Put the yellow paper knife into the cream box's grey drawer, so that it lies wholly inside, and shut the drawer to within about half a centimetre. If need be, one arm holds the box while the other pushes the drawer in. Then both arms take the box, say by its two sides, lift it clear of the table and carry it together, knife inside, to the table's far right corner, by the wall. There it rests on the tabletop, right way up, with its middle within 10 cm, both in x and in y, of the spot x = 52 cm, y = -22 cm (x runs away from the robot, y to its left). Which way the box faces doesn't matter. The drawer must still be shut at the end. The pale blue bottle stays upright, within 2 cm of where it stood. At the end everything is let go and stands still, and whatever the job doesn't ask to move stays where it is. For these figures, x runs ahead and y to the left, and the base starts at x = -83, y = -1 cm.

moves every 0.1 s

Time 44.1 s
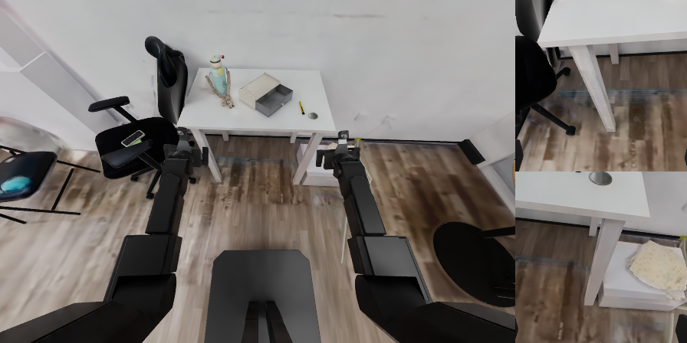C560 R572631350511554584599485497099e575606232 L433628352488553584599517503099e428606234

R494500495498499500460 L501498496498501500460 B500500501
R488501490495499501460 L502497492497502499460
R478497483493498502460 L504492486496503498460
R468498476491496502470 L502493479493504499469
R467497478493496503486 L500492482495504500485
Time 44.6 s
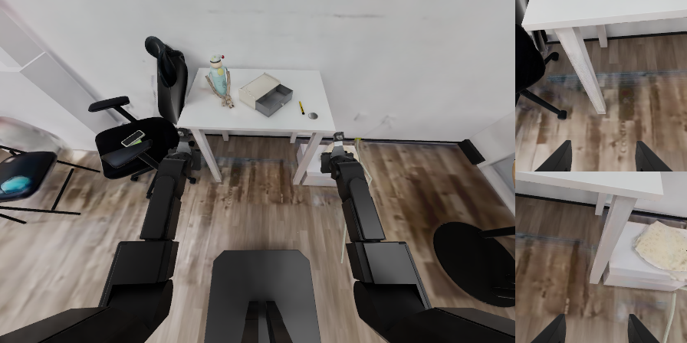C560 R566632343508564577599486501036e574607230 L436627346494561579599514496036e427605231

R468496479493497503500 L500490483496503500500
R468496478491497502500 L502491480494504498500
R466496477492496503500 L502491479494504498500
R465496476492496503500 L497490480494503500500
R467497475491497503500 L500490480494504499500
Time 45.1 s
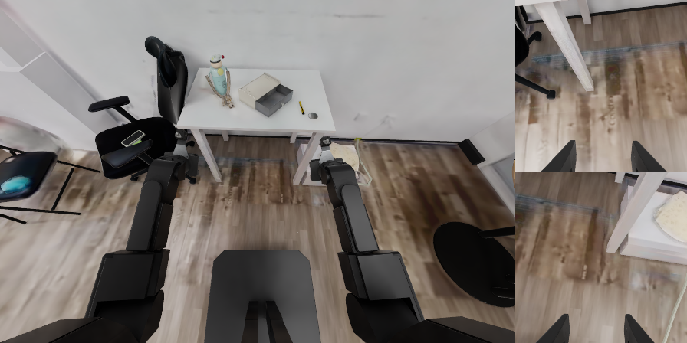C560 R553632332504576565599489507034e568608226 L439624336502571570599509487033e424604226

R466496477492496503500 L500490480494504499500
R466495476491496503500 L499491480494503499500
R467496475490497503500 L500490480494503499500
R467496477492497504500 L501491480494504499500
R469496479493497503500e493500496 L500492483495503499500
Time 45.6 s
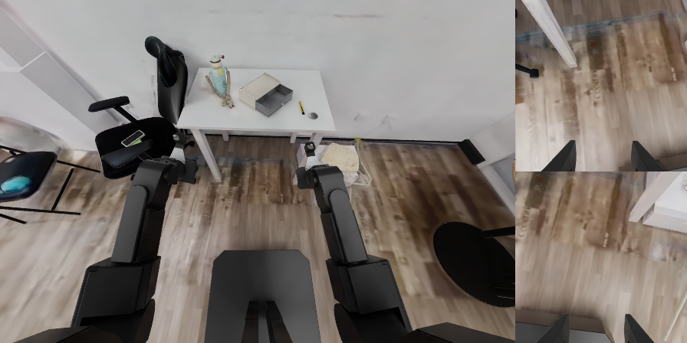C560 R539631321498586551599494514034e562609223 L441621325509580559598504479033e421603223

R476497481493498502500e498500498 L498493486496502500500
R480497485495497502500 L499494489497502500500
R485498488496498502500 L498495490498502500500
R486499488496498502500 L497496492498501500500
R486499491497499502500 L496498493
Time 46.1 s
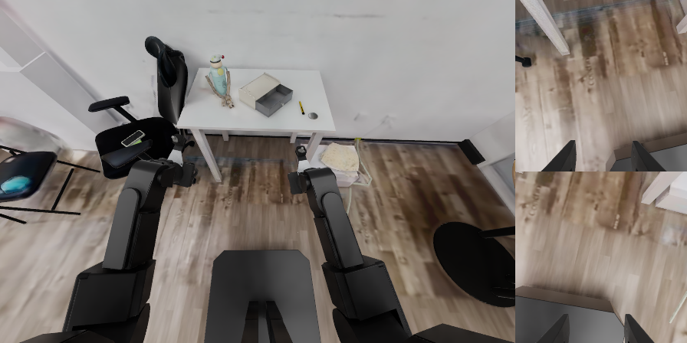C560 R533631316496590543598496517034e561609223 L442619321512583554597501476033e419603221

R487498492e502500501 L497497496499501500500e488494498
R488498492498499502500e505499502 L497498495e485493499
R489498492497497501500 L497499495499502502500
R496499494 L502500494498502500500
R495498495499499500500 L503500493
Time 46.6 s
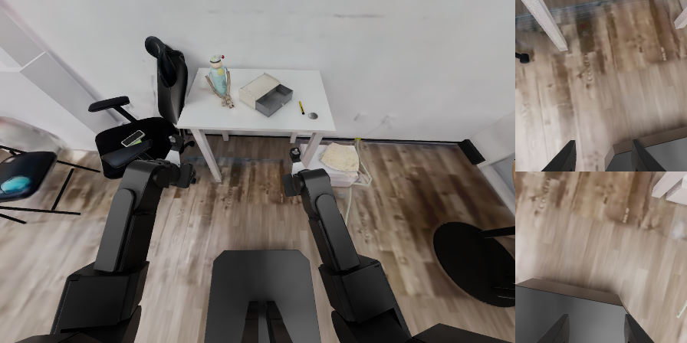C560 R528631313493591540598499519034e561609224 L442618319513584552597500475033e415601221

R496498496 L501499496
R497499497 L501500497e492496499
R498499497 Le492496500
R498499497 L499501498
R498499497
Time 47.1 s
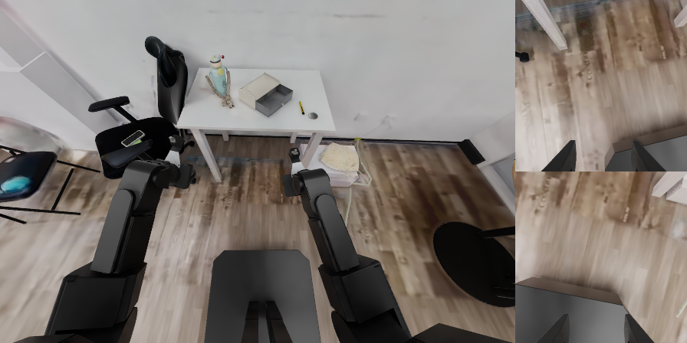C560 R527631313493592540598499519034e561609224 L442618318513585551597501475033e414600220

R498499497
R498499497
hold
Re504499502
Re504499502
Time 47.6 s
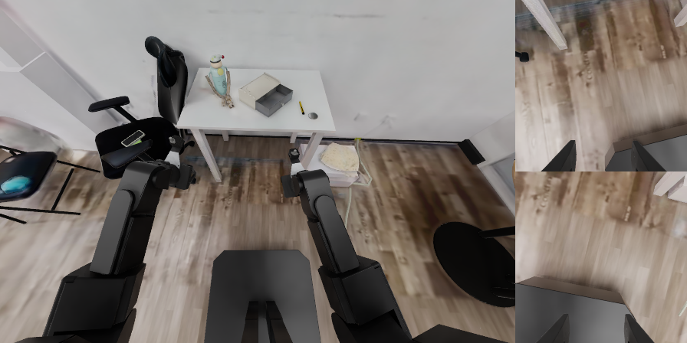C560 R526630312493592539598500519034e561609223 L442618318513585551597501475033e413600220

hold
R503500501
R502500501
R502500501
hold
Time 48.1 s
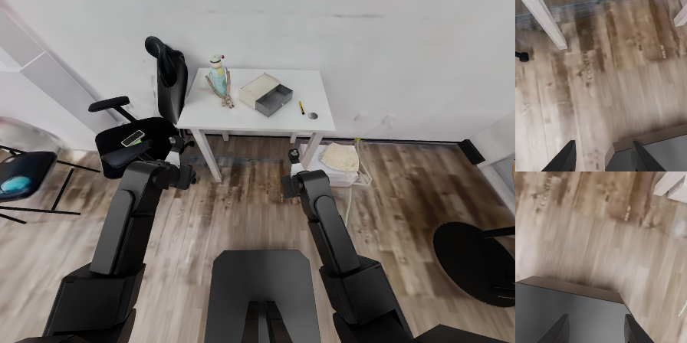C560 R527631312493592539598499519034e561609224 L442618318513585551597501474033e413600221

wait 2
B505499499
B510499499
B515498498
B518498498
B520498498
B520497498
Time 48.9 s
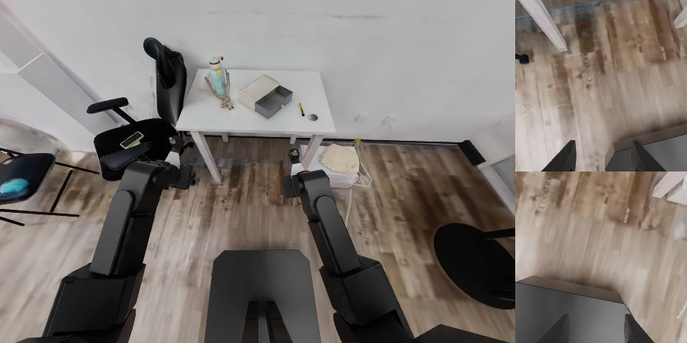C560 R527631312493592539598499519034e562609223 L442619317513585551597501474033e413600220

B520497498
B520497498
B520497497
B520497497
B520497497
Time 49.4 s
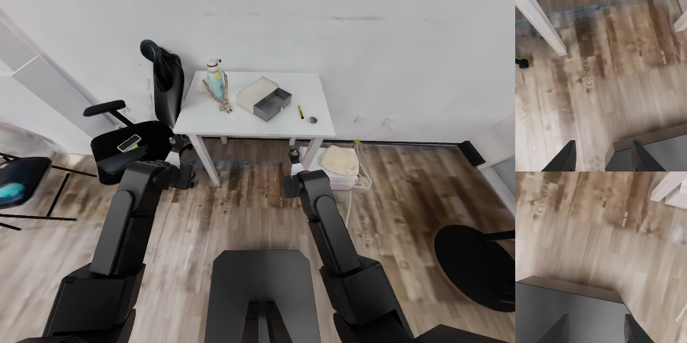C560 R527631312493592539598499519034e562609223 L442619317513585551597501474033e413600220

B520497498
B520497498
B520497498
B520497498
B521497497
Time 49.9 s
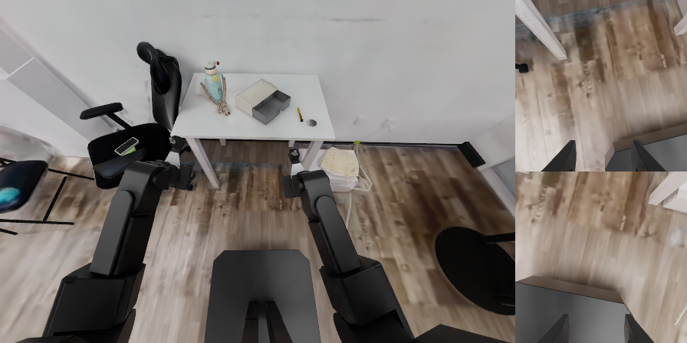C560 R527631312493592539598499519034e562609223 L442619317513585551597501474033e413600220

B521498497
B521498497
B520498498
B520497498
B520497498
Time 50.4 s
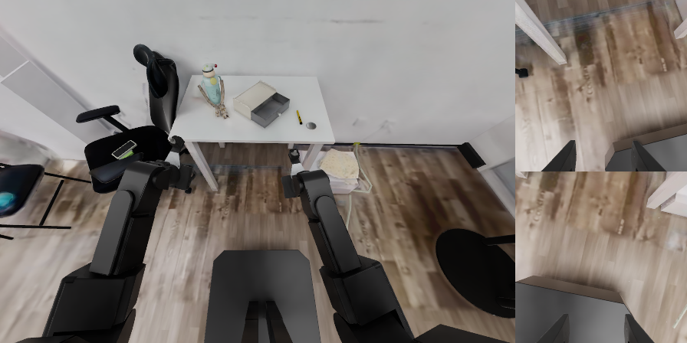C560 R527631312493592539598499519034e562609223 L442619317513585551597501474033e413600220

B520497497
B520497497
B520497497
B520497498
B520497498
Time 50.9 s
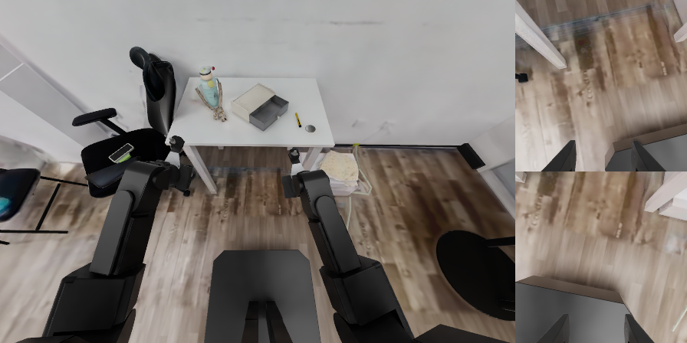C560 R527631312493592539598499519034e562609223 L442619317513585551597501474033e413600220

B520497498
B520497498
B520497497
B520497497
B520497497
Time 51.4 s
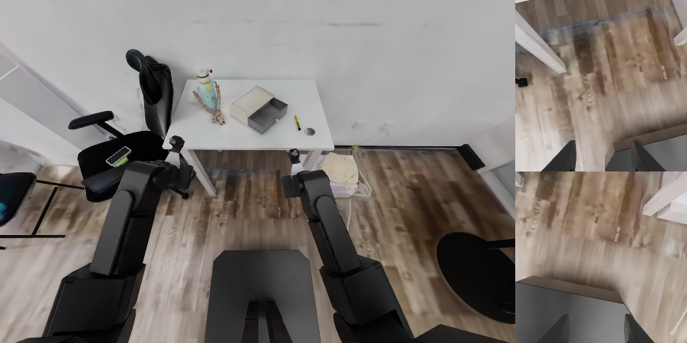C560 R527631312493592539598499519034e562609223 L442619317513585551597501474033e413600220

B520497498
B521497498
B521497498
B521497497
B520497497
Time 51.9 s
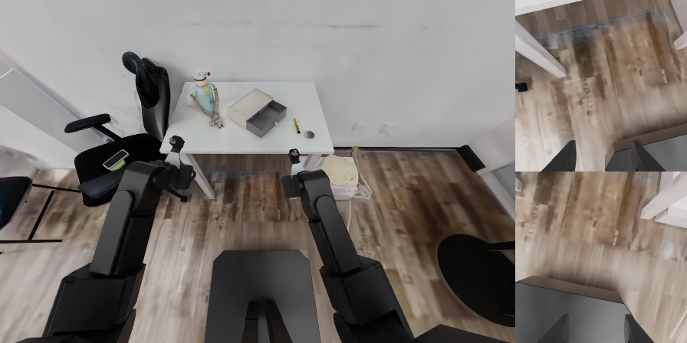C560 R527631312493592539598499519034e562609223 L442619317513585551597501474033e413600220

B520497497
B520498498
B520498498
B520498498
B520497497
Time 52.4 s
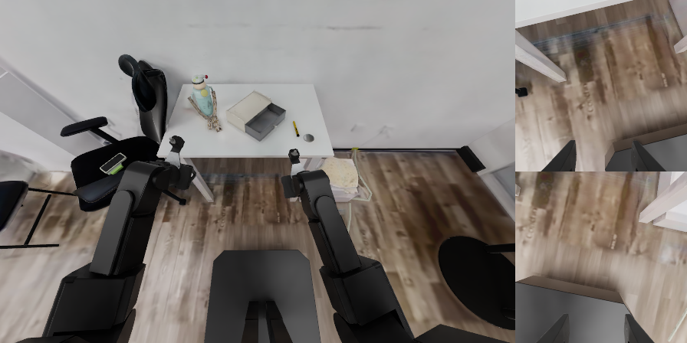C560 R527631312493592539598499519034e562609223 L442619317513585551597501474033e413600220

B520497497
B520497497
B520497498
B520497498
B520497498
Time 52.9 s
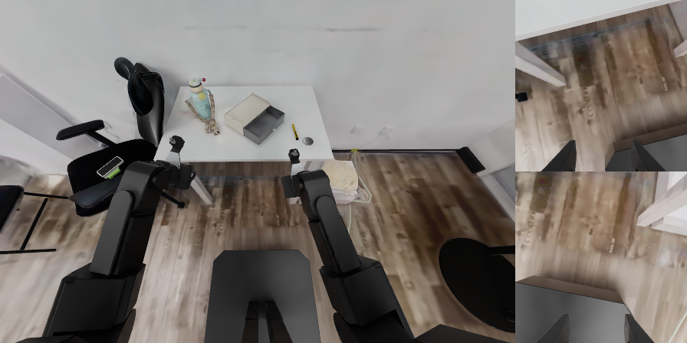C560 R527631312493592539598499519034e562609223 L442619317513585551597501474033e413600220

B520497498
B520497497
B520497497
B520497497
B520497498
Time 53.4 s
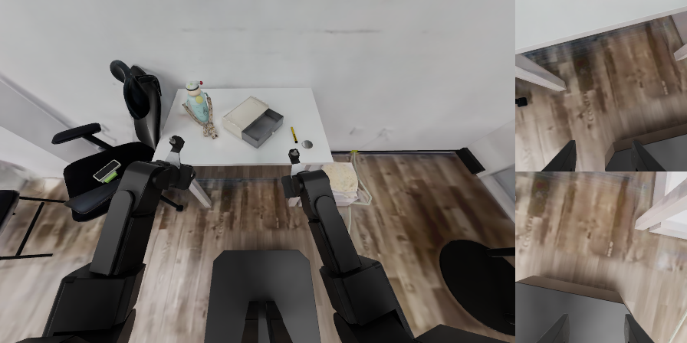C560 R527631312493592539598499519034e562609223 L442619317513585551597501474033e413600220

B521497498
B521497498
B521497497
B520497497
B520498497
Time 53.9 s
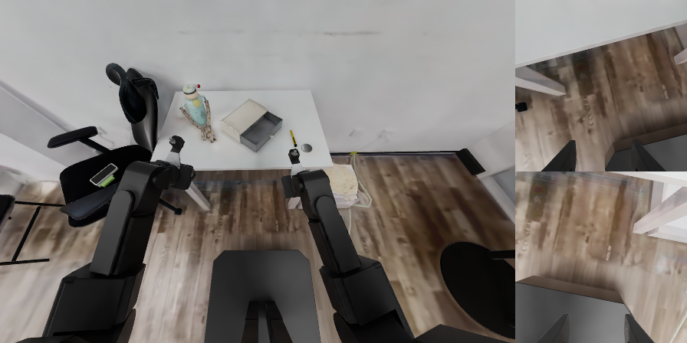C560 R527631312493592539598499519034e562609223 L442619317513585551597501474033e413600220

B520498498
B520498498
B520497498
B520497498
B520497497
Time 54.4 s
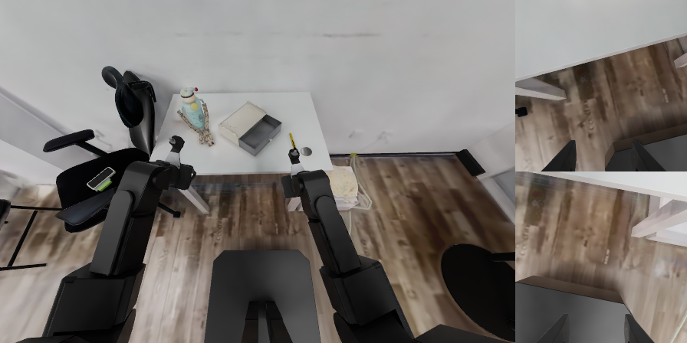C560 R527631312493592539598499519034e562609223 L442619317513585551597501474033e413600220

B520497497
B520497497
B520497498
B520497498
B520497498
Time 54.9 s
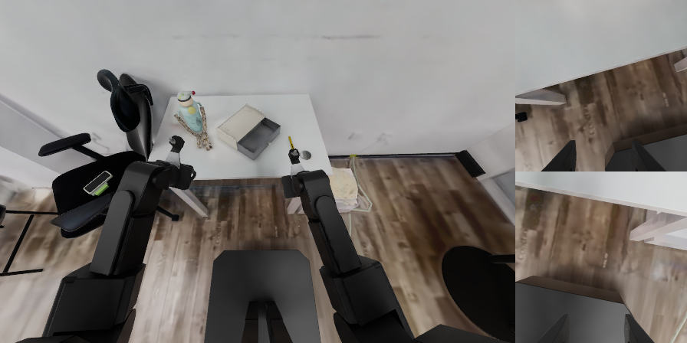C560 R527631312493592539598499519034e562609223 L442619317513585551597501474033e413600220

B521497498
B521497498
B521497497
B520497497
B520498497
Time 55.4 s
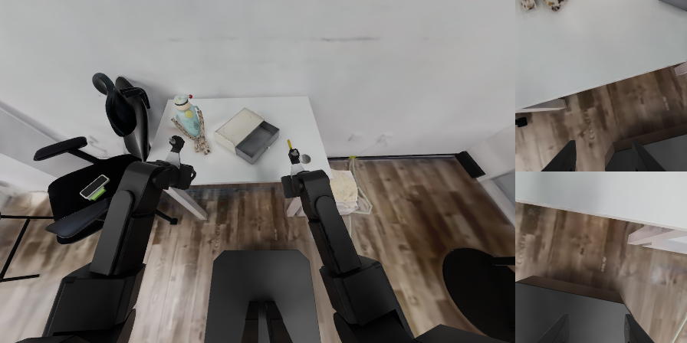C560 R527631312493592539598499519034e562609223 L442619317513585551597501474033e413600220

B520498498
B520498498
B520497498
B520497497
B520497497
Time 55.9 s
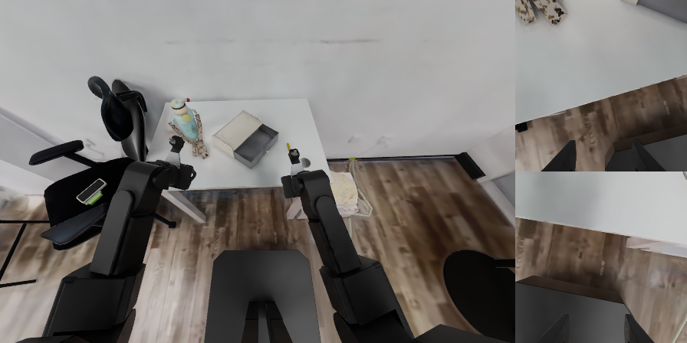C560 R527631312493592539598499519034e562609223 L442619317513585551597501474033e413600220

B520497497
B520497498
B521497498
B521497498
B521497498
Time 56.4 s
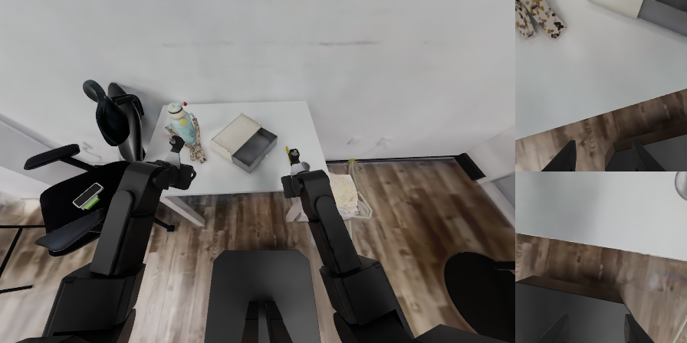C560 R527631312493592539598499519034e562609223 L442619317513585551597501474033e413600220

B520497497
B520497497
B520498497
B520498498
B520498498
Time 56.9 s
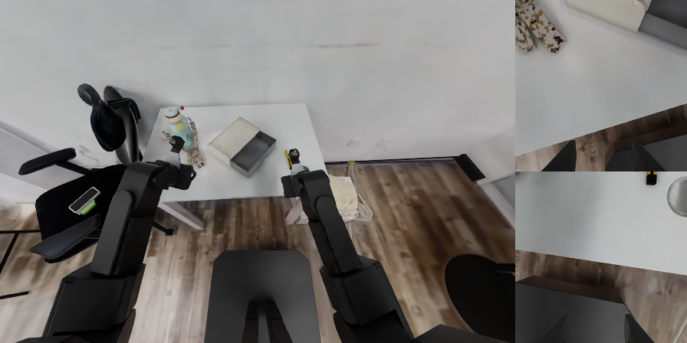C560 R527631312493592539598499519034e562609223 L442619317513585551597501474033e413600220

B520497498
B520497497
B520497497
B520497497
B520497498
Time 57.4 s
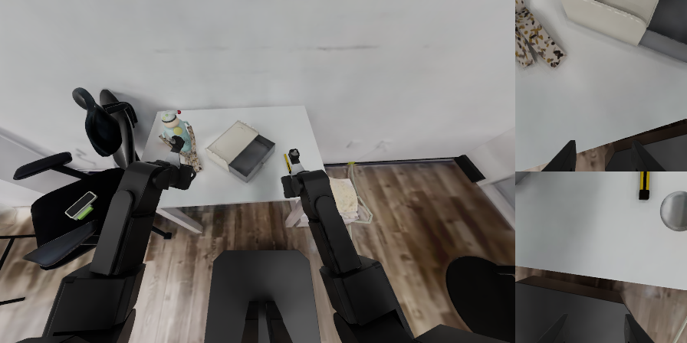C560 R527631312493592539598499519034e562609223 L442619317513585551597501474033e413600220

B521497498
B521497498
B521497498
B520497497
B520497497
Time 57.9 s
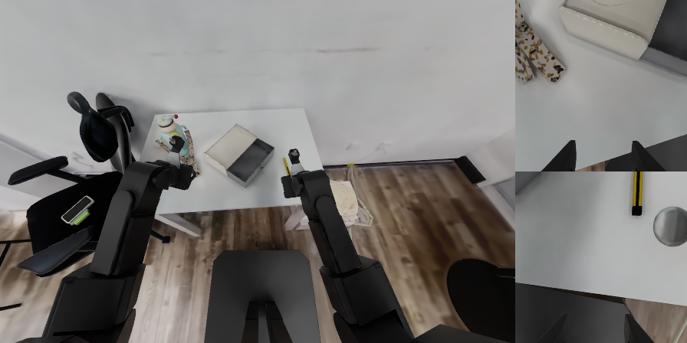C560 R527631312493592539598499519034e562609223 L442619317513585551597501474033e413600220

B520498497
B520498498
B520498498
B520497498
B520497498
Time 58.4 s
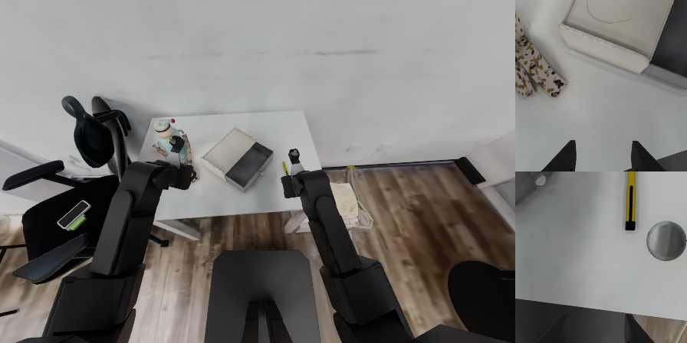C560 R527631312493592539598499519034e562609223 L442619317513585551597501474033e413600220

B520497497
B520497497
B521497497
B521497497
B521497498
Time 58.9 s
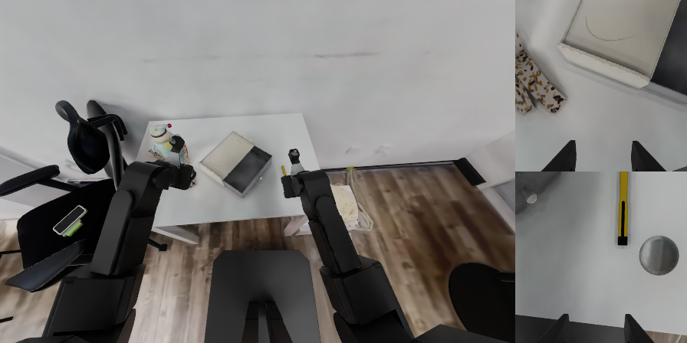C560 R527631312493592539598499519034e562609223 L442619317513585551597501474033e413600220

B520497498
B520497498
B520498498
B520498497
B520498497
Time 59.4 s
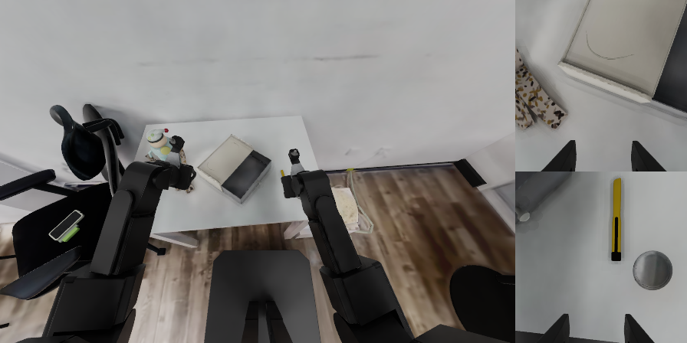C560 R527631312493592539598499519034e562609223 L442619317513585551597501474033e413600220

B520497497
B520497498
B520497498
B521497498
B521497497
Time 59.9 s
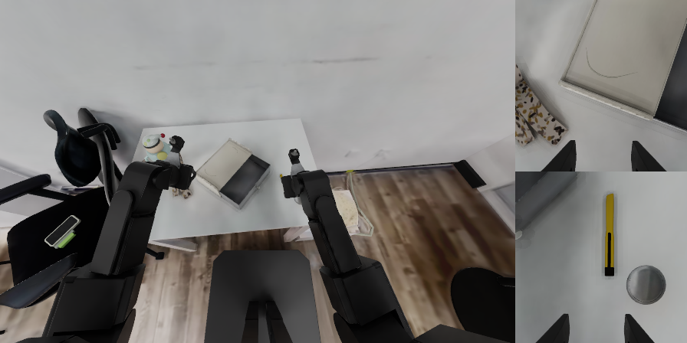C560 R527631312493592539598499519034e562609223 L442619317513585551597501474033e413600220

B521497497
B515498498
B510498499
B505499500
hold
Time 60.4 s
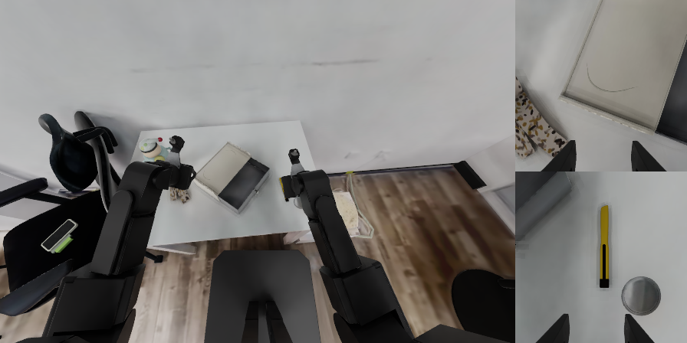C560 R527631312493592539598499519034e562609224 L442619317513585551597501474033e413600220

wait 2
R499507504498500500500
R499514507
R499526513496500500500
R499533516494500499500
R501533517493501498500
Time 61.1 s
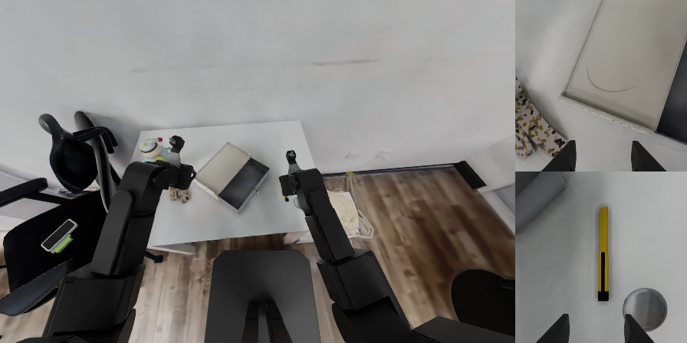C560 R527640316494594535598499519034e562609228 L442619317513585551597501474033e413600220

R500534515493500499500e504498524
R498536515494500499500e505497525
R499537515494499498500
R502526508495499498500
R504524505496500498500
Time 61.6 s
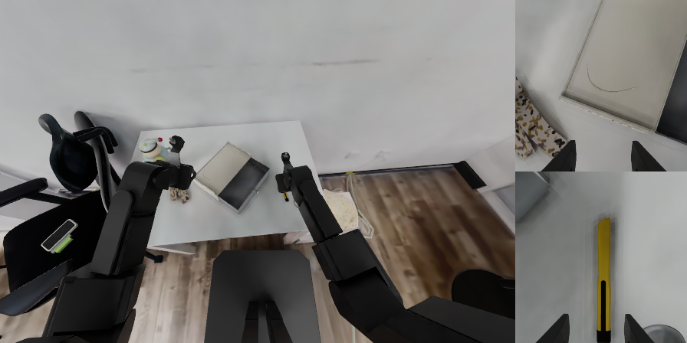C560 R526654322494596528598501519034e562608238 L442619317513585551597501474033e413600220

R502523506497500499500
R501523506496500499500
R499518505
R499514504e504497511
R499512502e505497510
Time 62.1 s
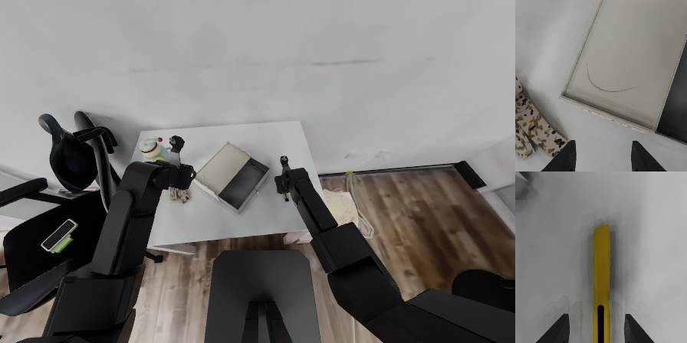C560 R525662324494597525598502519034e562607241 L442619317513585551597501474033e413600220

R500509503
R504509501
R504510500
R503510501
R502507501
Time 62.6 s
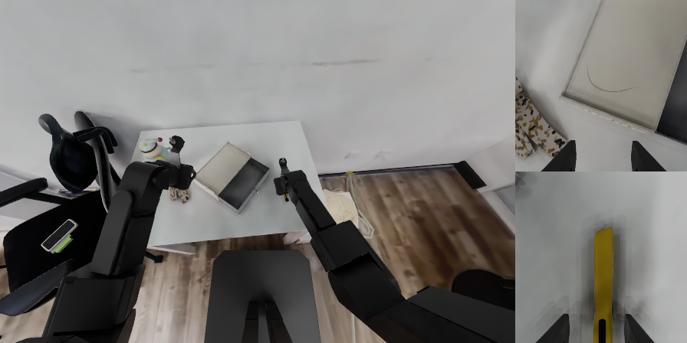C560 R526666324494597524598501519034e562607243 L442619317513585551597501474033e413600220

R502504502
R501503502
R501502502e505498507
R501501502e505498507
R503500503
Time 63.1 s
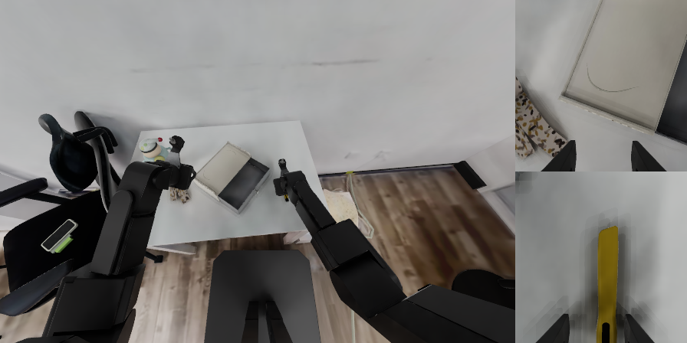C560 R525667324494597524598501520034e563607244 L442619317513585551597501474033e413600220

R503501503
R502501502
R502500502
hold
hold
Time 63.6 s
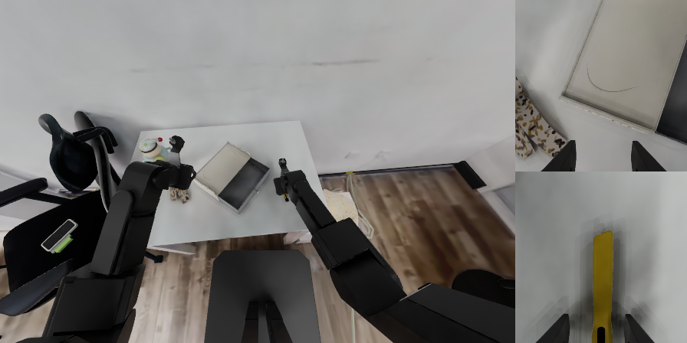C560 R526667325494597524598501520034e563606245 L442619317513585551597501474033e413600220

hold
hold
hold
R500500500499500500466
R500501500499500500466
R500501500500500500481
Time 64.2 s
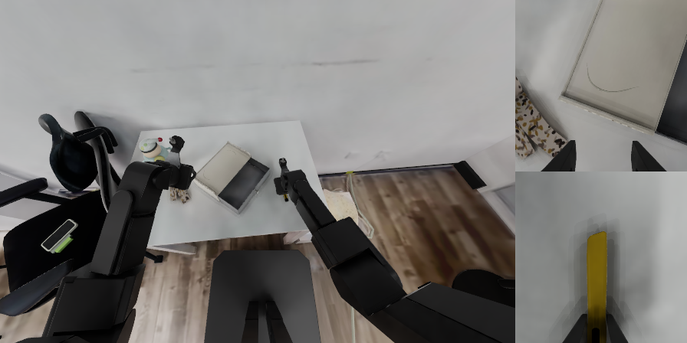C560 R526668325495597524598501520012e564606245 L442619317513585551597501474033e413600220

R500501499500500500489
R499499498500500500489
R499497498500500500490
R497485499
R495474500500498500490
R489465505503494501490e508498504
R486464506503490501490
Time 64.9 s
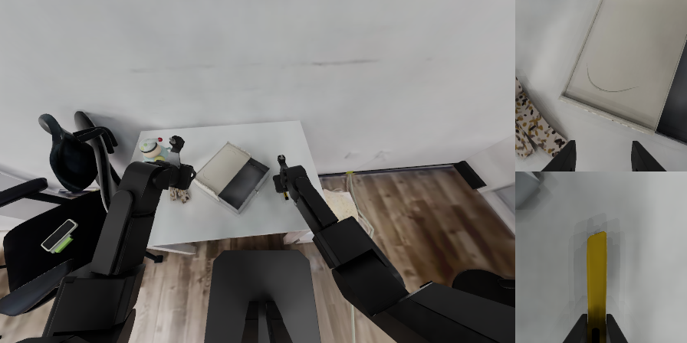C560 R524660324495598521597500524011e565606246 L442619317513585551597501474033e413600220

R485470505503485501490
R483473510505482501490
R483477508504481500490
R484480506502481500490
R483480506502481501490
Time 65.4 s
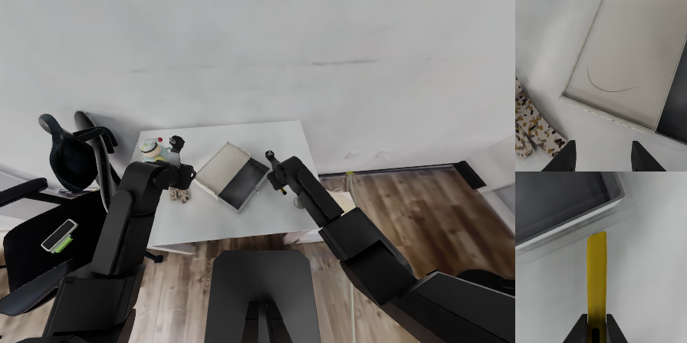C560 R517652325488597520584499554011e570603252 L442619317513585551597501474033e413600220

R484479507503481501490
R484480506503481500490
R484481506503481500490
R484483506503481501490
R486486505502482500490
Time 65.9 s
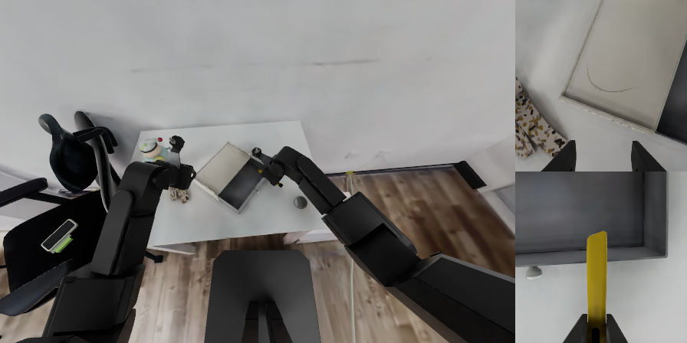C560 R509644327481597518560497580011e573599262 L442619317513585551597501474033e413600220

R489492504501482500490e509485525
R489497503501481500490e508483527
R495501504502481497490
R492501503501482499490
R489501502500482500490
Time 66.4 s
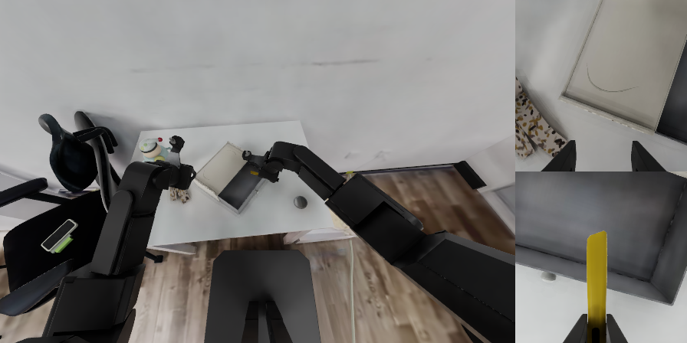C560 R503643328476596512529495596011e575592273 L442619317513585551597501474033e413600220

R490500503500482499490
R490500504501482499490
R487500503501482500490
R487500502501481499490
R486500503501481499490
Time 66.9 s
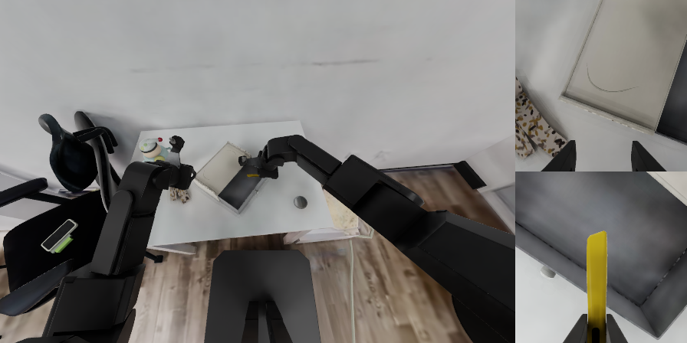C560 R500644329474597505495494600011e574584284 L442619317513585551597501474033e413600220

R482498503501481500490
R481497502501481500490
R482498501501481499490
R483498502501481499490
R482498502500482500490
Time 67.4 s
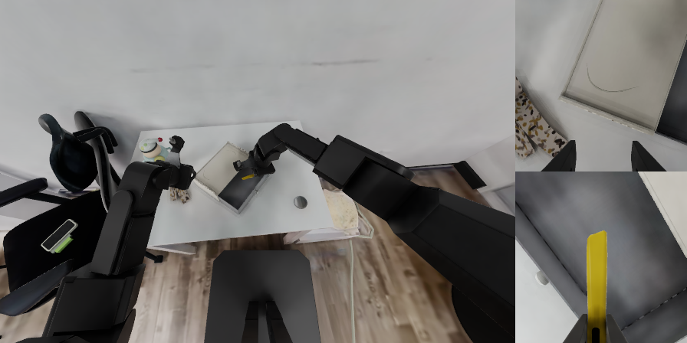C560 R495644330474597497462492592011e567575294 L442619317513585551597501474033e413600220

R483497502501484499490
R487498501501488499490
R486498498500488500490
R487499499500487500490
R487497500501488500490
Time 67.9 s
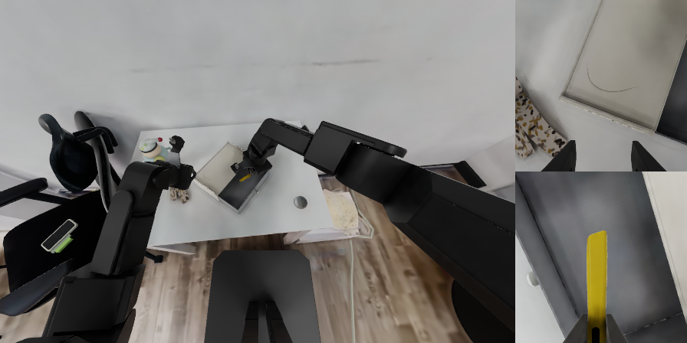C560 R491644330475597492442492581011e560567301 L442619317513585551597501474033e413600220

R487496500502491499490
R489498498501492499490
R490498497500494500490
R492497499
R493497499
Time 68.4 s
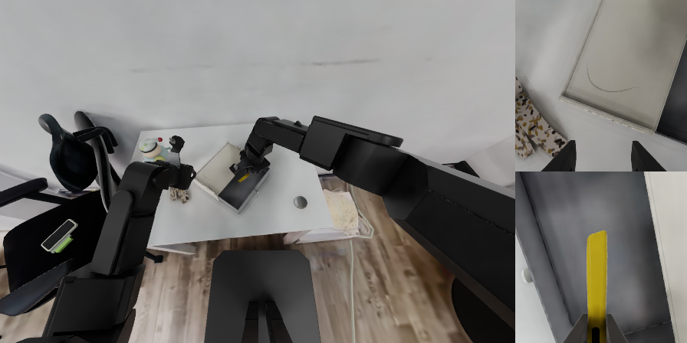C560 R490643331477597491436492576011e556563303 L442619317513585551597501474033e413600220

R493498498
R492498498
R492498498
R493498498
R496498499
hold
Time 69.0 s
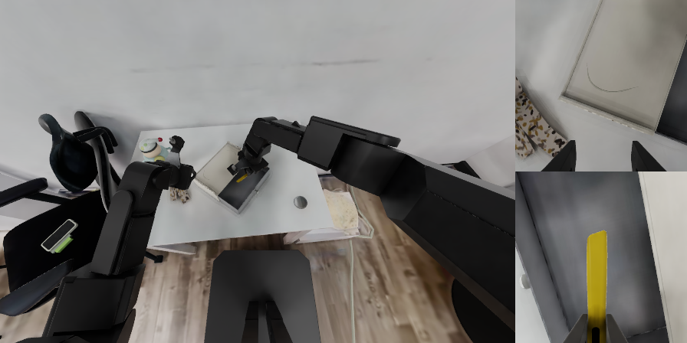C560 R488643330477597491435492576011e555563304 L442619317513585551597501474033e413600220

hold
R499505501
R499511502
R500525501499500500490
R501533501
R504526500
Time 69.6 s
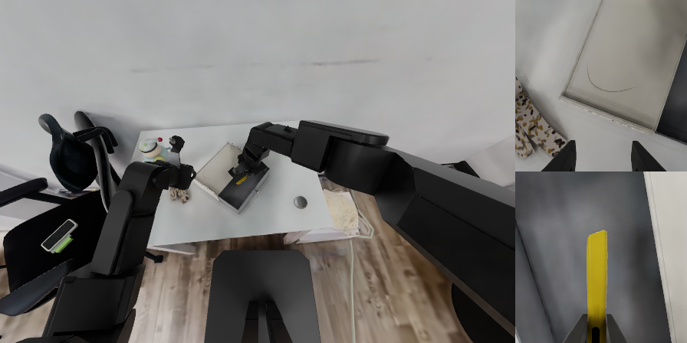C560 R487651332476597490434491575011e549563304 L442619317513585551597501474033e413600220

R504524498
R503524498
R503525495
R503522492
R503519493
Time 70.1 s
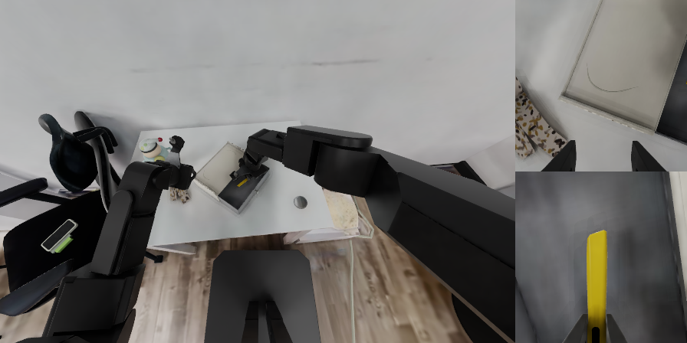C560 R487659333476597491434491575011e542563302 L442619317513585551597501474033e413600220

R503516494
R502515494
R501514493
R502514493
R502513493
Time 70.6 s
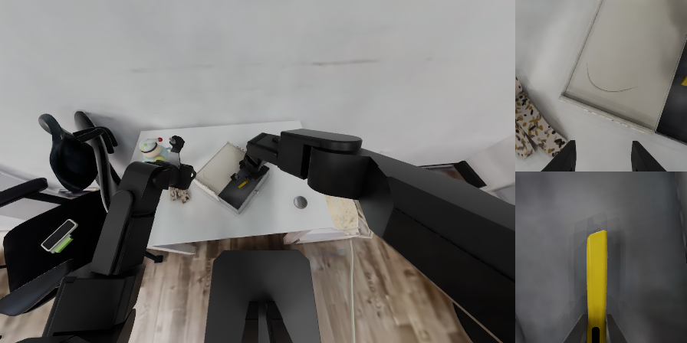C560 R487663333476597491434491575011e537564301 L442619317513585551597501474033e413600220

R502513493
R502510493
R501508493
R501506493
R501505494
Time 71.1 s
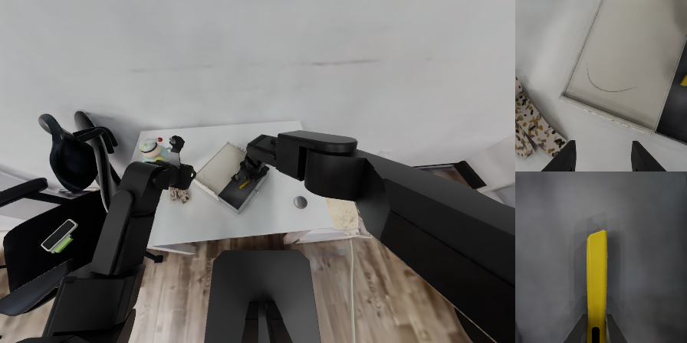C560 R488665333477597491435492575011e535564301 L442619317513585551597501474033e413600220

R500505493
R500505493
R500504494
R500502497
hold
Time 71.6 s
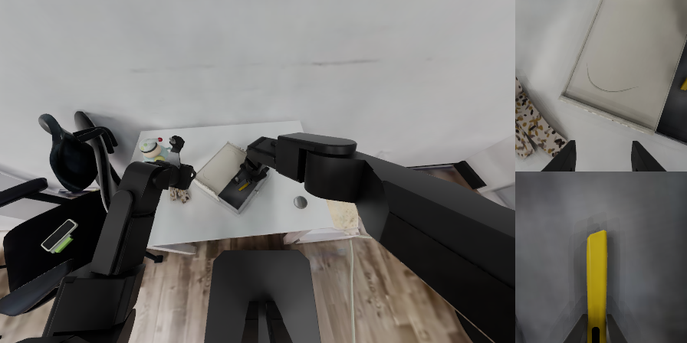C560 R488666331477597490435492575011e536565300 L442619317513585551597501474033e413600220

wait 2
R500499500500499500514
R500498500500499500513
R501487501500500500511
R500475501 Le491496503
R500464501500501503500 Le489495503
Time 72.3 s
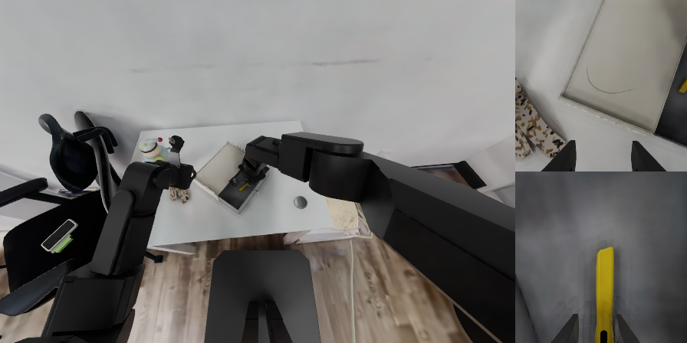C560 R487662328479597488435495576022e541566301 L442619318513585551597500475033e413600220

R505457507502502503500
R501465507502501504500
R505475501503506507500
R514481496504512507500
R526491489503515509500 Le489494504
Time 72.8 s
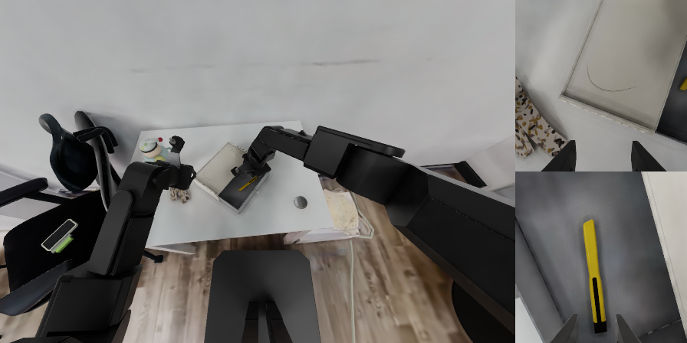C560 R492649331472596498446486583022e562569299 L442619317513585551597500475033e411599220

R531500485502516509500 Le487493504
R526498485502516509500
R523493488504516509500
R520498491504516509500
R519505490503516509500
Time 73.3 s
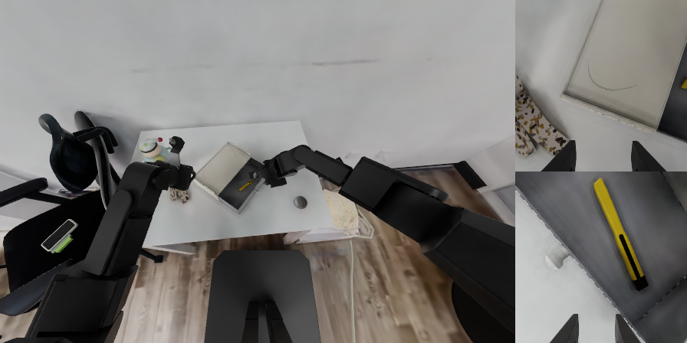C560 R505650326460591514477475594022e584581282 L441619317513585551597501474033e408597221

R511515494503517508500 Le491495504
R506521496503517507500 Le489494504
R499523499502514506500 L498499500
R495522502502511505500 L498498502
R489517510501507502500 L500498502
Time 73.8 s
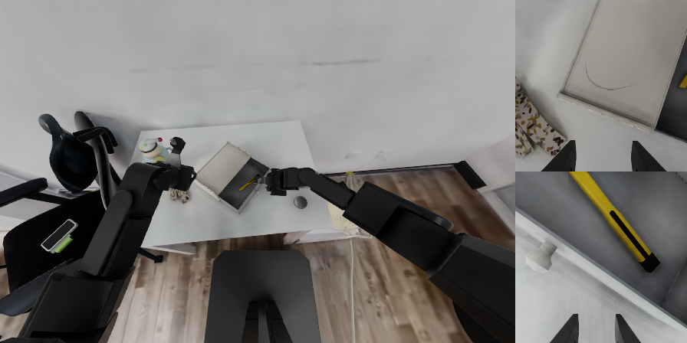C560 R506660326456585530504468595022e585589271 L442619317513585551597501474033e406596222

R478511512499503501500 L500498502
R473504518 Le491494504
R474500524 Le489493504
R474496528
R473497526
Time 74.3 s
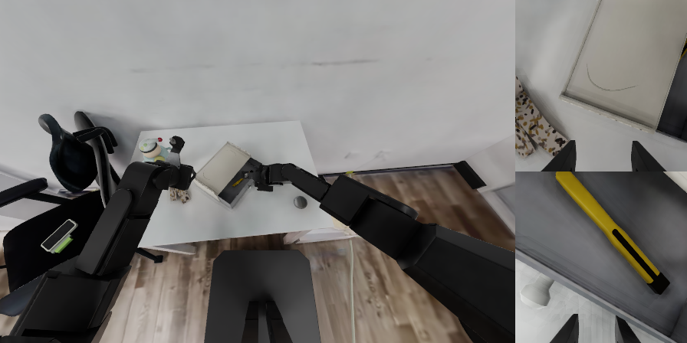C560 R494662333456585530506470595022e572590277 L442619317513585551597501474033e403595223

R473498523 L501500500
R474499523 L501501500500499499500
R477499520 L501504501500494499500
R481499518 L501507501500489500500
R488499513 L505511500500485499500e521512499
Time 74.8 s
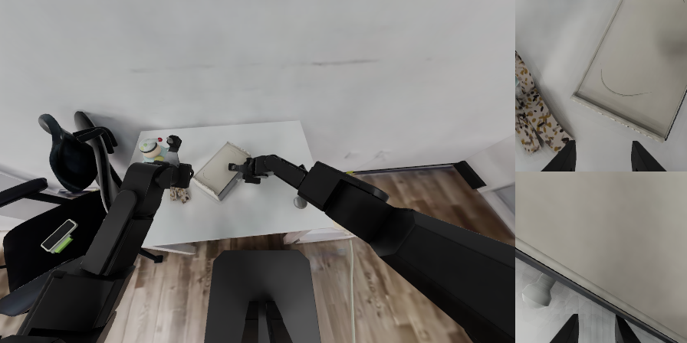C560 R482662341455584530506470595022e558586285 L440619319505584554599502486033e406596223

R492500511 L510515499499483498500e527515499
R501494506 L508517498499483499500
R506488503 L509518499499482497500
R510474504500504504500 L507520499499481498500
R517466506498509507500 L507520499499481499500
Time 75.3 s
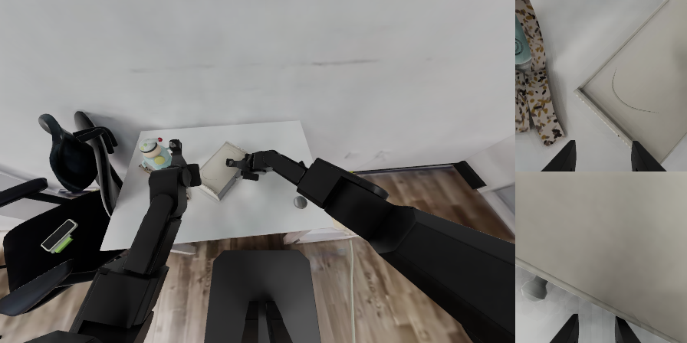C560 R482656343456585530511471595022e559585285 L440624319487583555598502520033e422604223

R518464510497512509500 L508520499499482498500
R513464511496514510500 L508519500499482498500
R506465515497515511500 L506518501499481499500
R504467519497515512500 L506518502499481498500
R504479522496515511500 L505518501499481498500
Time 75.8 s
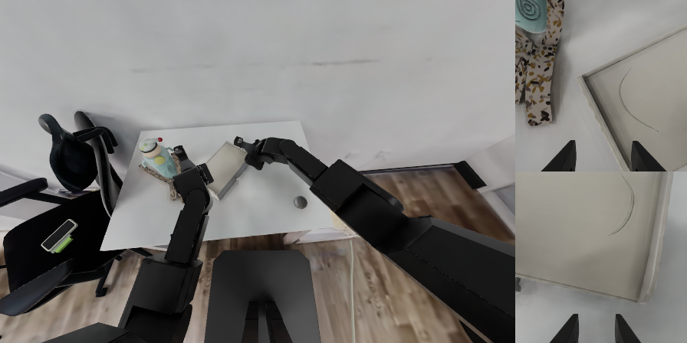C560 R487641349450579536538483591022e566589280 L442630320470582549586500551033e439608225

R503487523496514509500e492503498 L502516501499483499500
R501494516496510506500 L503514500498488499500
R495496513496508506500 L501511499498490500500
R495497512497507505500 L500510499499490500500e504500509
R499498513498506504500 L502510499499492499500e499499510
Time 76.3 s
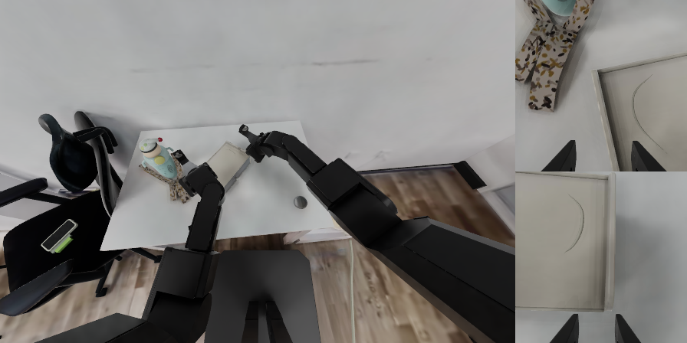C560 R488639356449576539554493584022e563589280 L443634320461582542572499569033e448609229

R499496512498505504500 L504508501499496500500
R499494513498505503500 L499507500499495501500
R497493510499503502500 L499506499499496500500
R496494510500503503500 L501506499499496500500e495499507
R498495511499504503500 L502506498499495500500e495499509
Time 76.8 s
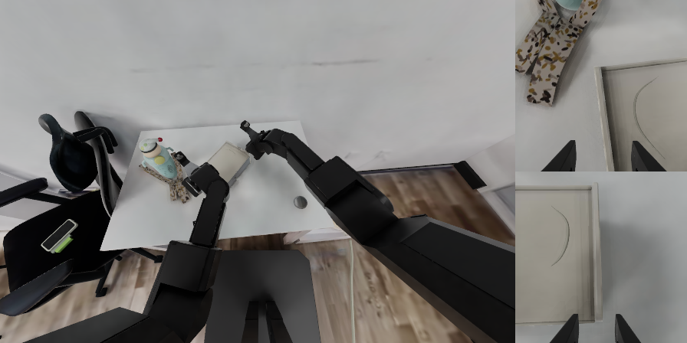C560 R488639359448575541559497581022e562589281 L443636320459582539567498575033e448609232

R498495511498504503500 L504506502499498501500
R498494509500503502500 L496504500
R498495506 L497504498
R498496503 L497504498
R498496503 L497503498
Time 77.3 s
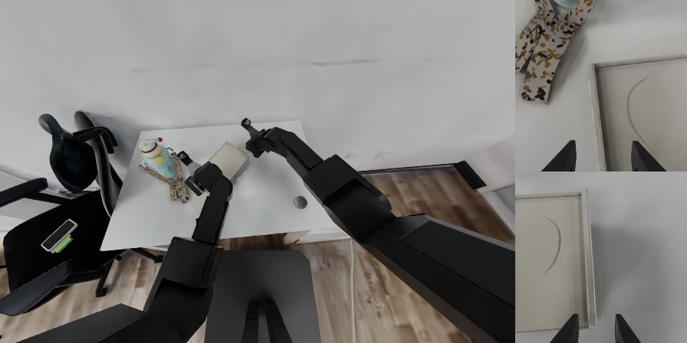C560 R488638361448575542562499579022e561589282 L444637321458582539566499575033e448609234

R498496503 L498504498
R498497502 L498502499
R499497502 L499502499
R500498502
R501499502
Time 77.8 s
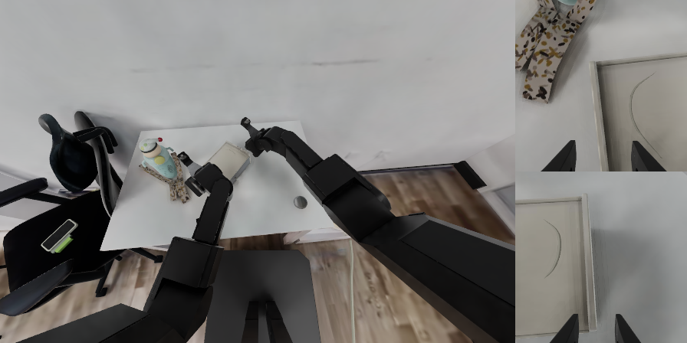C560 R487638362448574542562499579022e560588282 L444637321457582538566499575033e448609234

hold
hold
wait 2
R496505501499500500510 L495504502
R491510503499501500510 L492509504
R489514504499501500506 L487513504499498501500
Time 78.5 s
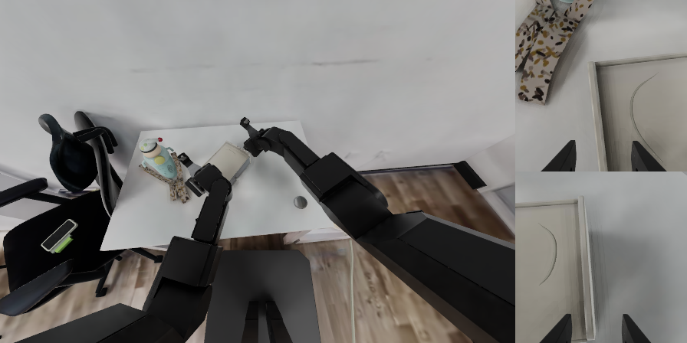C560 R485639363447573543563500578031e558587283 L442640322458582538565499576033e447609234

R489516503 L487513504
R494517502 L490512504e489498507
R497515500499501498500 L492510503e488498507
R498510499 L493504504
R497508498 L500504502
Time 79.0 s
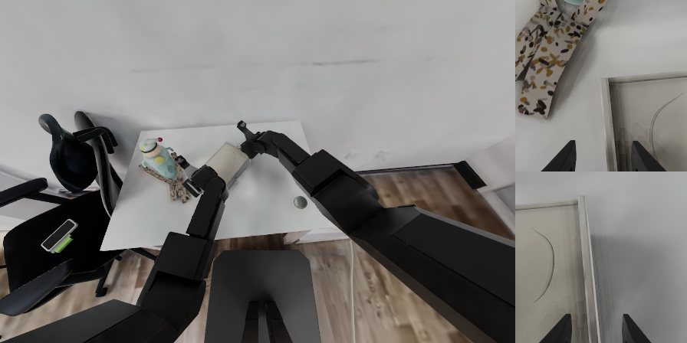C560 R482645364448574543564500577031e553585286 L438645323457582536564500577033e444608236

R498508500e497493508 L502505502
R499508501e497491509 L501506502
R500509501 L501507501
R501507500 L501504501e496499504
R500507497 L501503501e495499505
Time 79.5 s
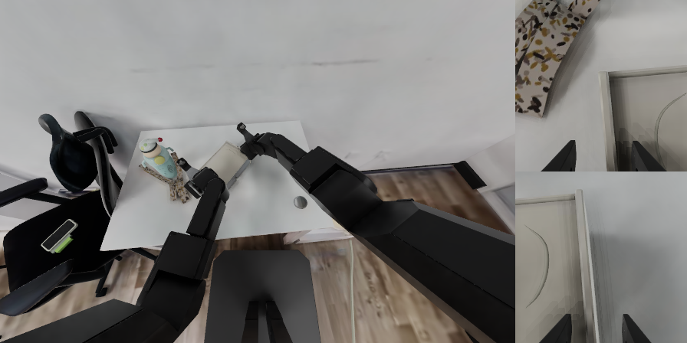C560 R482648365448574543564500577031e552583288 L438649323457583536564500577033e444608236

R499504498 L500501503
R500504498 L501500502
R499502499 L502500501
L502500501
R499501499 L502500501
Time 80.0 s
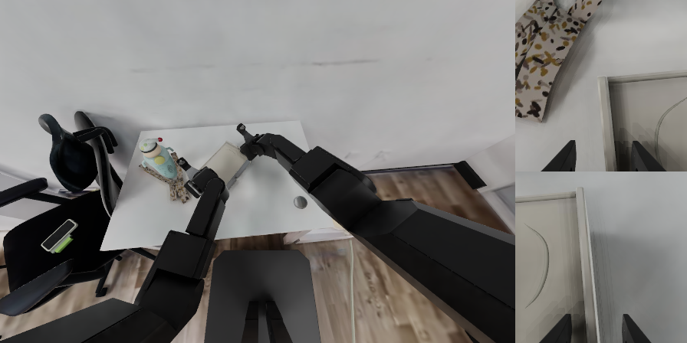C560 R482648365448574543564500577031e551582289 L438649323457582536564500577033e443608237

R500501498 L502500501
R500501499 L502500501
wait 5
R500501499499500500469 L500500500500500500466
R500501499499500500469 L500500500500500500466
R502501500500501500482 L500500499500499500480
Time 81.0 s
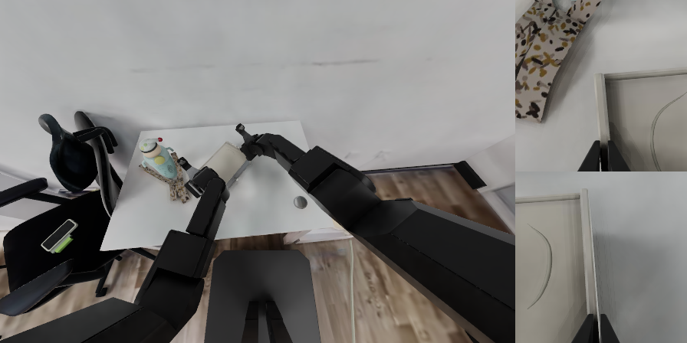C560 R481648365448574543563500577004e551582289 L438649324456582537564500577004e443608237

R502501500
R502500501
R502499502
R502499502
R502500501
R502500501
R502499501 L499499500
R502498502
R502491502 L500492500
R502484502 L500485500
R501475503 L501477501
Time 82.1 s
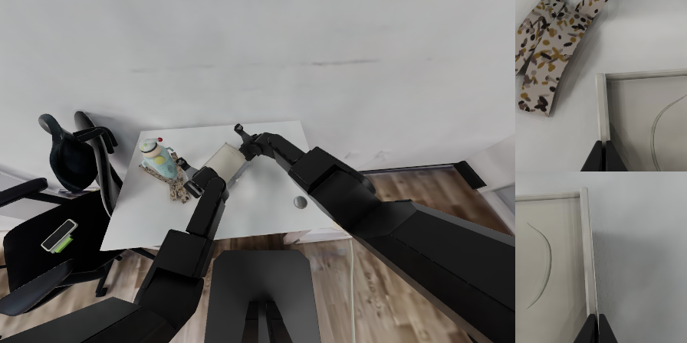C560 R481647363450577540563500578002e551583288 L438647322456584533562502578002e442608238

R500466505502501503498 L501468505502502501498
R499466508503500503498 L502471507503502501498
R498469510504501504498 L502476509504502501498
R499478508503501503498 L503484507503502500498
R499483507503501503498e507497503 L503489507503502500498
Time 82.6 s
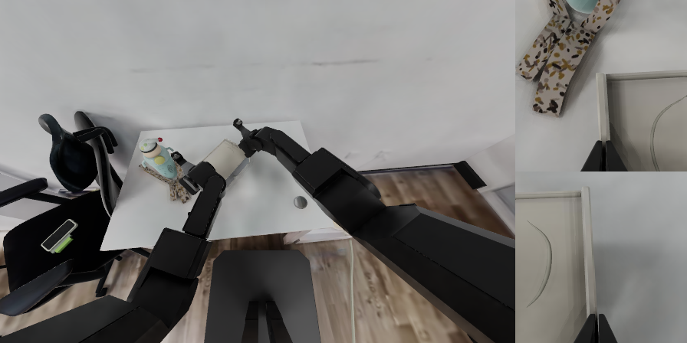C560 R481641363450577540563500577002e554585286 L437639322456583534563502578002e439607239

R500487506502501503498e506496503 L503493506503502500498
R500487507503500502498 L504494505502502500498
R499485508503500503498 L504494504
R498484508503500503498 L503493504
R498486507503500502499 L503494504
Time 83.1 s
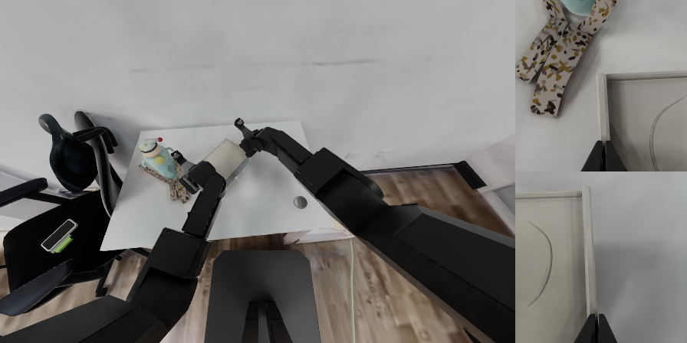C560 R482640363450576541563500577002e556585287 L438638323456583535563501577002e439607239

R498489506 L501496503
R499493505
R500496503
R500497502
R500498502
R500498502
R500498501
R500498501 B504502494
R500498501 B506506489
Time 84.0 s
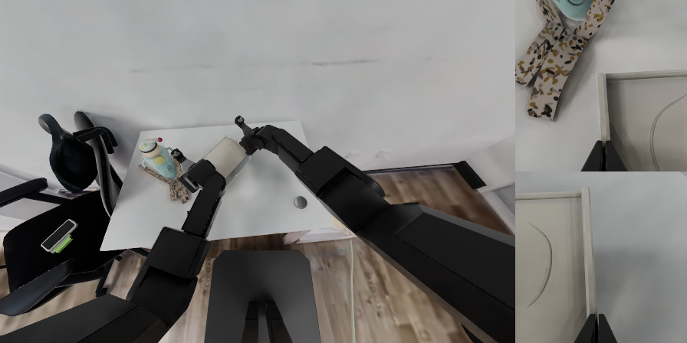C560 R482638364449575542563500577002e556584287 L438637324456582536564500577002e439607240

B509509484
B510512481
B510513480
B510513480
B510513480
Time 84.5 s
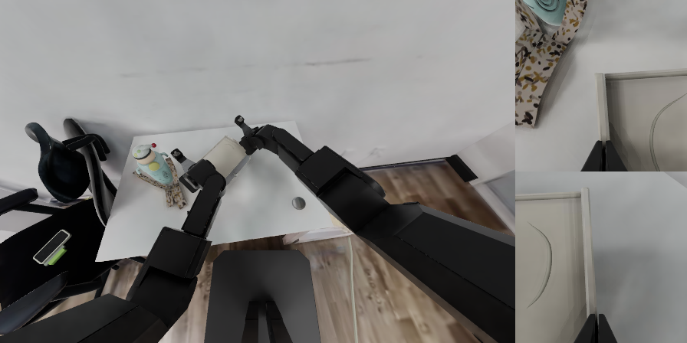C560 R481638364449575542564500577002e556584287 L438637324456582536564500577002e439607240

B510513481
B510514481
B510514481
B510514481
B510514480
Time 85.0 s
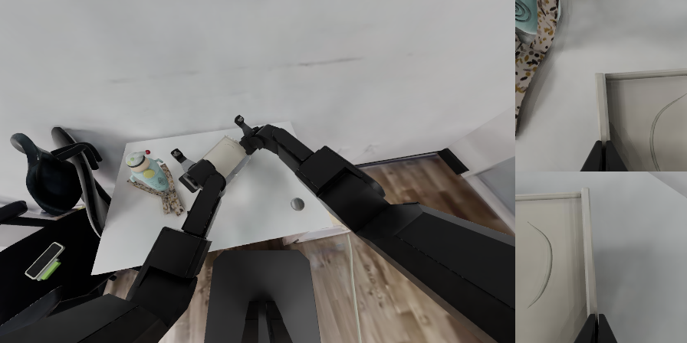C560 R481638364449575542563500577002e556584287 L438637324456582536564500577002e439607240

B510514480
B510514480
B510514480
B510514480
B510513481
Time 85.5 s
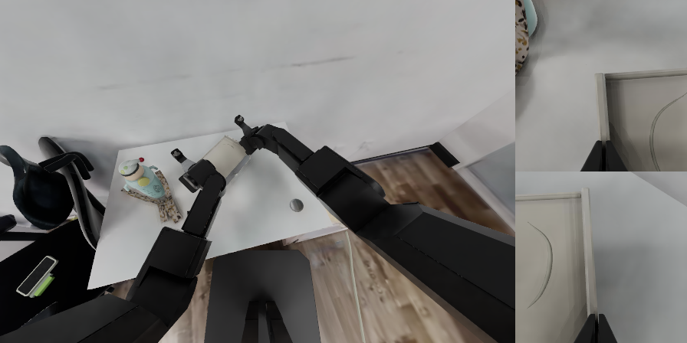C560 R481638364449575542563500577002e556584287 L438637324456582536564500577002e439607240

B510513481
B510513481
B510514481
B508511486
B505508491
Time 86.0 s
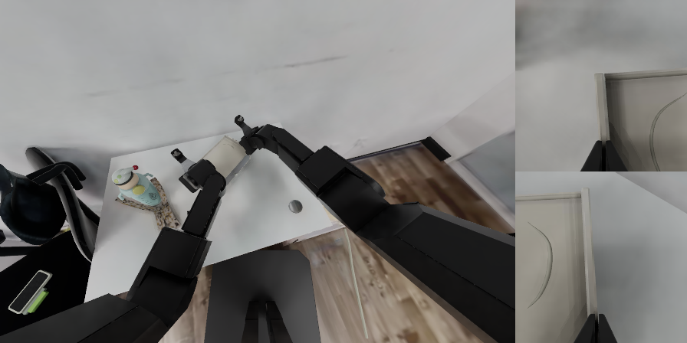C560 R481638364449575542563500577002e556584287 L438637324456582536564500577002e439607239

B503504496
hold
hold
hold
R506501502500502500499 L502500505500502500498
R511502503500504500499 L505501510500504500498
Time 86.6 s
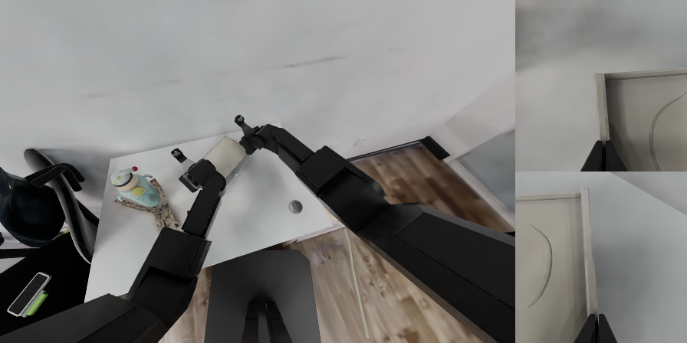C560 R482638365449575543564500576002e557584287 L438637325457582537565500576002e439607241

R521502505500509500499 L511502521500509500498
R531504506499513500499 L516503529500513500498
R535506504499514501498 L518503532499514500498
R532506503500513501498 L517503532499514500498
R526505502500511501498 L514502529500512500498
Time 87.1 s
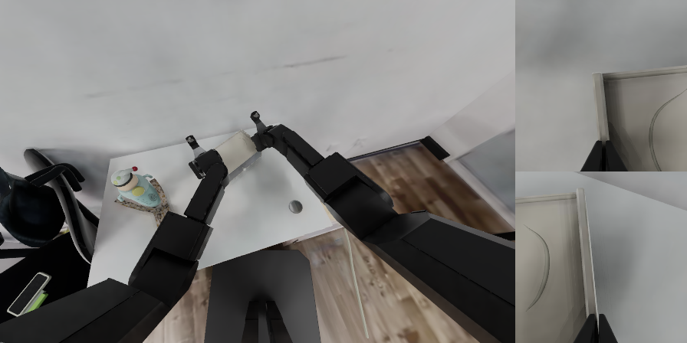C560 R497638370460575554580500560002e562588283 L446638339466582546580499560002e438605249

R524504501500510501498 L514503528500511501498
R526505501500511500498 L516503530499512501498
R525506501499510500498 L516503528499512500498
R522505501500510500498 L516503528499511500498
R523505501500511500498 L517504529499512500498
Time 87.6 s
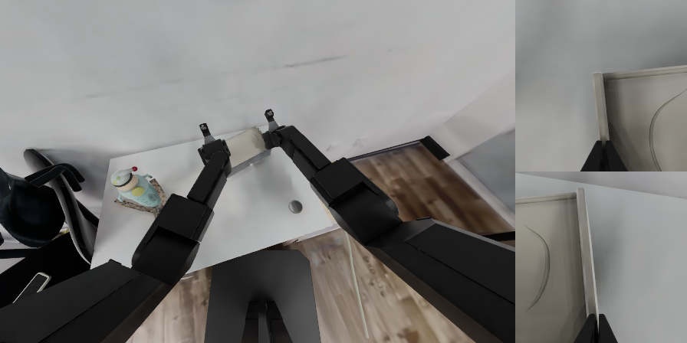C560 R510639373472574561591500542002e564590279 L454639354476582552591499542002e439601259

R522506500500510500498 L517503527499511500498
R522506500500510500498 L517504526499511501498
R524506500500511499498 L519505528499511500498
R522506500499509499498 L519504526499510500498
R520507500499508499498 L518506524499509500498
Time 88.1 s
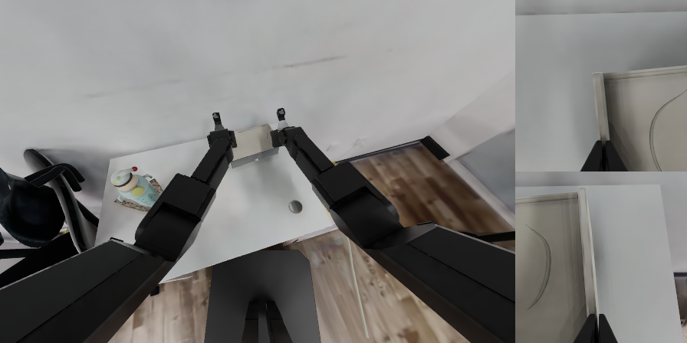C560 R520639376483574565597501524002e565591277 L461640368486581556597500523002e440596271

R519510500499508499498 L518508521499508500498
R518513499499508499498 L517509518498507500498
R511513496499504499498 L511508508498504499498
R509516495499503498498 L507511505498502499498
R509518495499503498498 L506511506499502499498
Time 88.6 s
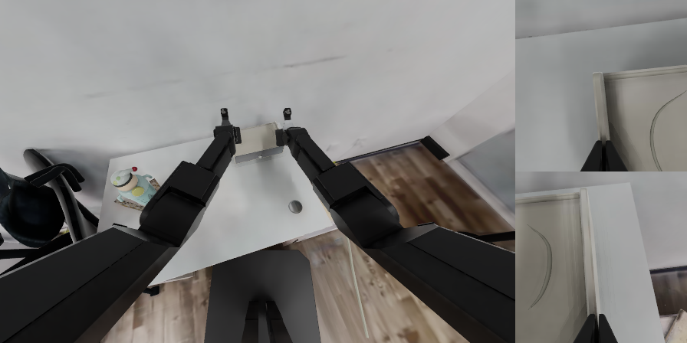C560 R526641377489573567599501515002e565592277 L467642375492581558599500514002e442592277

R509520495498503499498 L506514504498502500498
R508517495498503499498 L504510503
R506516495498502499498 L502510501498501499498
R504516496 L501510500
R504516496 L500510500
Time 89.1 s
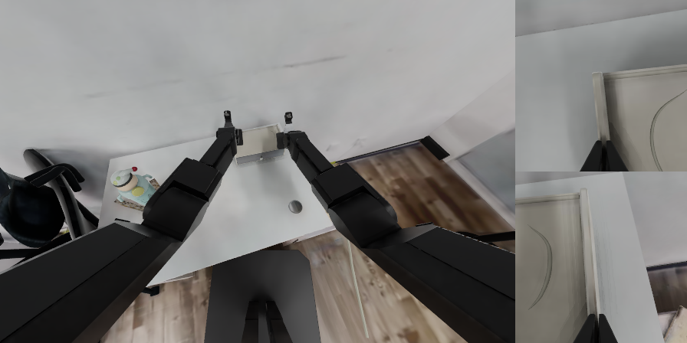C560 R528645377491573567599501512002e564592277 L468646376493582557599501510002e444590280

R504514496 L500509499
R503511497 L501505500
R502509498 L501503501
R502507498 L501502501
R502506498 L501502500
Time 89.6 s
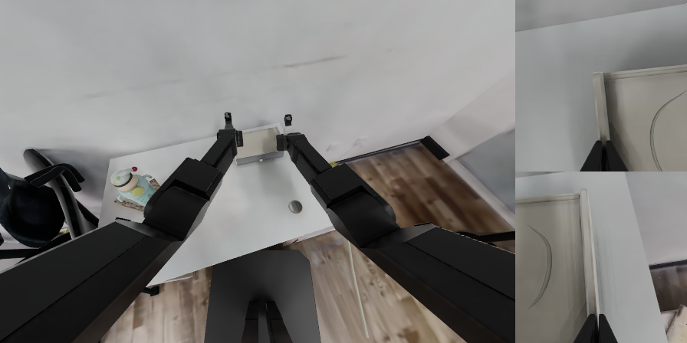C560 R528647377491573567599501512002e564592277 L468648377493582557599501510003e444590280

R502506498e503497503 L501502500
R503506498e503497503 L501502500
R501504499499499497498 L501502499
R502503499 L503501499
R502503498 L503501499
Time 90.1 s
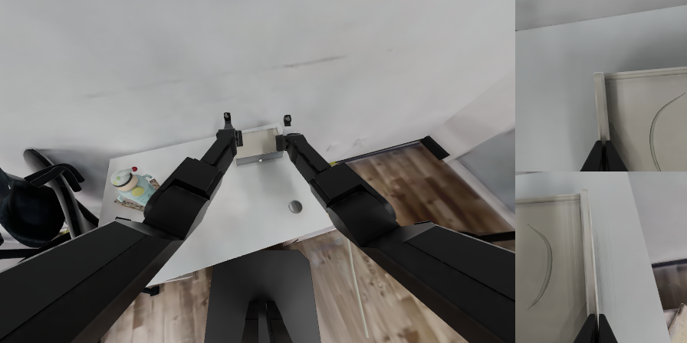C560 R527648377492574567599501512002e564591277 L468648377493582557599501511002e444590280

R501502498 L502500500
R502502498 L502501499
R502503498 L502501499
R502502499 L502500500
R502502499
R502501499
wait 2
R501501499500500500532 L501499500500500500532
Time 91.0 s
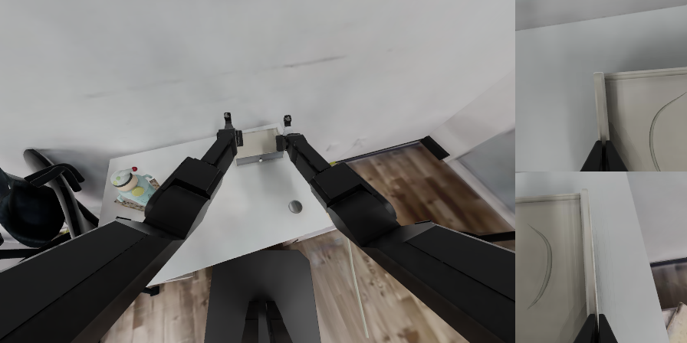C560 R528648377492574567599500512006e564591278 L468649377494582557599500511006e445589281

R501501499500500500532 L501499500500500500532
R499502498500499501524 L499499501501500501524
R497504496499499501505 L496499501501499501506
R498504496 L495499500
R498504497 L496499501
R498503497 L497499501
R498498497 L497495500
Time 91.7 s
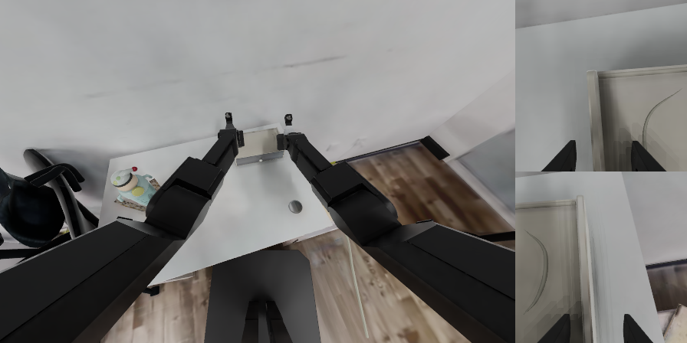C560 R528648377492574567599500511033e565591278 L469649377494582556599500511033e445590280

R499494497 L498492499
R500483493 L500482495
R503475489 L501476489
R505466482 L501468481
R504461476 L500463476
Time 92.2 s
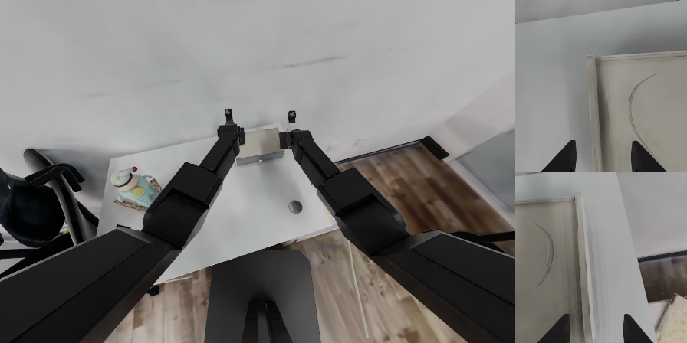C560 R531639371493576565599500510033e569594272 L471639370493584554599500513033e443593276

R502459472504499501500 L504460473503502500500
R501459471504499501500 L507460472503502500500
R500467477503498500500 L504469479504501500500
R500475485503498500500 L502479485503501500500
R499487493 L498491492
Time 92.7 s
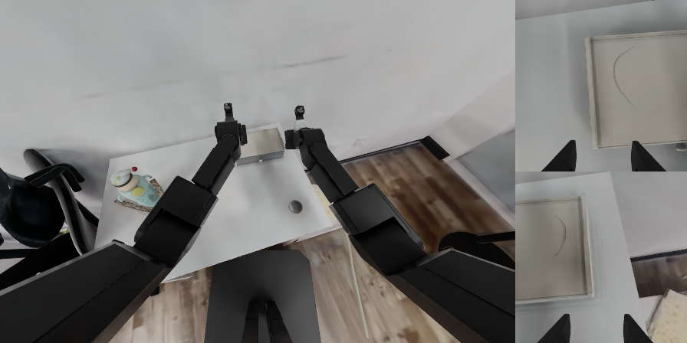C560 R532625361492574567599500511033e576597263 L475625360495583556599499511033e439597269

R499495496 L496497497
R500501497 L494501498
R500501497 L494501498
R500501497 L494501498
R500501497 L495501498
R500501498 L496502498
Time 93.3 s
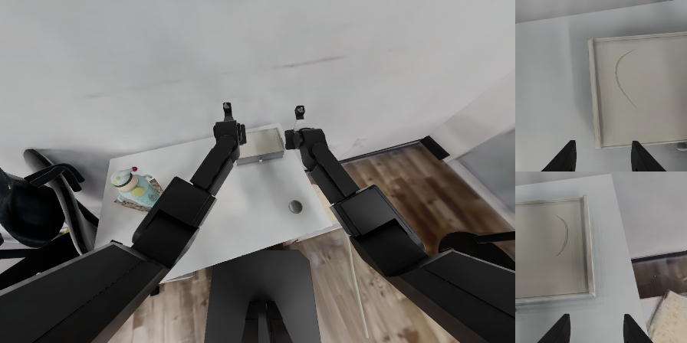C560 R532624360492574567599500512033e576597263 L474624360494582557599499511033e438597268

L498502498
hold
hold
hold
hold
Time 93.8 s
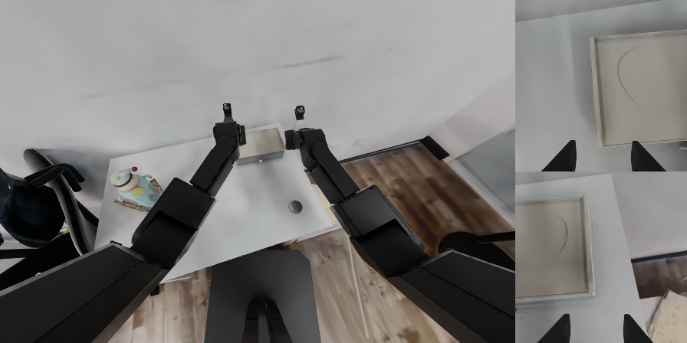C560 R532624360492574567599500512033e576597263 L473625360494582556599500511033e438597268

hold
hold
hold
hold
hold
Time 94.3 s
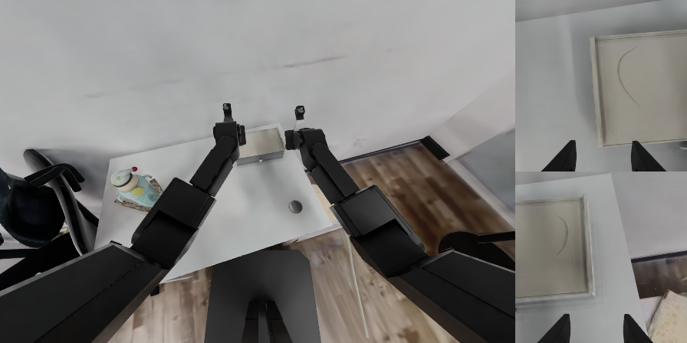C560 R532624360492574567599500512033e576597263 L473625360494582556599500511033e438597268

hold
hold
hold
hold
hold
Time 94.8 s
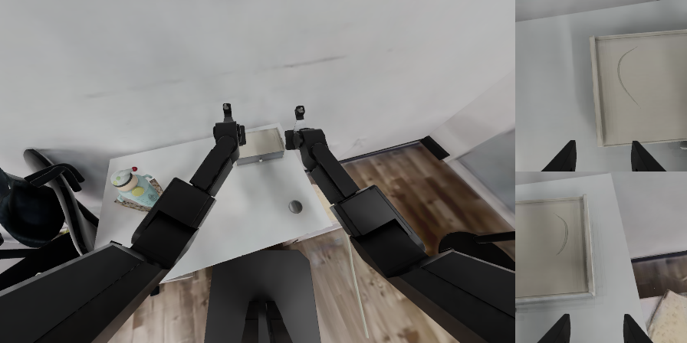C560 R532624360492574567599500512033e576597263 L473625360494582556599500511033e438597268

done
